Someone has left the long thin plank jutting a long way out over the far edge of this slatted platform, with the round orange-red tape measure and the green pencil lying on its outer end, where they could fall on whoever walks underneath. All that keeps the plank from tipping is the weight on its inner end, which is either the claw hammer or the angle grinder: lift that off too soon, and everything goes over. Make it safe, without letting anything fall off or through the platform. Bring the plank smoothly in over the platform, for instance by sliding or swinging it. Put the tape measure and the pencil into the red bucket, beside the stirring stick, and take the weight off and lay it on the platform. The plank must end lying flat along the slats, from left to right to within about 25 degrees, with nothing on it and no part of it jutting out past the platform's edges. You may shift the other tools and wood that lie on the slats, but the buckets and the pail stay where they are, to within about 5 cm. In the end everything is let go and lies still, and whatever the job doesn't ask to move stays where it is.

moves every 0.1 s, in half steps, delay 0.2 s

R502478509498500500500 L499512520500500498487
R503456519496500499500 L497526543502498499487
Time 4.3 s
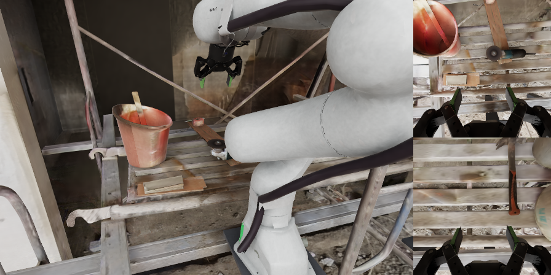C524 R690607514489589545596497528087e749560378 L509550466488588545597501524087e563504326

R506422534492500498500 L495546577505496495489
R510392550486502497500 L496564606506496493500
R514372566483502496500 L499582636504494491500
R517364579481502493500 L498594656505494489500
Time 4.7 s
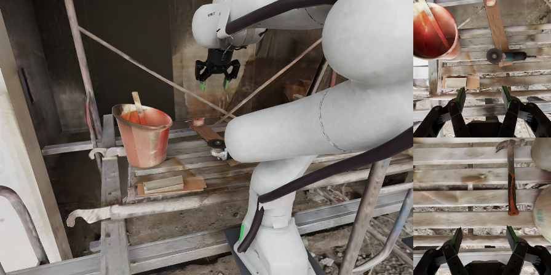C524 R689602515489589544596498528087e748558379 L508553471487587547597501525075e561500330

R518364585479502493500 L496600670503492488500
R517364587480500491500 L494602678503492488500
R515364586480500491500 L491598683503492488500
R516362584482500491500 L488594687505492489500
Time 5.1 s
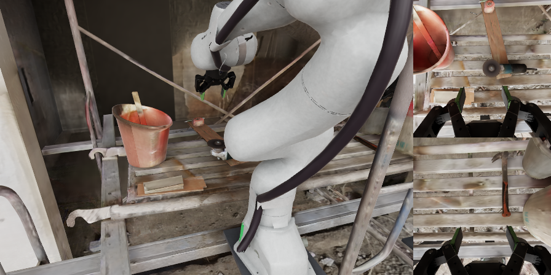C524 R691583522489592538596500527087e744549389 L508566490490585551596495527075e552486349

R516360583482502491500 L485594688507492489500
R517358581482502491500 L482594685507492489500
R517356581482500491500 L478594684508494492500
R516356583482500491500 L476594684508494494500
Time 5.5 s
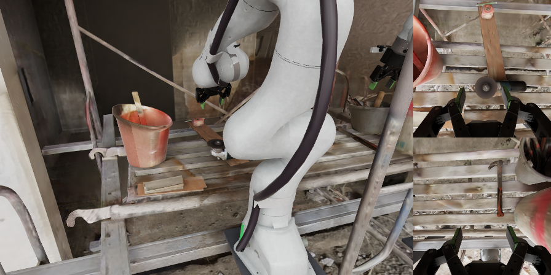C524 R692564531491595531596501526087e739540405 L508581514493584553594488531075e542477381

R516360583484500492500 L476594686509496496500
R516364583484500492500 L475594688509496496500
R500500500500500500500 L500500500500500500500
R500500500 L500500500500500500500
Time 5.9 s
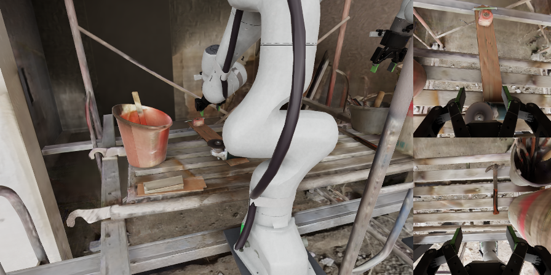C524 R694550538493597524597501526087e734535420 L506595537496583556592482534075e540481411

R499512496 L501472463
R499512496 L505462464
R499510496 L505468470
R499506496 L504478476
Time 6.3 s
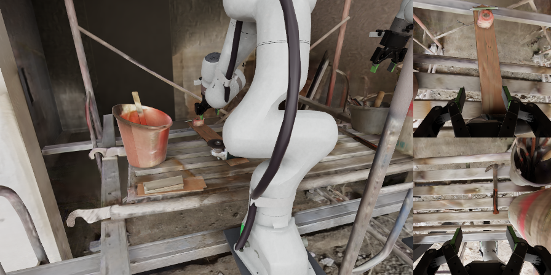C524 R694550538493597524597501526087e734535420 L505600543496583555592482534075e540485421

R499502496 L502486482
R499500496 L502488484
R499500496 L501488488
R499500496 L502490490
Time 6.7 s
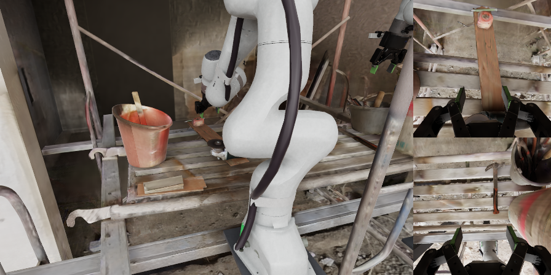C524 R694551538493597523597501526087e734535420 L506598541496583556592482534075e540484418

R500500494 L503492495
R502500492 L505496497
R502500492 L504500501
R501500496 L501502502
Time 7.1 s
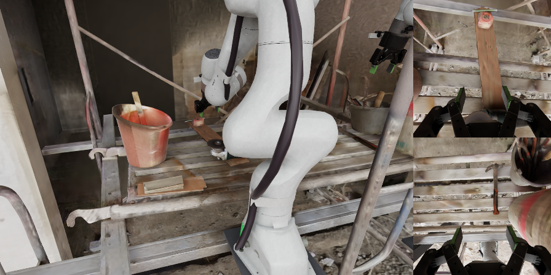C524 R694551538493597524597501526087e734535420 L506597539496583556592482534075e540483416

L501504504
L499504504
L499502504
L499502504
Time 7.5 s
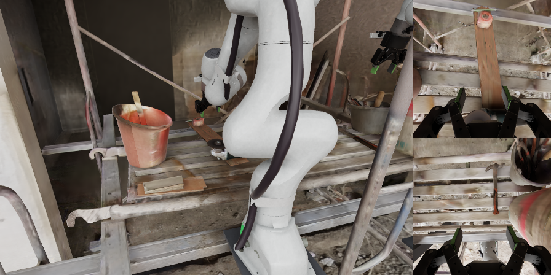C524 R694551537493597525597501526087e734536419 L506597539496583556592481534075e540483416

L499502504
L499502504
R499506520 L495510521
R499514537 L493520537500498498500
R499526562496500499500 L487534569501498496500
R502536583 L482546596501496494500
R504540600494500499500 L474562626504496491500
R503540610495500497500 L471574647504494491500
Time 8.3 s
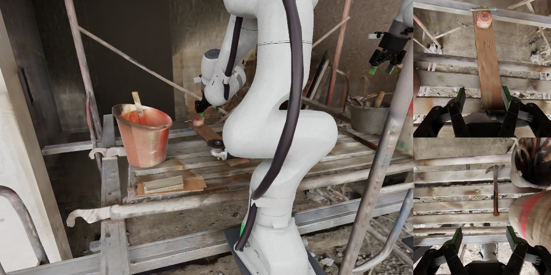C524 R693553540492596525597501526087e734535420 L506598542497583556592481534075e539485419

R505536613495498497500 L467584657504496491500
R505530613495498497500 L462590659507496489500
R506526613495496497500 L461590653507494489500
R506524613495496497500 L459590644507494489500
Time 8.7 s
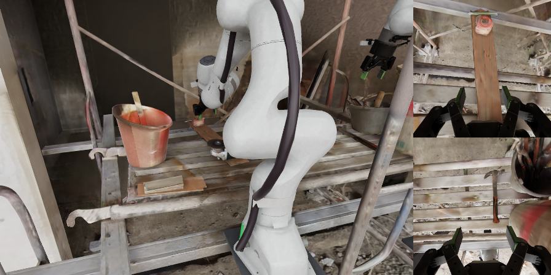C524 R693560553493597524597502524087e732534429 L503606558500583556590477536075e536494433

R506524613497496497500 L461586630507494489500
R505526613497496497500 L463582621509494490500
R505524604 L468570603508496492500
R505520594 L474560588508496492500
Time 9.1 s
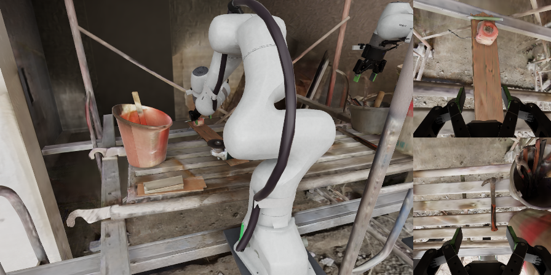C524 R693566566494597522597501524087e728535441 L497619574502582557588472538075e531508447

R505510569 L484540564506498493500
R505500547 L493522546505498495500
R503492528 L500508531
R503488519 L504502524
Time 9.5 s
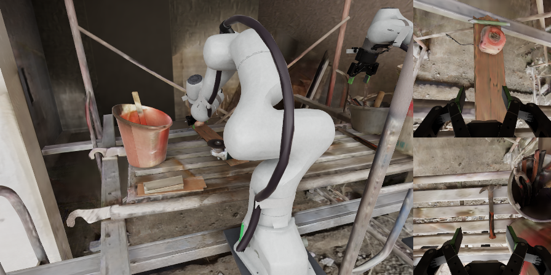C524 R693570576495598521597500524087e726536450 L493627584504581558587468539075e527520454

R504490516 L508502518
R503494513 L506504516
R501500511 L505506514
R499502506 L503508511
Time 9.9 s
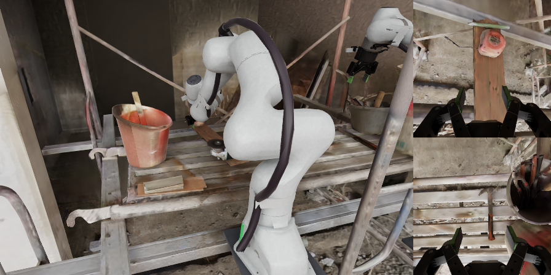C524 R694569578495597522597500525087e725536452 L493627586504581559586467539075e527522455

L502506507
L501504504
R499498496
R500498494
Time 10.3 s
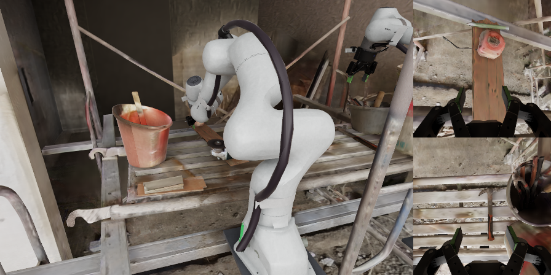C524 R694569580494598521597500526087e725537454 L493628587505580559586466539075e527523456

R500498494 L499496498
R501500494 L499498496
R501500494 L497498495
R501500494 L497498495
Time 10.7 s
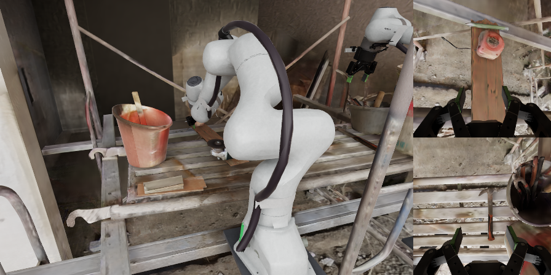C524 R694569580494598521597500526087e725537455 L493628588505580560586466539075e527524456

R501500494 L497498495
R501500494 L499498496
R501500494 L499498496
R501500494 L501498496
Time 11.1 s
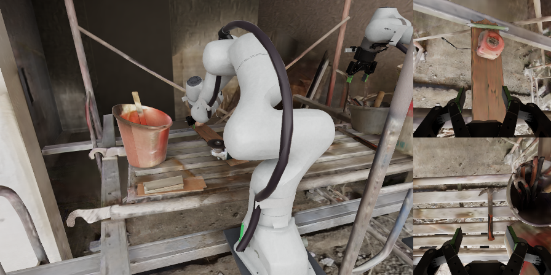C524 R694569580494598521597500526087e725537455 L493628588505580560586466538075e527524456

R501500494 L501498496
R501500494 L501498496
R501502496 L501498496
R501502496 L501498496
R500504498 L501498496
R500504498 L501498496
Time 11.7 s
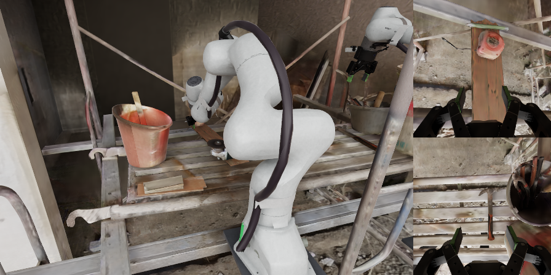C524 R694569580494598521597500526087e725537454 L493628588505580560586467538075e527524456

L501498496
L501500496
L499500496
L499502496
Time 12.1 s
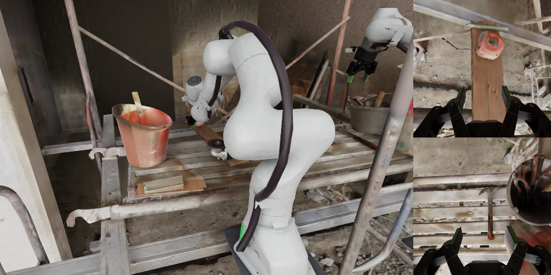C524 R694569579494598520597500526087e725537454 L493628588505580560586467538075e527524456

hold
hold
hold
hold
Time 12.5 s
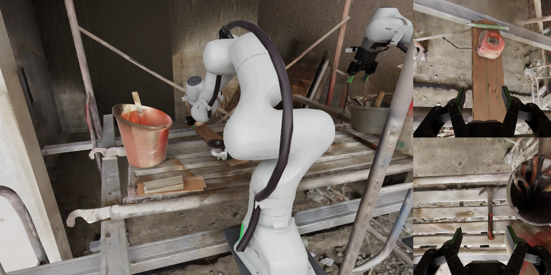C524 R694569579494598520597501526087e725537454 L493628587504580559586467538075e527523456

hold
L501514513
L500530523500500502500
L501544529
L501556537497500503500
L498560541
L496558540
L497556536
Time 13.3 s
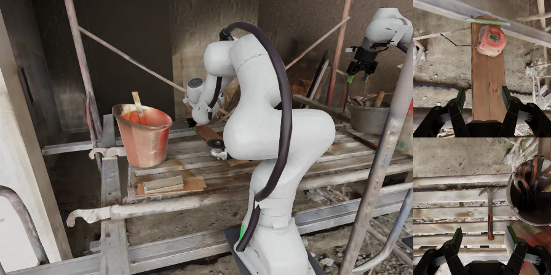C524 R694569579494598521597500526087e725537454 L494632587504581558587468538075e528525457

L496552532
L497538530502500500500
L500524531
L506514534504504501500
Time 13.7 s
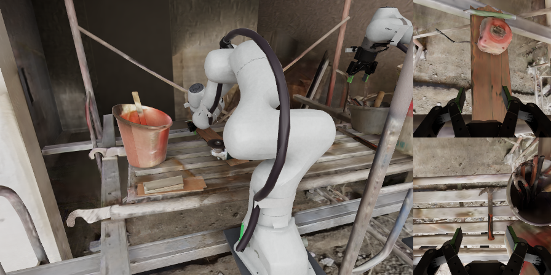C524 R694569579494598521597500526087e725537454 L495638589504582557587469538075e528531460

L512508536504506501500
L519508538502508500500
L526510537502510500500
L535512542502514500500
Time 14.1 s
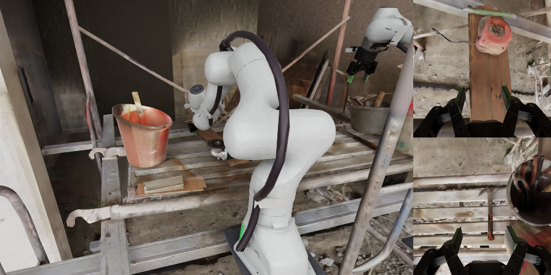C524 R694569579494598521597500526087e725537454 L496639590505581558587468537075e529533460

L545514544500516500500
L561514551500522500500
L578514557500526498500
L600514562500532498500
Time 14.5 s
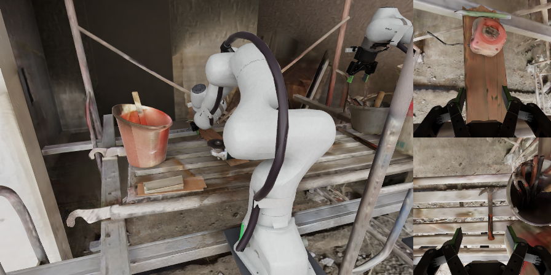C524 R694569579494598521597500526087e725537454 L500639593506581558589470533075e530534461

L616514564500538498500
L627516561502540500500
L632516558502542500500
L636518549502542500500
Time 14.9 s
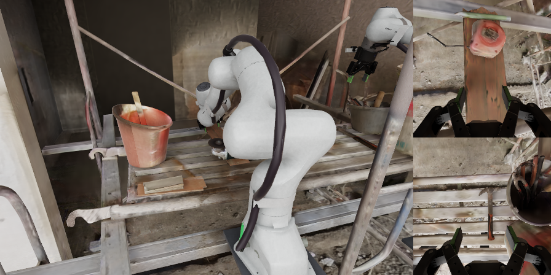C524 R694569579494598521597500526087e725537454 L513638598514582556593470521075e532537462

L636518541500544500500
L636518532500544498500
L634518524500542500500
L632516515500542500500
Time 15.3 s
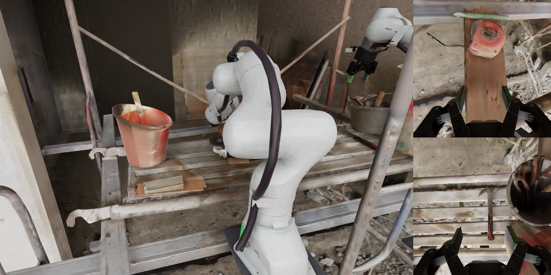C524 R694569579494598521597500526087e725537454 L532638603524582552596471501075e536541464

L632518509500542500500
L634518499498542500500
L634520493498542500500
L628520485498542500500
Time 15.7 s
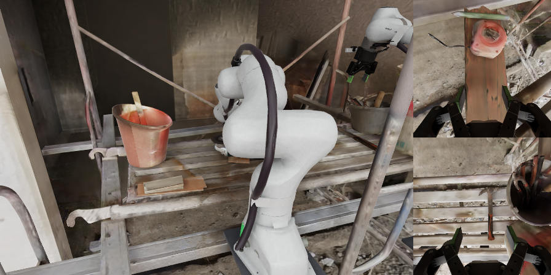C524 R694569579494598521597500526087e725537454 L552638604534582547594471482075e540544465

L621518479500540500500
L603518477500536500500
L588516477500532500500
L565516479498524500500
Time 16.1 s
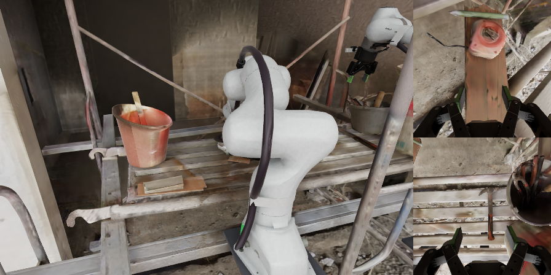C524 R694569579494598521597500526087e725537454 L572638601542582539589472464075e545545465

L546516483498520500500
L526516488496512499500
L513516491496508501500
L503516495496506501500
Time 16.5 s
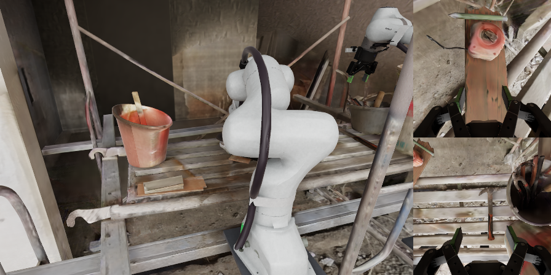C524 R694569579494598521597500526087e725537454 L582639598546581535584472454075e547545465

L503516495496506501500
L503516495496506499500
L503516495496506499500
L503514497
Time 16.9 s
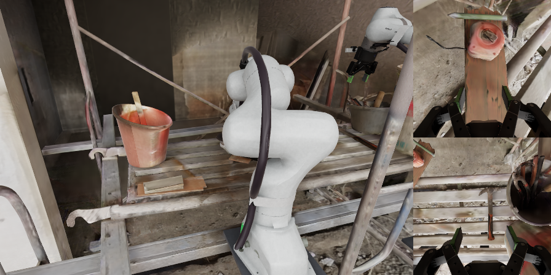C524 R694569579494598521597500526087e725537454 L583639598546582535584472453075e547545465

L502514499
L500512500
L499510504
L499506506
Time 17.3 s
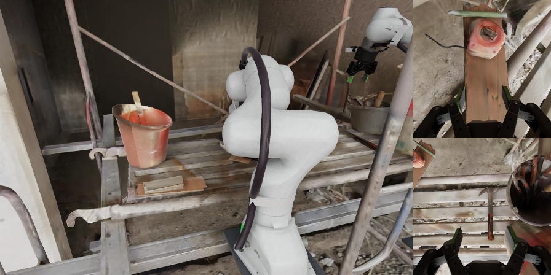C524 R694569579494598521597501526087e725537454 L583639597547582532583472452075e547546465

L496498509
L496492509
L494488509
L495490505
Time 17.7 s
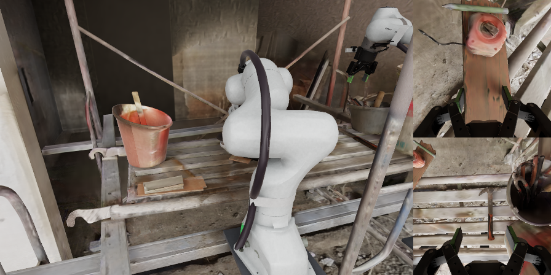C524 R694569579494598521597500526087e725537454 L584642597548582531582470451075e546548465

L496496501
L497500497
L497500497
hold
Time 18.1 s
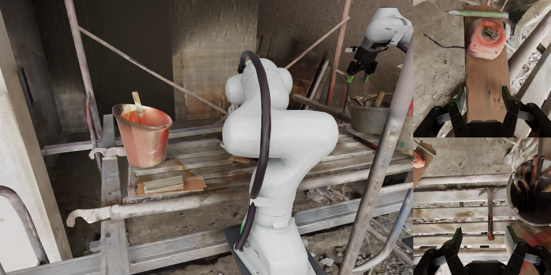C524 R694569579494598521597501526087e725537454 L583640598548582532582471451075e546548465

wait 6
L501500496501498504500
L505504495503498505500
L512506493504500509500
L519506488505502512500
L531504485508506518500
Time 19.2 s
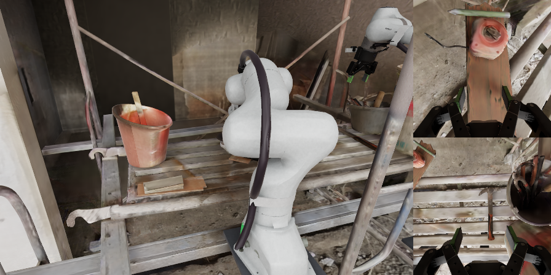C524 R694569579494598521597501526087e725537454 L583641598547582533583472452075e547548465

L538504481511508523500
L551502472511512523500
L565500465509516521500
L573500457506520516500
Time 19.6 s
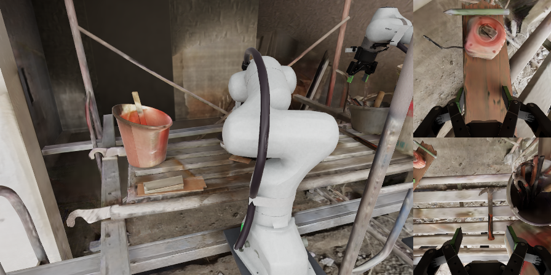C524 R694569579494598521597501526087e725537454 L586642597541584536584481449075e550546465

L576506451501524511500
L573510448500526508500
L571514446499528506500
L572514444497530505500
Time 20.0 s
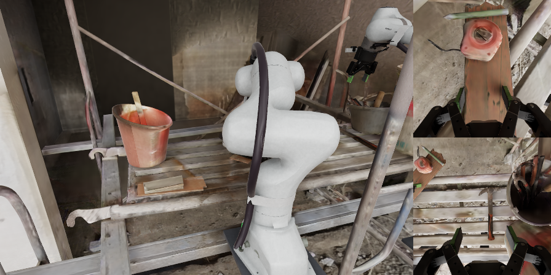C524 R694569579494598521597501526087e725537454 L596641593538585536581489442075e555541463

L575518439497530503500
L579522431494532500500
L580524427492532500500
L580528421488534497500
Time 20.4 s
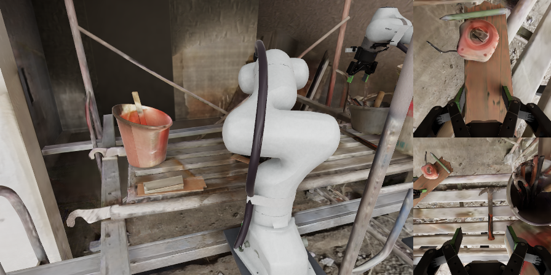C524 R694569579494598521597501526087e725537454 L604642588539586532574491434075e557539463

L578528419485534494500
L581534409483536496500
L594532396481542495500
L595538394481542495500
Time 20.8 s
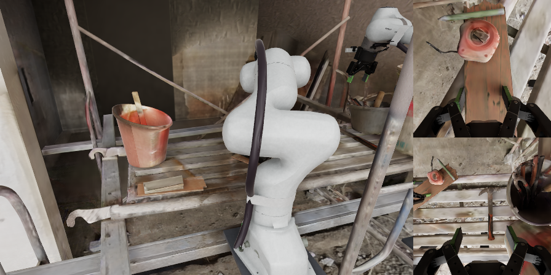C524 R694569579494598521597501526087e725537454 L609642585541587529570491429075e558538462

L608540385483546496500
L586534398488536497500
L570534404492534500500
L566532401493534502500
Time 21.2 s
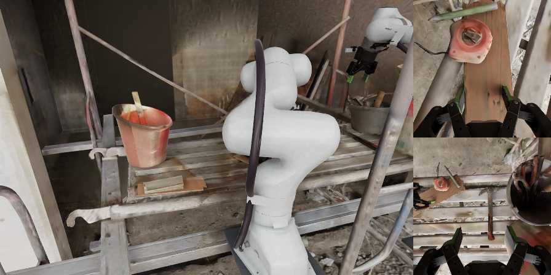C524 R694569579494598521597501526087e725537454 L619643576545587518559486420075e559537462

L563528396494534507500
L562530394496534509500
L559526391496532509500
L555522390496532509500
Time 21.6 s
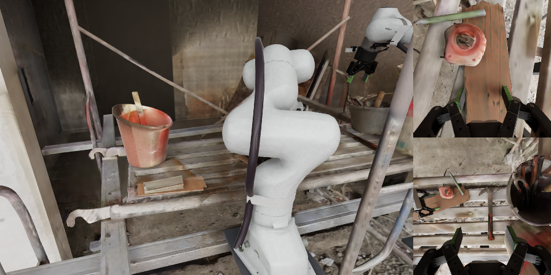C524 R694569579494598521597501526087e725537454 L627643567545588512548487413075e560534460

L551524389494532509500
L546520390494532509500
L542520391494532509500
L538520392494532509500e518468480
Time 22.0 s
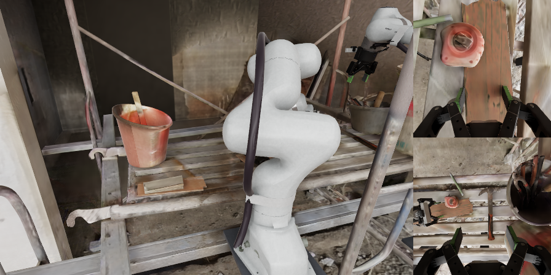C524 R694569579494598521597501526087e725537454 L634644556542590507538489408075e563529458

L536520398492530506500
L533520403492526506500
L526524414493524504500
L519524424495522505500
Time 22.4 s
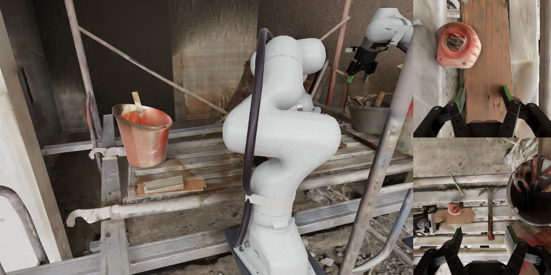C524 R694569579494598521597501526087e725537454 L639644547539592502528490405075e565525456

L515528432495522505500e510490492
L517528424495524505500
L516526430495520503500
L514528436493516502500
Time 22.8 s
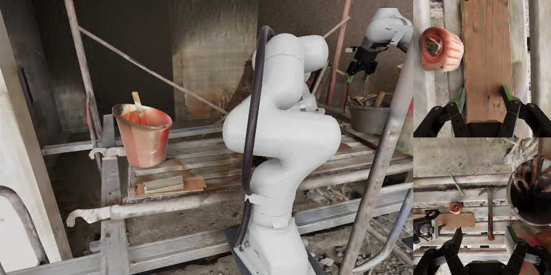C524 R694569579494598521597501526087e725537454 L641644542538593499523490403075e566523455

L511532441493516502500
L508530451495514503500
L508526451496514501500
L509526449496514501500
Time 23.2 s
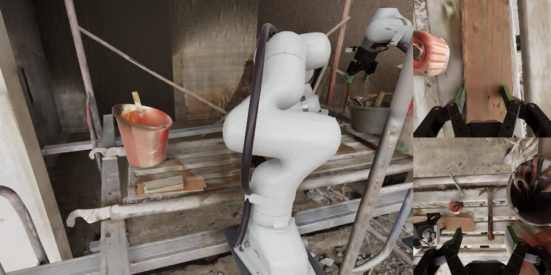C524 R694569579494598521597500526087e725537454 L642645537536593497519490402075e567522453

L508526451496512501500
L506524458496510501500
L505526464496508501500
L504522468496508501500
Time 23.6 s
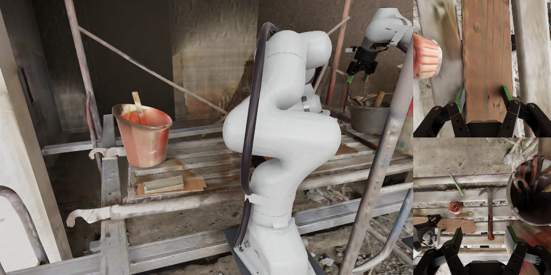C524 R694569579494598521597500526087e725537454 L643645535536593496516490402075e567521453

L504522468496508501500
L500500500500500500500
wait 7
L500480502502484500500
L499460506502466500500
L500434508504446501500
L500412506506434501500
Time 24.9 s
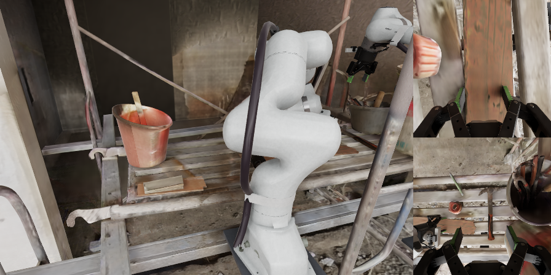C524 R694569579494598521597500526087e725537454 L642644535536593497519490402075e567519452

L502404507506428501500
L502406507506426501500
L508422517506426500512
L513440524506424500512
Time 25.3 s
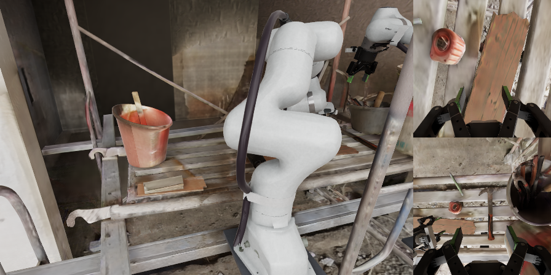C524 R694569579494598521597500526087e725537454 L642634538533594511549493413075e571512446

L522462536508424500511
L528478544508426500500
L537494557508426502500
L546502571510428502500
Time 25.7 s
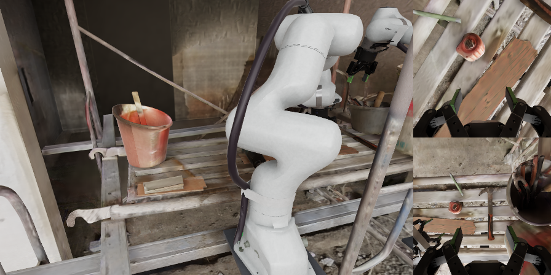C524 R694569579494598521597500526087e725537454 L643624542524594525580496440087e579507437

L555514586509428504500
L559526591509430506500
L559530591509434506500
L558530589508440508500
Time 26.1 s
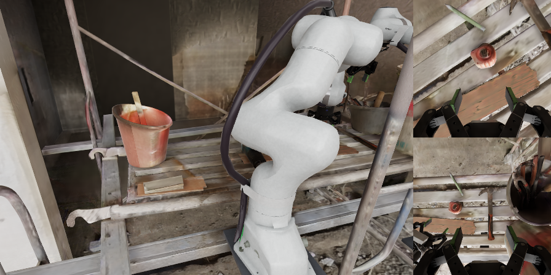C524 R694569579494598521597500526087e725537454 L647621548512593535597496476087e589511433

L545528567506460508500
L533524550506480508500
L521520532505494505500
L512516519
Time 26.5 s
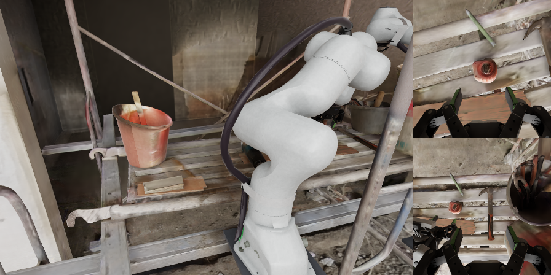C524 R694569579494598521597500526087e725537454 L653623557500592539600498505087e599524434

L507512512
L508510510
L508510510
L510508511
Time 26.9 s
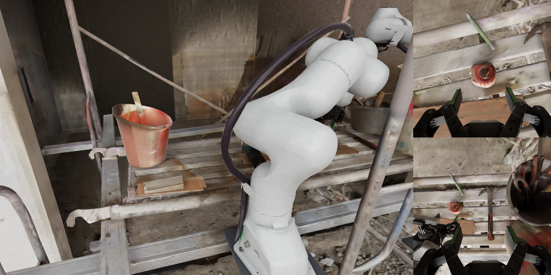C524 R694569579494598521597500526087e725537454 L654624559498592540600499507087e600528435

L508506508
L505502503
hold
hold
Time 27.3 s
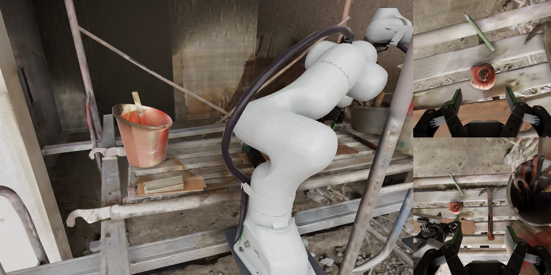C524 R694569579494598521597500526087e725537454 L655625560497591541600500507087e601530436

L499496496
L499498496
L499498496
L499498496
L499498496
L499498496
L499498496
L499498496
L499498496
L499498496
L499500496
L497500495
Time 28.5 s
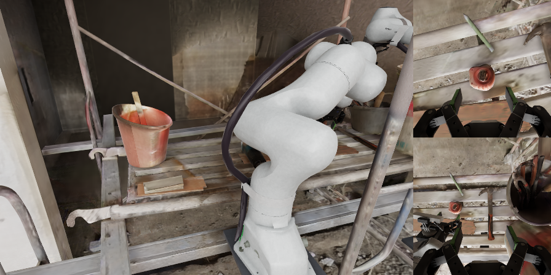C524 R694569579494598521597500526087e725537454 L655625561497591541600500506087e600531436

L497502497
L497502497
L495520503500498500500
L493538511
L493554519500496500500
L495564528
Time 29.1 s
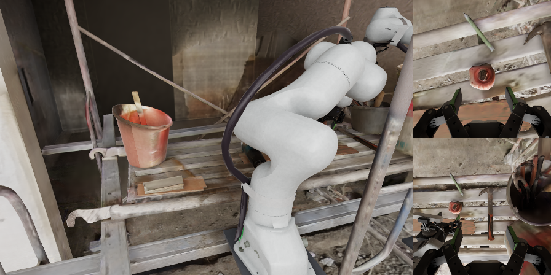C524 R694569579494598521597500526087e725537454 L655626560497592540600500507087e600531436

L501566535
L510564542
L516556543507500498500
L518552544507500498500
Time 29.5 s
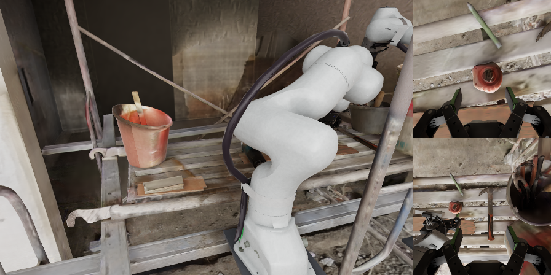C524 R694569579494598521597500526087e725537454 L652633561496592538600501508087e600534438

L519546540507500498500
L519540538505500497500
L519530532
L516522525
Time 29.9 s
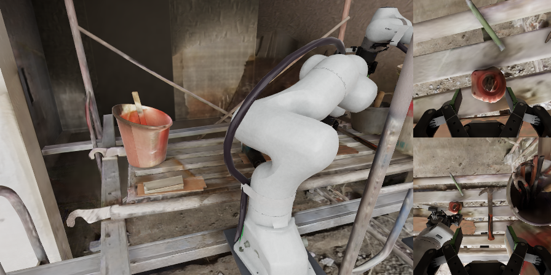C524 R694569579494598521597500526087e725537454 L651639564495592538600501509087e599541441

L516516518505500497460
L517512515502500499460
L515512512502500499460
L513512514502500499460
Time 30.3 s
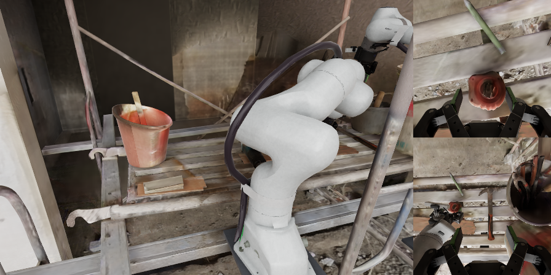C524 R694569579494598521597500526087e725537454 L652641566496592539600501509080e599544443

L514512512504502499460
L514512512504502499460
L512512511
L512512511
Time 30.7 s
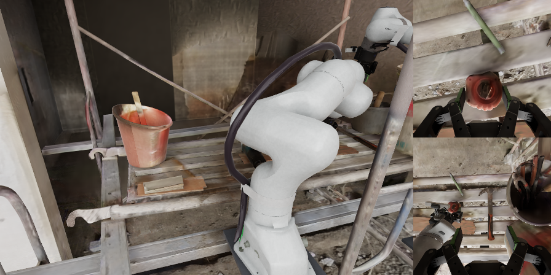C524 R694569579494598521597500526087e725537454 L652641566495592538600501509074e599545443

L512512511
L512512511
L512512511
L512512511
L512512511
L512512511
L512512511
L512512511
L512512511
L512512511
L511492507
L508472502
L503444497504504499490
L498414491502506499490
L487374484500512500490
L476342473497518503490
L436334459494522507490
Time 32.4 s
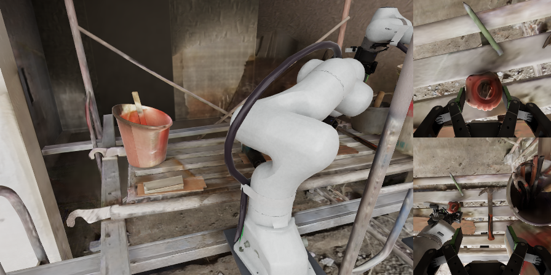C524 R694569579494598521597500526087e725537454 L652637567496592539600500509074e598542442

L403338444489524510490
L360372434489526510490
L331402426487526509490
L315430422488526507490
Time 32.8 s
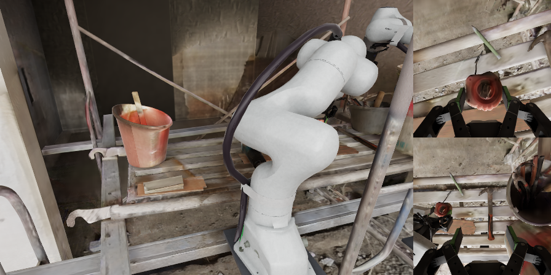C524 R694569579494598521597500526087e725537454 L645616566498592538600502500074e594526439

L311444423490526506490
L314448426493528504490
L318448427493528502490e387386442
L324444431493528502490e385398440
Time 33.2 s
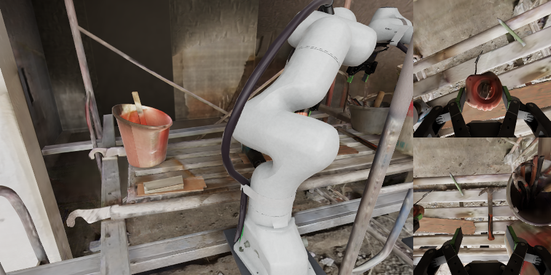C524 R694569579494598521597500526087e725537454 L618606559496595531599507490074e583507433

L327440432496528501490
L333438435496528501490
L335440436496528501490
L337442436496528501490
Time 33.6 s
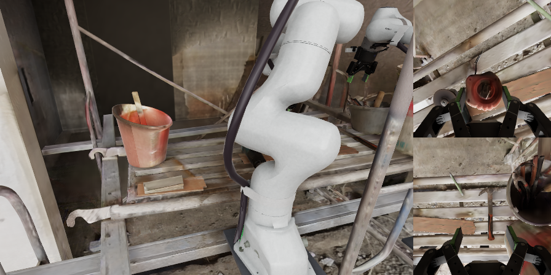C524 R694569579494598521597500526087e725537454 L589601553495596526597510479074e569495428

L335444436496528501490
L332444437493528502490
L332444437493528502490
L332442439493526502490
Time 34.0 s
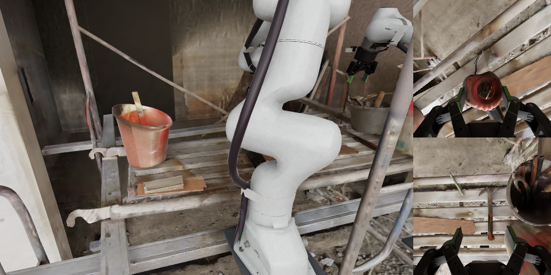C524 R694569579494598521597500526087e725537454 L563595546496597523594511468074e557487422

L333444441495526503490
R486518505498496500460 L335444442495526503490
R475536510498492500460 L337446444495526503490
R454566517498486500460 L339448445495528503490
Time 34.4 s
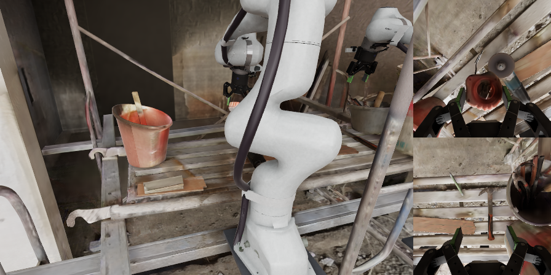C524 R694569579494598521597500526086e725537454 L535588540496598519590512458074e548483416

R438588526500480500465 L338448449495528503490
R429610529500476500480 L335450452495528505490
R425620526500472500489 L333450458495526505490
R424622524500470500500 L334452462495526505490
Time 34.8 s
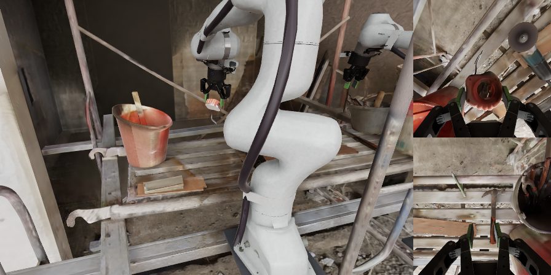C524 R687577582494598519595500530039e723538457 L508583531496599515584512447074e542482412

R424620522502470500500 L333458466493526504490
R424616522501470502500 L332466470493526504490
R426614523501468502500 L330476478493526504490e467522547
R426614523501468502500 L329486482495524505490e462530561
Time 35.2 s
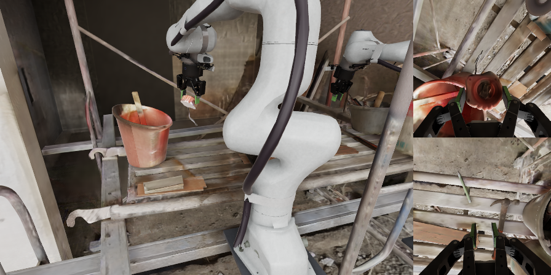C524 R676595587493598518591499542033e720540463 L481578523494599511578511438074e537482412

R424614522501470502500 L328492485495524503490
R426612523499470504500 L330496486495524503490
R427608521499472504500 L332496486493526502490
R437590519499474504500 L347494492495524503490
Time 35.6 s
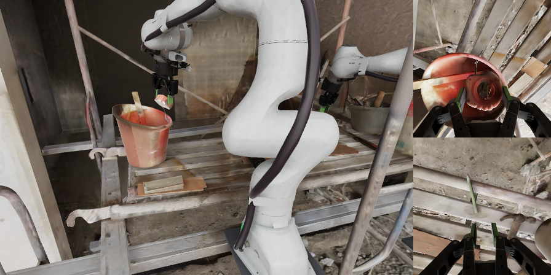C524 R664612592491598517584498554033e716544469 L454576515492599507570511430074e531485418

R446574519501478504500 L360492498495522503490
R464540513501484504500 L387492506497520503490
R479514509501490504500 L409490510500518502490
R490496506501494504500 L446488519502514500490
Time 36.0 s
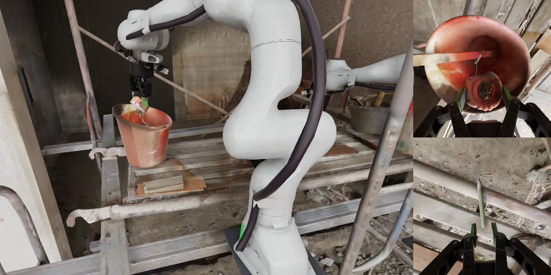C524 R655627594490598515578498562033e712548476 L431577509491600503564508423074e524491426

R495488503503494505500 L473486524504510499490
R498490500501494504500 L494484525504508499490
R499494498501494504500 L502484525504508499490
R499496498501496504500 L503484521507506498490
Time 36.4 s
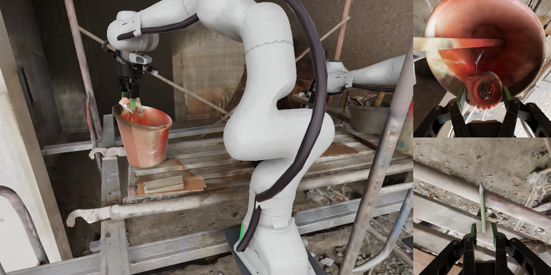C524 R654629595490598515577498564033e711549477 L421577508489599501561507421074e520495430

R499496496 L501486519507506498490
R501496496 L500488515504504499490
R501498494 L498492508
R504498493 L497498503
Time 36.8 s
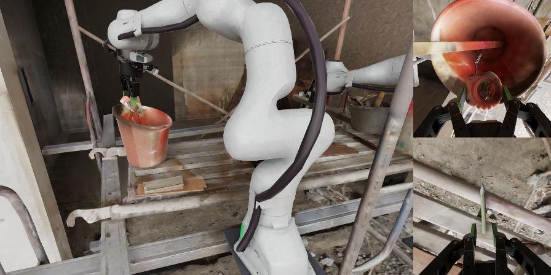C524 R653628596488598516576499565033e711549477 L422576510490599503559508420074e520495431

R502500492
R502500492 L496502499
R502500492
R504500493
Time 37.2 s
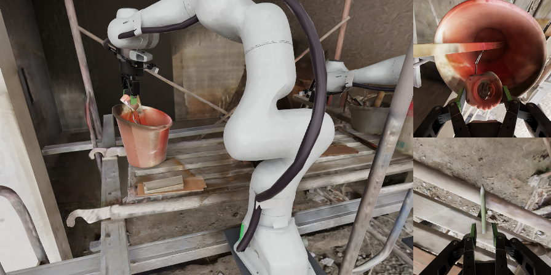C524 R653628596487598516576500565033e711549477 L422575511490599504558509419074e520496431

R503500495
R503500497
hold
hold
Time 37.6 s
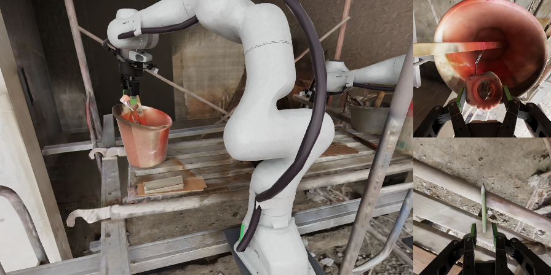C524 R653628595487598515576500565033e712549477 L421576511490599504558509419074e519496431

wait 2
L504522499
L504542499
L505578497
L507610496
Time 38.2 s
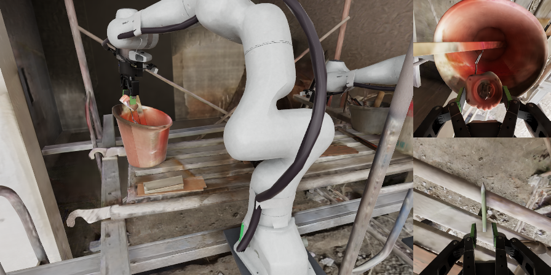C524 R654628595487598515576500565033e712549476 L421576511490599504559509419074e519496431

L507630496
L512640495
L513626497
L513610497504504501490
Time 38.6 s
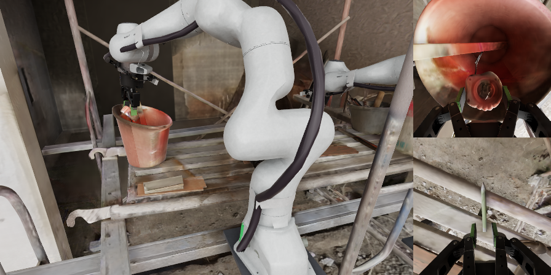C524 R654628595487598515576500565033e712549476 L421590510491600502559507420074e519499434

L511594499
L509584498
L507582498
L507582498
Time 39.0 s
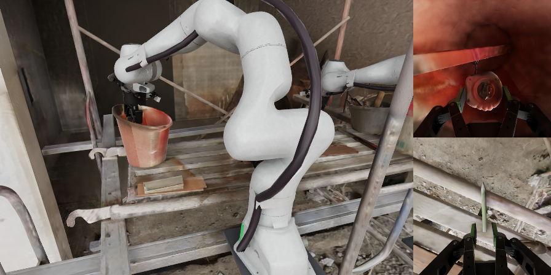C524 R654628595487598515576500565033e712549476 L422607510491600502558507419074e518503439

R497518505 L509576498
R496534507 L508568500e483510502
R495552511 L510560501e484508500
R493564513 L512554501
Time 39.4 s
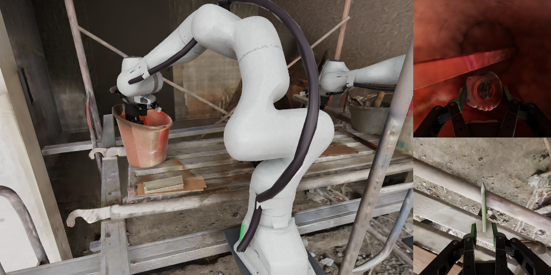C524 R654628595487598516576499565033e712549477 L422618510491600502558507419074e516507442

R492564515 L513550499
R492560515 L513550499
R493548513 L515548500
R491538510 L513544499
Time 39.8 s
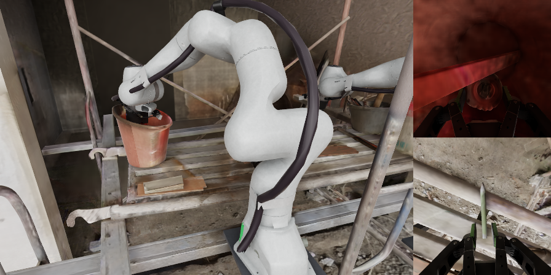C524 R653636596487598516576500565033e711550478 L423627510491600502558507419074e514510443

R492532508 L511540499
R492528506 L511536499
R495522505 L509524498
R495516503 L509514498
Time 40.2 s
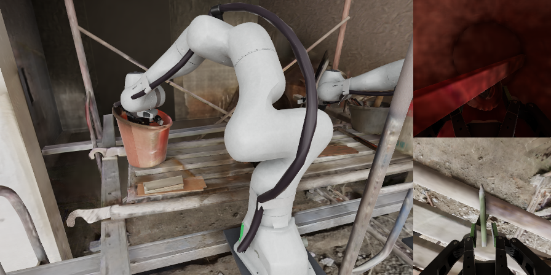C524 R653641597487598515576500565033e710552480 L423633510491600502558507419074e513513445

R495512503500500500466 L508506500504500501514
R495508503500500500466 L508504500504500501510
R495508503500500500468 L508504500504500501510
R495508503500500500484 L510504501
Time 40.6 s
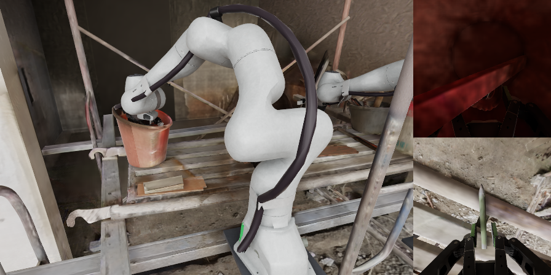C524 R652642597487598516576500565023e710552481 L423635510491600502558507419077e513514445

R495508503500500500488 L511506497
R496508501500500500488 L512504495
R496508501498500500488 L510500492
R496508501 L508496494
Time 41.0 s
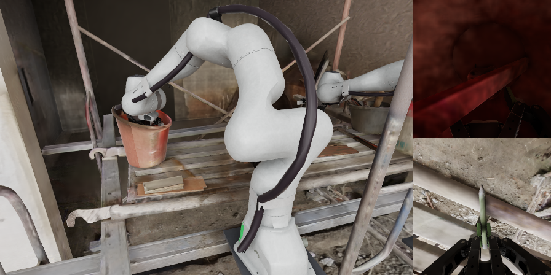C524 R652642597487598516576500565011e710552481 L423635511490599503558509419084e513514445

R496508501 L505492495
R496508501 L503492497
R496508501 L500494498
R496508501
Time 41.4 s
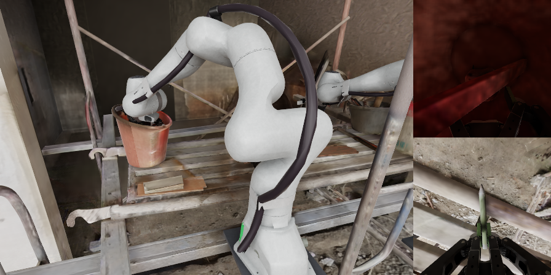C524 R652642597487598516576500565011e710552481 L424636510490599504558509419084e513513445

R496508501
R496508501
R496508501
R496508501
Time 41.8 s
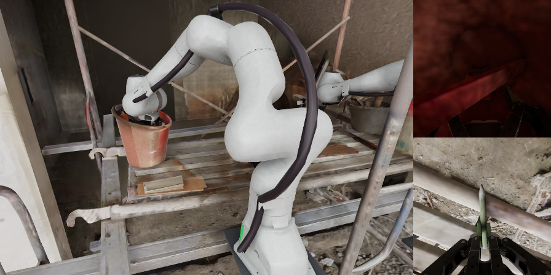C524 R652642597487598516576500565011e710552481 L425635510490599504558509419084e513512444

R496508501
R496508501
R496508501
R496508501
R496488501 L496482499
R496470501 L494462499
R492438490 L492434498
R491410479498502500490 L490410498
R484410434497512497490 L493392496
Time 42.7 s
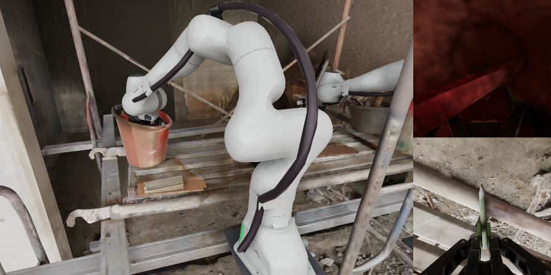C524 R652641597487598516576500565011e710552481 L424634510490599504557509419084e513511444

R480420392495524497490 L497384497
R478440350493530494490 L502368499
R483458324494532492490 L506356500
R492470312494532490490 L510338502
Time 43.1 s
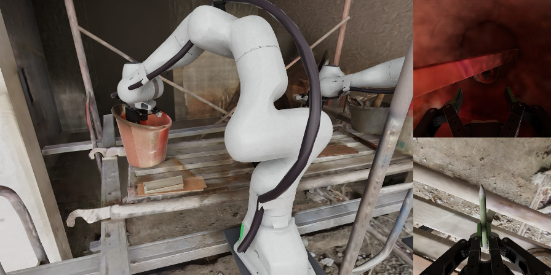C524 R647633592487598515580502561011e710549476 L422620510490599505556509418084e514506439

R501476310496532491490 L511326505
R505476316499534489490 L533328506500490500500e530444446
R508478321499534489490 L556334508500486500500e537444443
R507478333501532490490 L605384510499474498500
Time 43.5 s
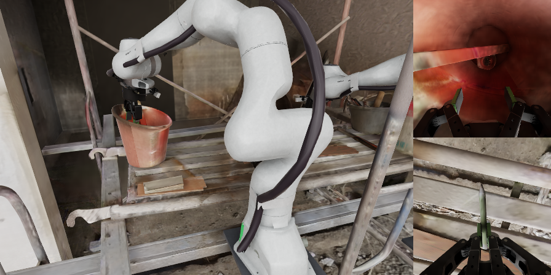C524 R639631568490599511588504548011e712542463 L422597510490599505556509418084e518498433

R509478343501530490490 L647430513499466496500
R516486370501526490490 L677472512500460494500
R521494392502524490490 L692498507500458494500
R526512428504516493490 L692508499501458494500
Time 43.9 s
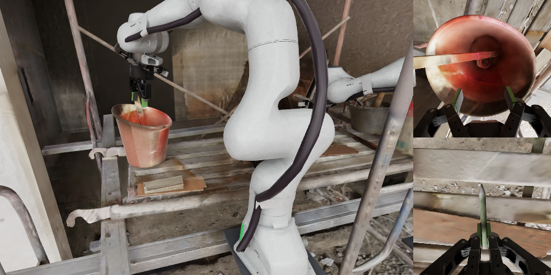C524 R634630544493599509594504534011e715537451 L435579512490599503565509424084e524490424

R530528454504510493490 L687506494501458494500
R531536477506506493490 L681508494503458495500
R527540490507506496490 L679512496505458495500
R524530496507504496490 L676520499505456495500
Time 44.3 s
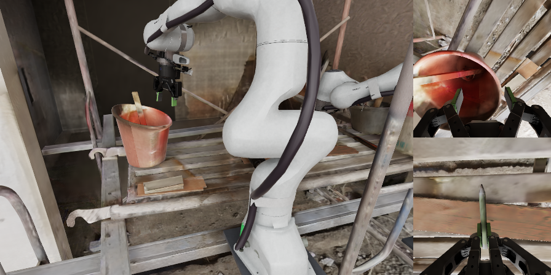C524 R633634533495600507596502527011e717536445 L463580514492600500579506439084e532484417

R521522499507504496490 L671526502507456496500
R518514502507502496490 L664534502505456495500
R516512504507502496490 L660540503505458497500
R513506505507502496490 L656548504505458497500
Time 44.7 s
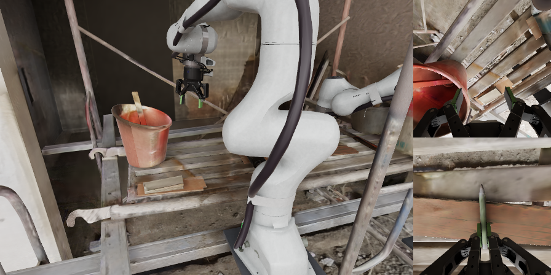C524 R635640531495600507596502526011e717536445 L489583515494600499590505456084e537481410

R513502505505502495490 L653552506505456497500
R511496505505502495490 L651556507505456497500
R511496505505502495490 L649556507505456495500
R511496505505502495490 L650556509505456495500
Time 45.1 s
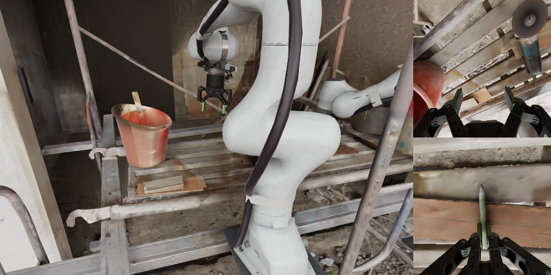C524 R635642531495600508596503526011e717536446 L513591516495600498597504475084e540480408

R511496505505502495490 L650558511504456493500
R511496505505502495490 L643558513504458493500
R508496502 L632558517502460492500
R506496500 L609552517502464492500
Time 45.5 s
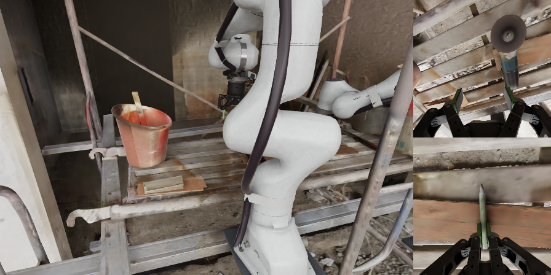C524 R636642532497600509597501526011e717536446 L538599516496600499600504496084e544481410

R504496499 L590546519502468492500
R504496499500500500518 L556532516501476494500
R505496497500500500518 L531518514501482494500
R505496497500500500518 L515508512501488496500
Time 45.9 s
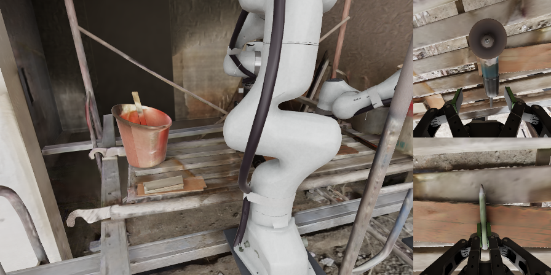C524 R636642532498599510597500525011e717536446 L551605517498600499600502507084e548482413

R505496497500500500509 L511502513501490494500
R504496499 L509502513501490496500
R504496499 L509502513501490496500
R504496499 L507502512501492496500
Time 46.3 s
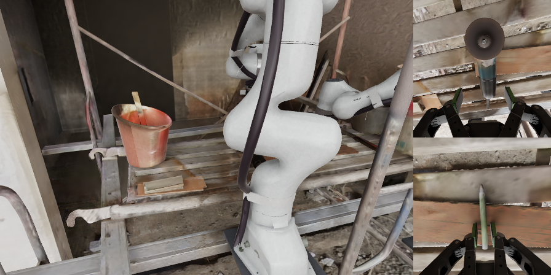C524 R636642532498599510597500525029e717536445 L553606517498600499599502510084e548482414

R504496499 L505502512
R504496499 L502504509
R504498499 L500504506
L501502504
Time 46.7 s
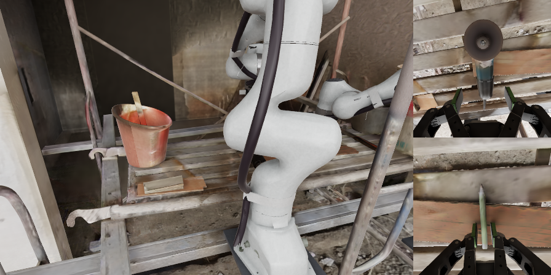C524 R636642532498599510597500525029e717536445 L554606518500600500599500514084e549483414

hold
hold
hold
hold
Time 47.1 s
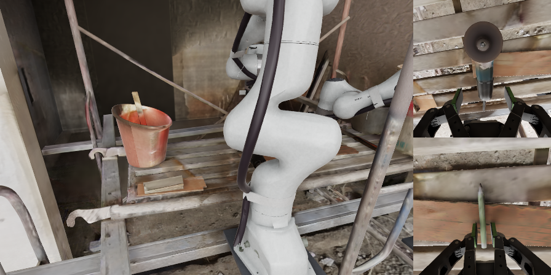C524 R637642532498599511597500525029e718536445 L554607519500600500599500514084e549483415

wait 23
R498480500 L501520496
R498462500 L501540494
R498428500 L503566495
R500402500 L506588500502498500500
R526382513501500502540 L507596506
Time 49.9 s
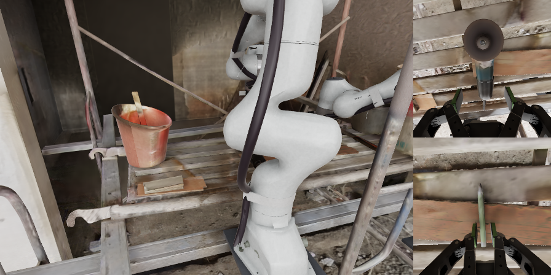C524 R637640532498599510597499526029e718536444 L554608518500600499599500514084e549483416

R550374523501500502540 L508598508
R592398546503502503540 L507590512
R621422561503502505540 L505580514
R640450573503502505530 L502574515
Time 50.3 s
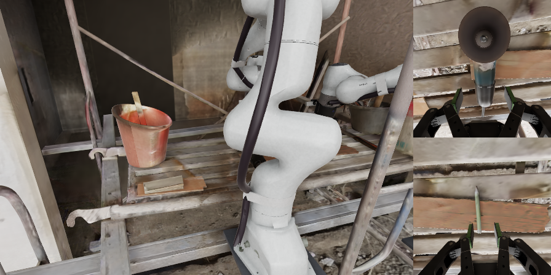C524 R641624535499599511597498526051e721535441 L555619516500600498599500516084e551485420

R648464575503502505517 L500570515
R643474569503500503505 L500564515
R637476563503500503500 L499560514
R621478553 L499552514
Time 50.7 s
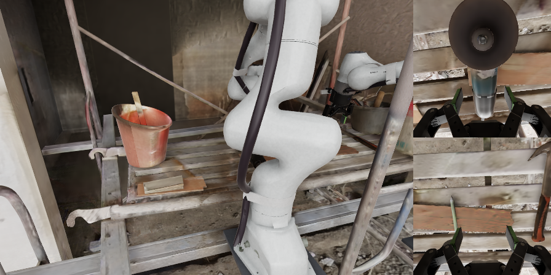C524 R662614547498599513597499526087e726534437 L555628516500600498599500516084e553488425

R606478545503500503500 L499546514
R583480538 L499536514
R564480531503500503500 L498526516
R534486519 L498520516504502499460
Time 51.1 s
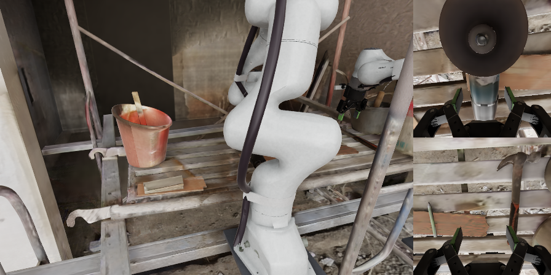C524 R682611557497599515597499526087e729534437 L555633516500600498599500516084e555490428

R512490509 L498518516504502499460
R498494501 L498516516504502499460
R494494500 L499518514504502501460
R494494500 L495518513504502501460
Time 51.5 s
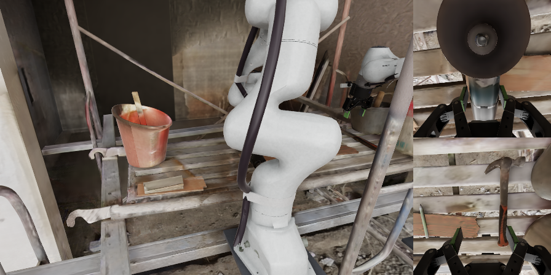C524 R689610560497599516597499526087e730534437 L556634516500600498599500516063e555491429

R494494500 L495518513504502501460
R494496499 L495518513504502501460
R494498499 L495518513
R496498499 L495518513
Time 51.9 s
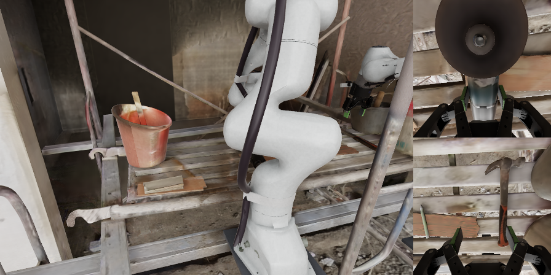C524 R689609560497599516597499526087e730534437 L556634516500600498599500516061e555491429

L495518513
L495518513
L495518513
L495518513
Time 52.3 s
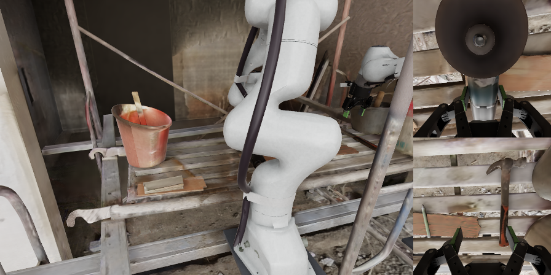C524 R689609560496599516597500526087e730534437 L556634516500600498599500516061e554491429

L495518513
L495518513
L495518513
L495518513
L495518513
L495518513
L495498511
L495480511
L494450509
L490420506
L462412497
L431404489
L402410479
L386420471
L381432466
L383438464
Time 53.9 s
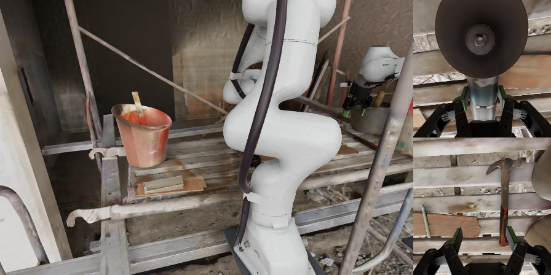C524 R689609560496599516597500526087e730534436 L547630515500600498599501516061e552489426

L398444470
L411448476504504499490
L439462487506504500490
L462474497506504500490
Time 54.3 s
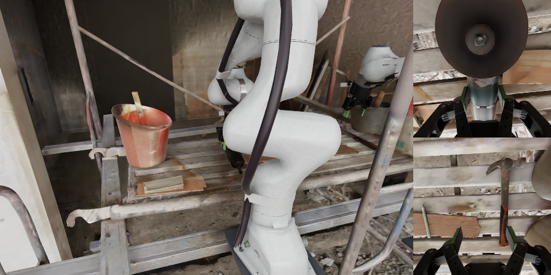C524 R689609560496599516597500526087e730534436 L529629509500600497599501517061e546487424

L484482506508504500490
L497490514508502500490
L501490519508502500490
L502490523508502500490
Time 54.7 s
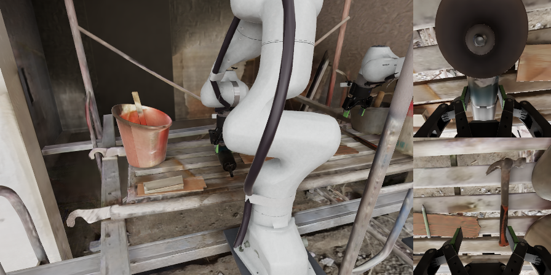C524 R689609560496599516597500526087e730534436 L522631505500600496599501516061e544487424

L504488526509502498490
L504486526509500498490
L502486525509500498490
L502492523509500498490
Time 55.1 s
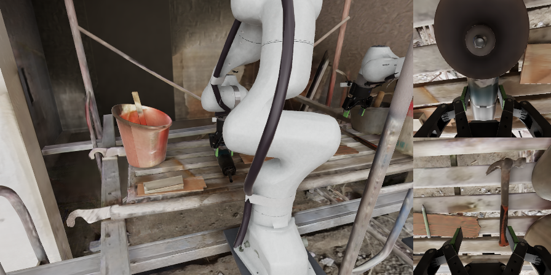C524 R689609560496599516597500526087e730534436 L522635505499600496599501515061e545488426

L502500523508502500490
L502506523508502500490
L503506521506502500490
L501506519506500500490
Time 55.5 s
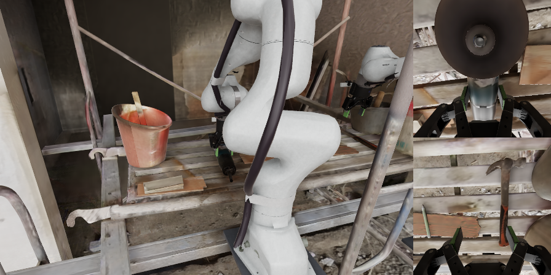C524 R689609560496599516597500526087e730534436 L522635505500600497599500516061e545488426

L502506517506500501527
L502506517506500501527
L502506517506500501527
L503508513504500501519
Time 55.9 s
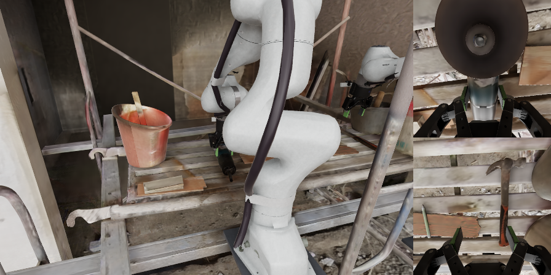C524 R689609560496599516597500526087e730534436 L522635506500600498599500515065e545488426

L501506504500500500506
L498504501
hold
L497498503
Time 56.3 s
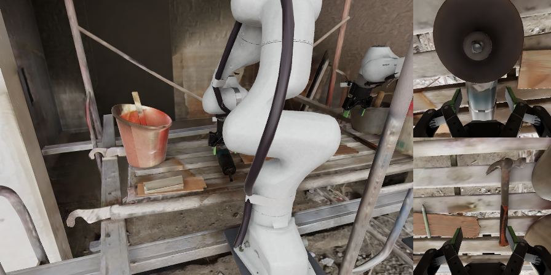C524 R689609560496599516597500526087e730534436 L523636507500600500599500515087e545489427

L499496504
hold
hold
hold
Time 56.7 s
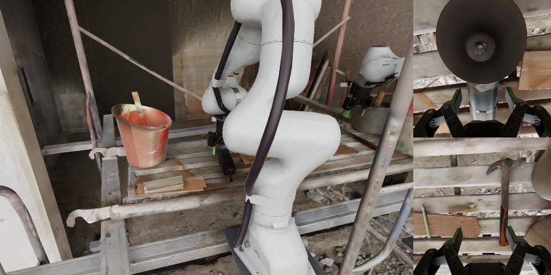C524 R689609560496599516597500526087e730534436 L522636508500600500599500516087e545489428

L501500496
L501502496
hold
hold
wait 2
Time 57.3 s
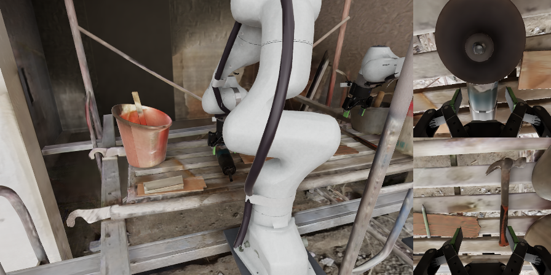C524 R689609560496599516597500526087e730534436 L522636508500600500599500515087e545489428

hold
L500478500
L500458498
L501424496
L500392492
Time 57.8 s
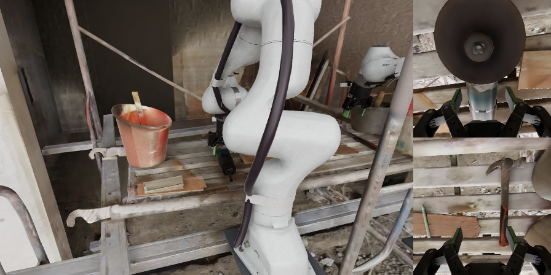C524 R689609560496599516597500526087e730534436 L523635508500600500599500515087e545488426

L511358488
L525336484
L578366487509496504460
L622404492515494506460
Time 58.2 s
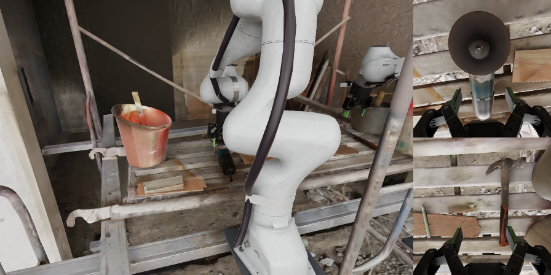C524 R689609560496599516597500526087e730534436 L523624509501600499599499514087e544485420

L659458493519494507460
L678500489519494507472
L681520494521494507489
L676524499521494507495
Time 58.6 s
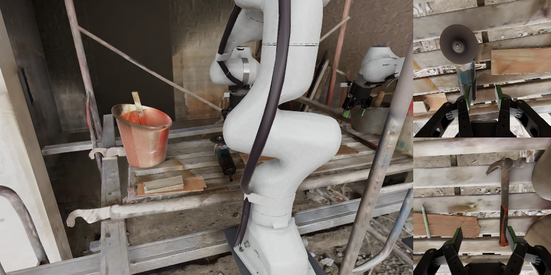C524 R689609560496599516597500526087e730534436 L540608511500600505599499516048e544480408

L670522504521494507500
L667522509523494508500
L668524514523494506500
L671526518523494506500
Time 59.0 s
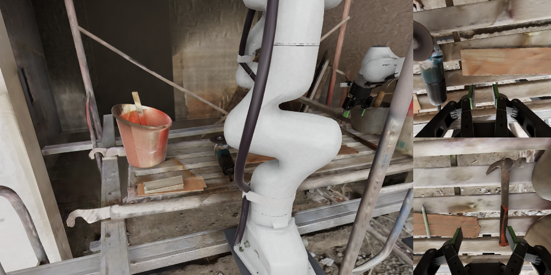C524 R689609560496599516597500526087e730534436 L568611512498599513598500518040e550480408

L674526523523494506500
L676528530523494506500
L673534533524494504500
L667540534524496504500
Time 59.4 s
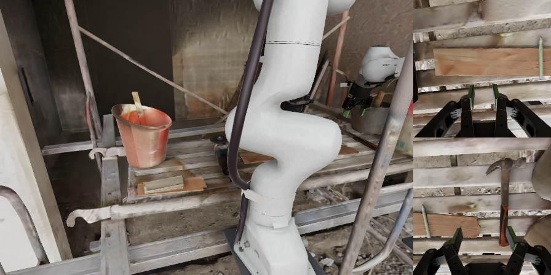C524 R689609560496599516597500526087e730534436 L593614512494597522598501520040e557483412

L658550536524496502500
L649558538524496502500
L635560538522496502500e593566548
L624560540522496503500e589570541
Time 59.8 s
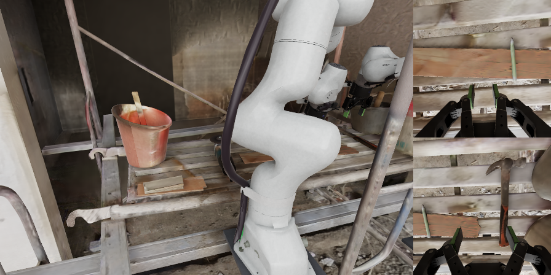C524 R689609560496599516597500526087e730534436 L618619515492595531597501522040e569489418

L602550536520496503500
L585540530518496502500
L556522522514498501500
L531506516510498501500
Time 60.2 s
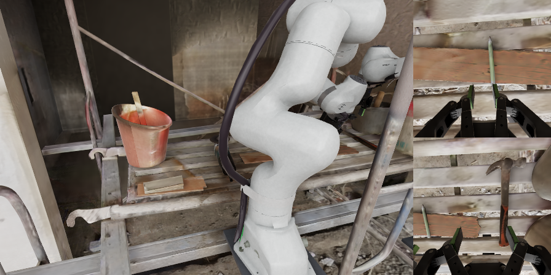C524 R689609560496599516597500526087e730534436 L635629518490592538597501524040e581497424

L511494513508500500500
L501488511508498502500
L499486506508500502500
L501488502508500502500
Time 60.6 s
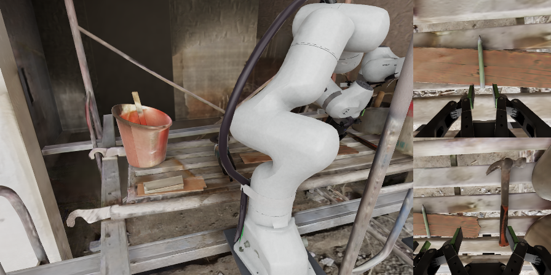C524 R689609560496599516597500526087e730534436 L640632520490591539597500524040e585502426

L502490499
L503492497
L503494495
L499496496
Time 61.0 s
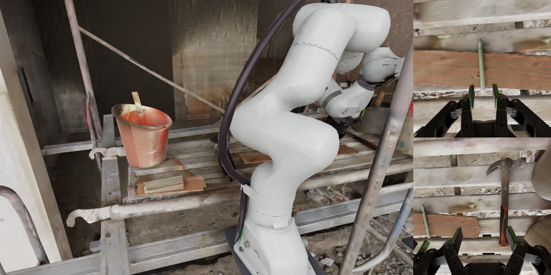C524 R689609560496599516597500526087e730534436 L640631521489590542597501525040e586502426

L497496497
L494498499
L496498499
L497498497
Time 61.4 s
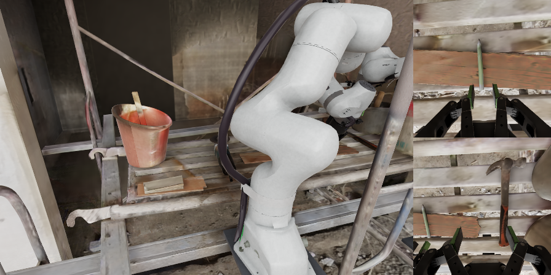C524 R689609560496599516597500526087e730534436 L641630521489590543597501525040e586502425

L497500495
L497502495
L497502495
L497502495
L499500496
hold
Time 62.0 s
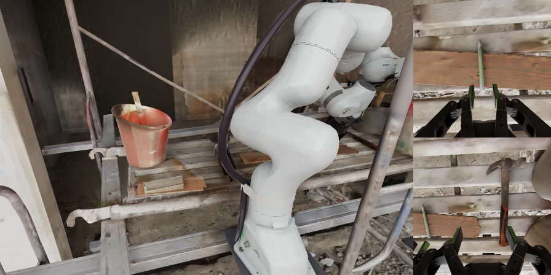C524 R689609560496599516597500526087e730534436 L640630521488590543597501525040e586502425

hold
hold
hold
hold
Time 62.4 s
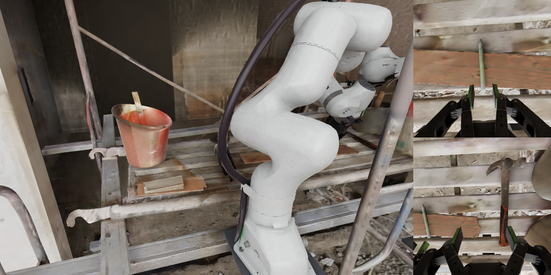C524 R689609560496599516597500526087e730534436 L640630520488590543597501525040e586501425

hold
L498518510498498500500
L493534519498496500500
L489550528499494498500
L489562534499494498500
L496566532
L505562528
L514550526
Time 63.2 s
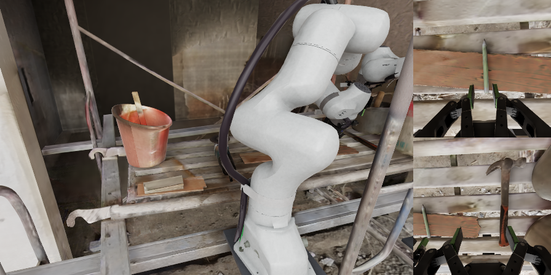C524 R689609560496599516597500526087e730534436 L637634522488590542597501526040e586503427

L516538525
L516532525
L515528522
L515524522
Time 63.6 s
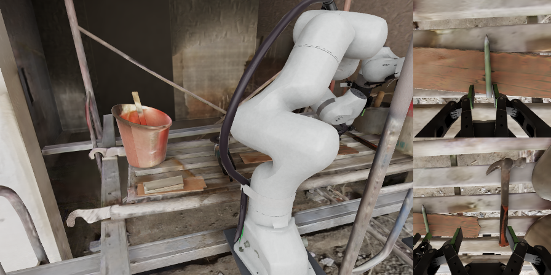C524 R689609560496599516597500526087e730534436 L636640522488591540596501527040e587506429

L513520524
L513516524504498501460
L513514524504498501460
L513514524504498501462
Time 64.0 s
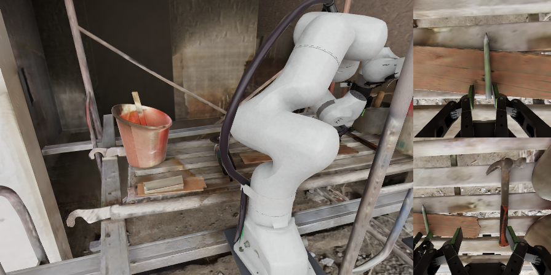C524 R689609560496599516597500526087e730534436 L636642522488591540596501527039e588507430

L511514521504498501480
L508516518504498501488
L505514514504498501488
L502514507501498502488
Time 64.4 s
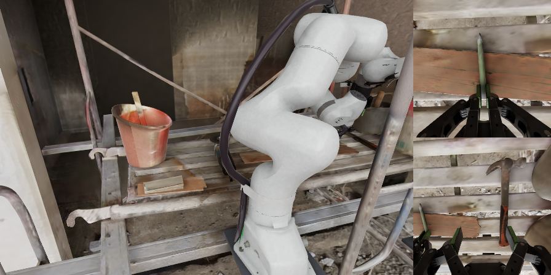C524 R689609560496599516597500526087e730534436 L637642524489590541596500527012e589508430

L500514500
L499514498
L497514495
L497514495
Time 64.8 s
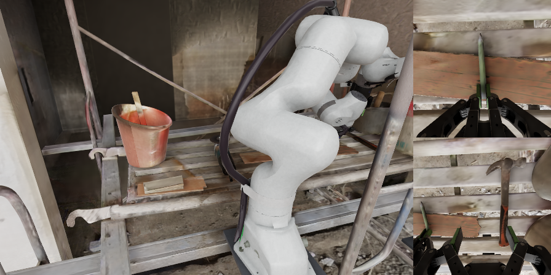C524 R689609560496599516597500526087e730534436 L638642526488590542596499528012e590509430

L495514495
L495514495
L495514495
L495514495
L495514495
L495514495
L495514495
L495514495
L495492495
L495472495
L495434495
L496396493
L468358488496498499490
L441332479494498499490
L389346466487496493490
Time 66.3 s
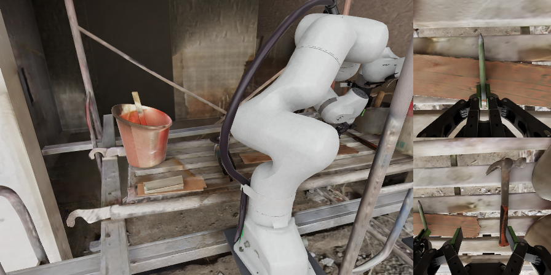C524 R689609560496599516597500526087e730534436 L639634528487589544596499529012e587505429

L347372451484496490490
L317402439481494487490
L309422433481494485490
L317430433482496483490
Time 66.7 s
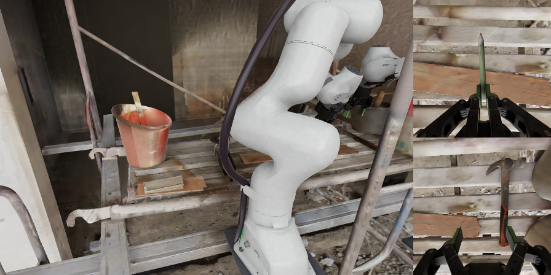C524 R689609560496599516597500526087e730534436 L626616531488590543595498532012e577495424

L325432433484496482490
L333432435484496482490
L336430438486496480490
L336430440488498481490
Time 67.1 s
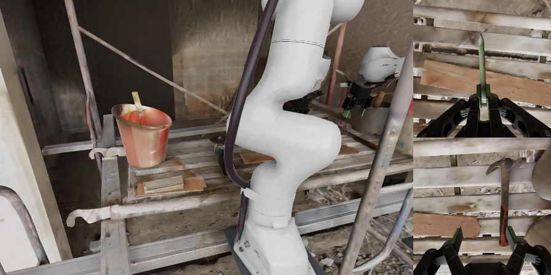C524 R689609560496599516597500526087e730534436 L598607528491593535592495538012e561485416

L334432439488498483490
L334432437487496484490
L339432437488496483490
L344432440488496483490
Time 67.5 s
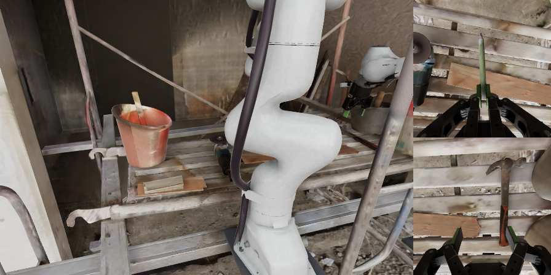C524 R689609560496599516597500526087e730534436 L571598526496595530590490543012e550480407

L348434441488498481490
L351436444488498481490
L354436449489498479490
L357432455489498479490
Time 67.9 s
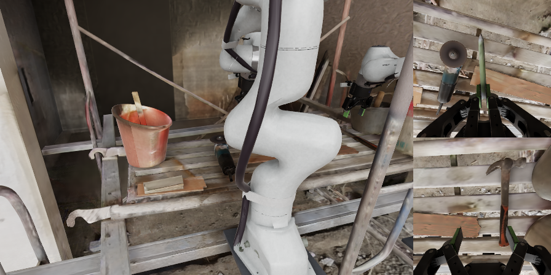C524 R689609560496599516597500526087e730534436 L544589523500597525586488549012e541478399

L359430462489498479490
L361430469491498479490
L362432473491498479490
L361442477491498479490
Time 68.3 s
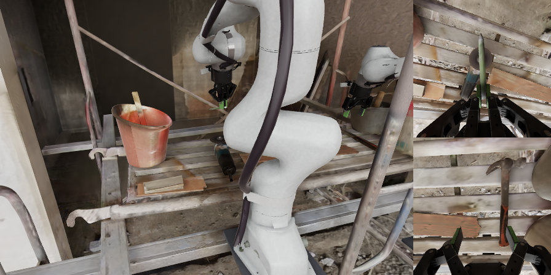C524 R689609560496599516597500526087e730534436 L517581518505598520583485554012e536478395

L356452482491498479490
L350470489491498479490
L347482494490498481490
L344494498490498483490
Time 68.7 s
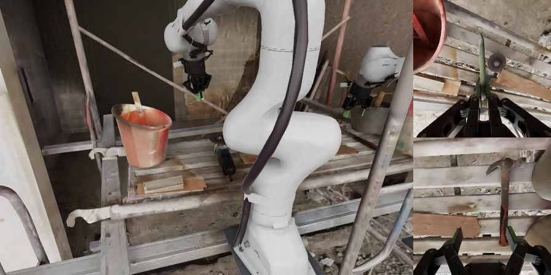C524 R689609560496599516597500526087e730534436 L493572513512598516578480559012e533479397

L345502502490500483490
L358506505489500485490e456560631
L369508506491502485490e441566619
L399506509494502484490
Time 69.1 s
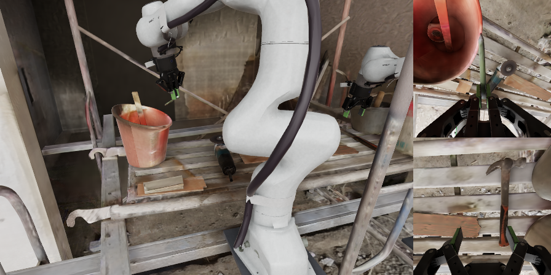C524 R689609560496599516597500526087e730534436 L467570510518598512573479565012e532483412

L421500511498504483490
L460494513501506486490
L490488516505508489490
L511486515506508491490
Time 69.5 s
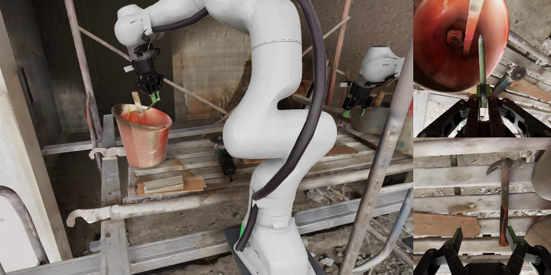C524 R689609560496599516597500526087e730534436 L449573509521598507570480569012e525491426

L520482511509508490490
L521482507509508490490
L520484503509506490490
L516486502508506492490
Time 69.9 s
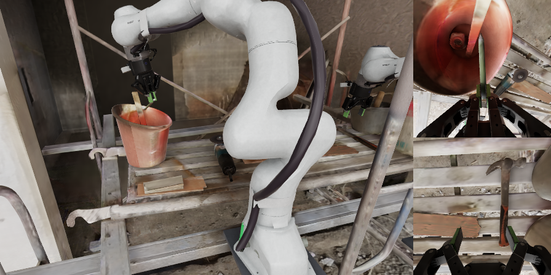C524 R689609560496599516597500526087e730534436 L446573510521598505571481568012e523494430

L512490501506504493490
L509492498505502495490
L507494498
L504496499
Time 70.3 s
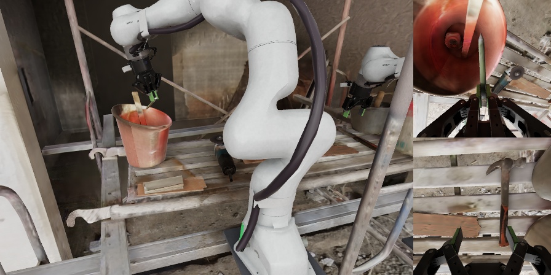C524 R689609560496599516597500526087e730534436 L448572511524597507572477566012e522494429

L504498499
L504502499
L503506497
L503506497
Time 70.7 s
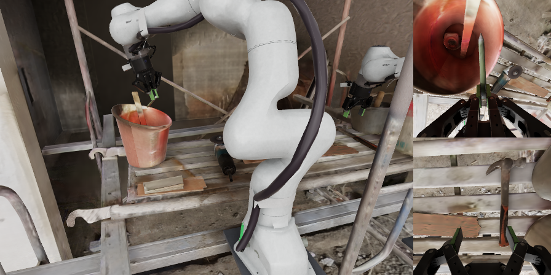C524 R689609560496599516597500526087e730534436 L448571511525596509572475565012e522493428

L503506497
L502504499
hold
hold
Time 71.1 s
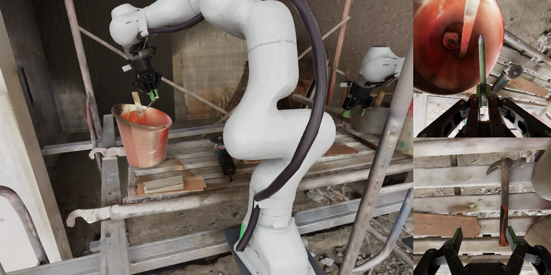C524 R689609560496599516597500526087e730534436 L448571511526596508571475565012e522493428

hold
hold
hold
hold
hold
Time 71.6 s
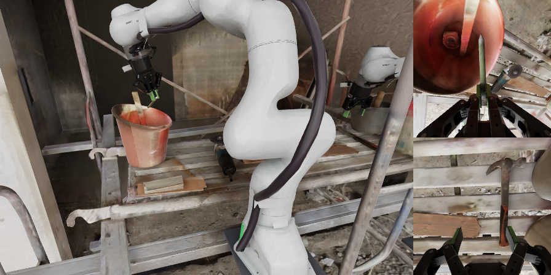C524 R689609560496599516597500526087e730534436 L449571511526596509571475565012e522493428

hold
hold
hold
hold
L499518498
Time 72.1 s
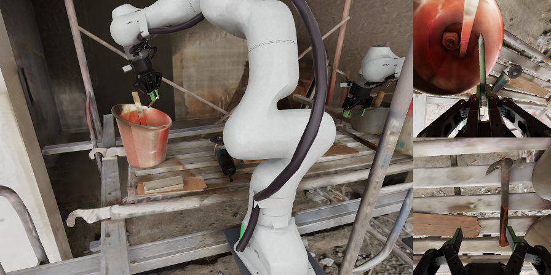C524 R689609560496599516597500526087e730534436 L449571511526596509571475565012e522493428

L497538497
L499570498
L500596500
L500618502
L497634503498506500490
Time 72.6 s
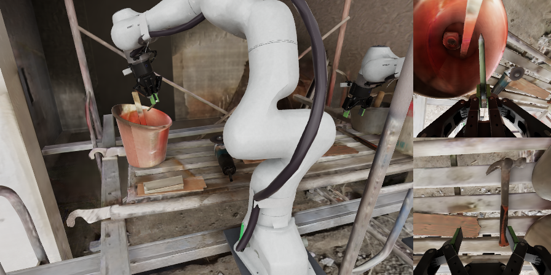C524 R689609560496599516597500526087e730534436 L449578510525596509571475566012e522493429

L495640503
L493642504
L489628503
L487614503
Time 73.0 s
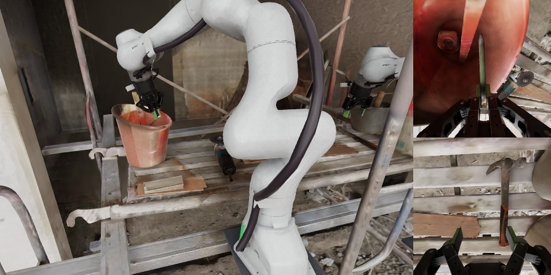C524 R689609560496599516597500526087e730534436 L450594510525596509571475566012e522496432

L483592502
L483578502e474532522
L481568501e473528518
L484566500
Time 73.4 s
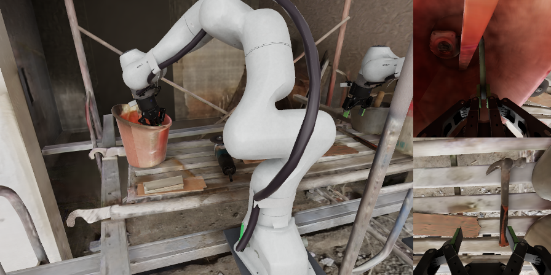C524 R689609560496599516597500526087e730534436 L450611510525597507572477566012e521500437

L482566498
L482570498
L484570500
L484572500
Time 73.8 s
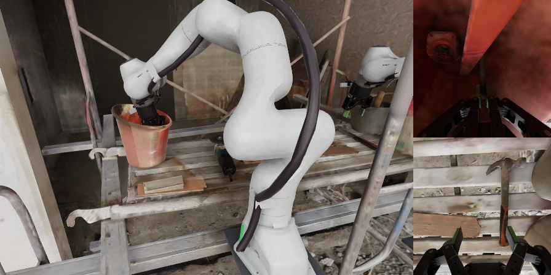C524 R689609560496599516597500526087e730534436 L449619509525597507572477566012e519503439

L485554500
L487536503
L487520503502504499514
L488512505502502499512
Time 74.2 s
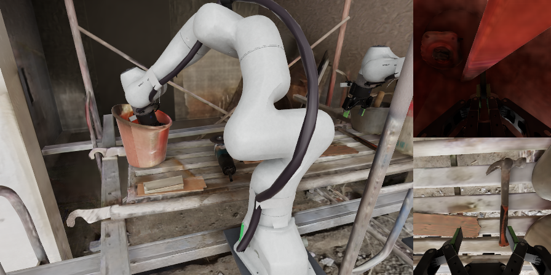C524 R689609560496599516597500526087e730534436 L449627509525597507572477566012e518506441

L488512505502502499512
L488512505
L489512503
L489510503
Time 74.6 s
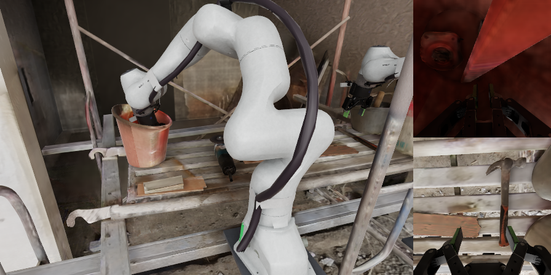C524 R689609560496599516597500526087e730534436 L449627509525597508572476566024e517507442

L490506506
L494502507
L498500508
L501498504
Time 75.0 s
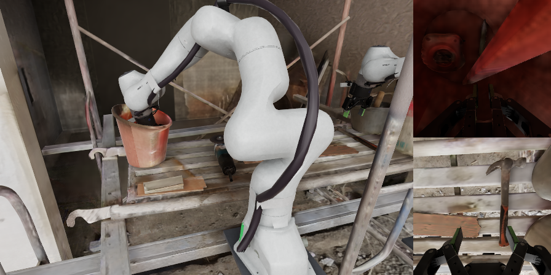C524 R689609560496599516597500526087e730534436 L447629509525596508572476565023e516508442

hold
L503498497
L503498495
L503498495
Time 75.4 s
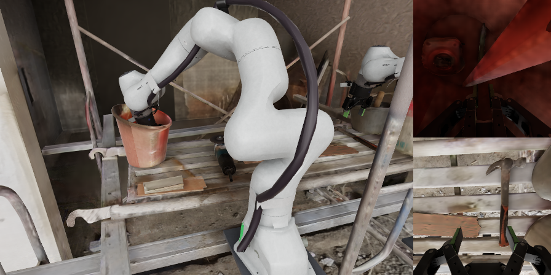C524 R689609560496599516597500526087e730534436 L447629510525597508573476564023e516508443

L503498495
L503498495
L503498497
L501498496
L500498498
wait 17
L504478501
L504460501
L505432503
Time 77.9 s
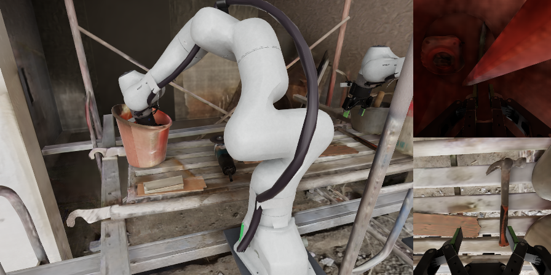C524 R689609560496599516597500526087e730534436 L447629509525596508572476565023e516508442

L505412503
L504398501
L503394497
L498382493
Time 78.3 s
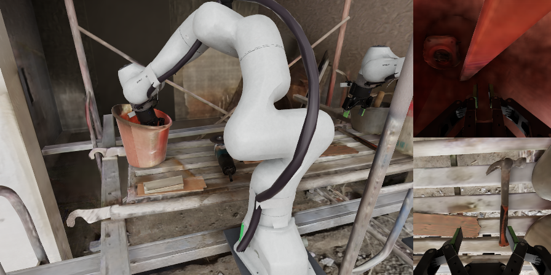C524 R689609560496599516597500526087e730534436 L448620511526596510571474565023e518505440

L496374493495504503500
L492368490495504503500
L492364490495502505500
L494374484499508512540
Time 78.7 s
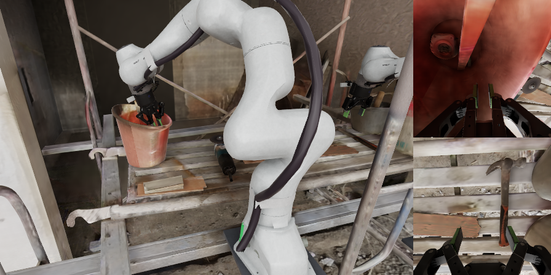C524 R689609560496599516597500526087e730534436 L449602511527596510571473565023e520498434

L499386481503512519540
L509400473512524534540
L521410466518532544540
L531418458526538552534
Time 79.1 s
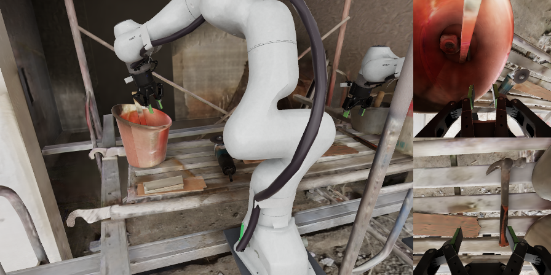C524 R689609560496599516597500526087e730534436 L449582510523597511574475562046e523492426

L545420454530544553521
L549430453529544547508
L549436455529540540500
L536458470520530528500
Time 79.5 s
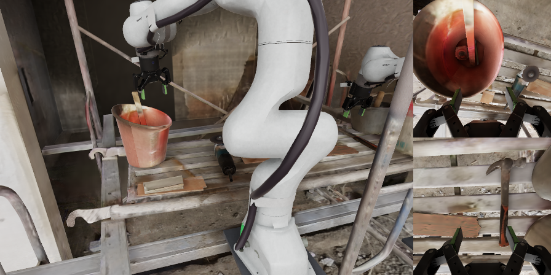C524 R689609560496599516597500526087e730534436 L450568507500598518587491548087e529482409

L525476484514520518500
L513490497507512512500
L500496508503508511500
L495498513501508513500
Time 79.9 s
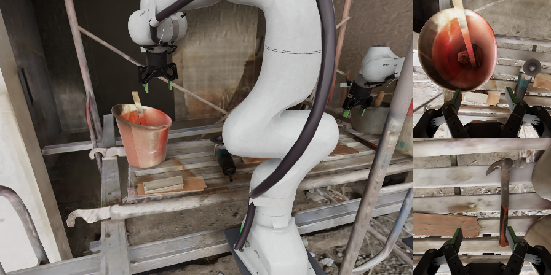C524 R689609560496599516597500526087e730534436 L455562501493596528593496538087e531478389

L495496513501508513500
L493496511502506509500
L495498505500504506500
L492498498
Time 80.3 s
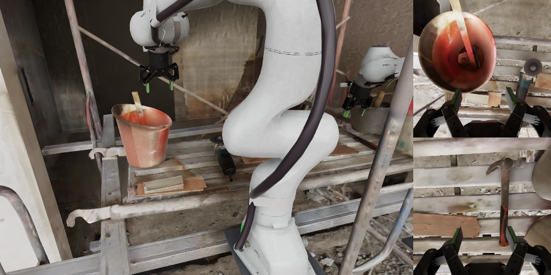C524 R689609560496599516597500526087e730534436 L456562502491595529594498535087e531478388

L493500496
L495500497
L497500497
hold
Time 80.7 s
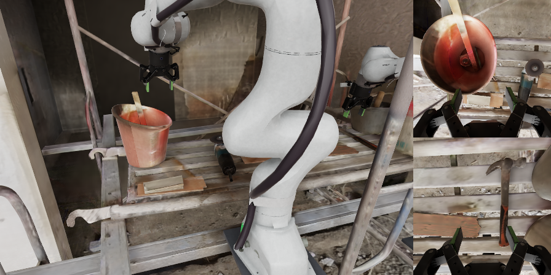C524 R689609560496599516597500526087e730534436 L455562502489595529594500534087e531478388

hold
hold
hold
hold
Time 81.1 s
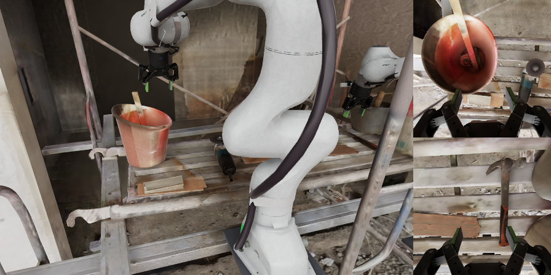C524 R689609560496599516597500526087e730534436 L455562502489595529594501534087e531478388

hold
hold
hold
hold
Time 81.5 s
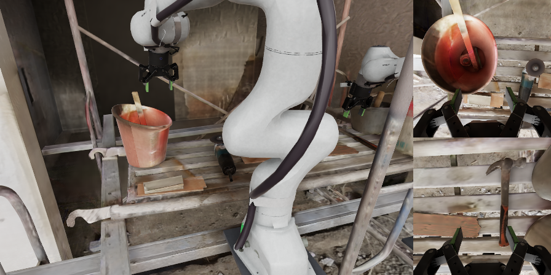C524 R689609560496599516597500526087e730534436 L455562502489595529594501534087e531478388

hold
hold
hold
hold
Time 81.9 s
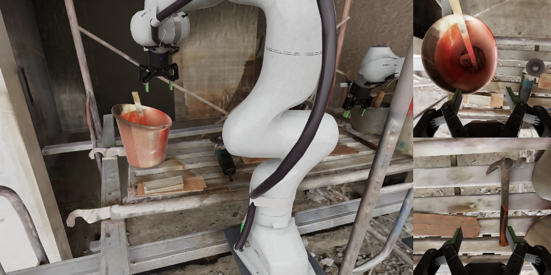C524 R689609560496599516597500526087e730534436 L455562502489595529594501534087e531478388

hold
hold
hold
hold
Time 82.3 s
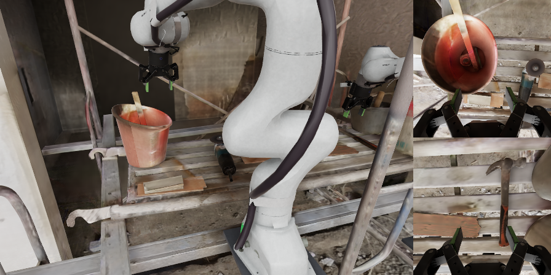C524 R689609560496599516597500526087e730534436 L455562502489595529594501534087e531478388

done
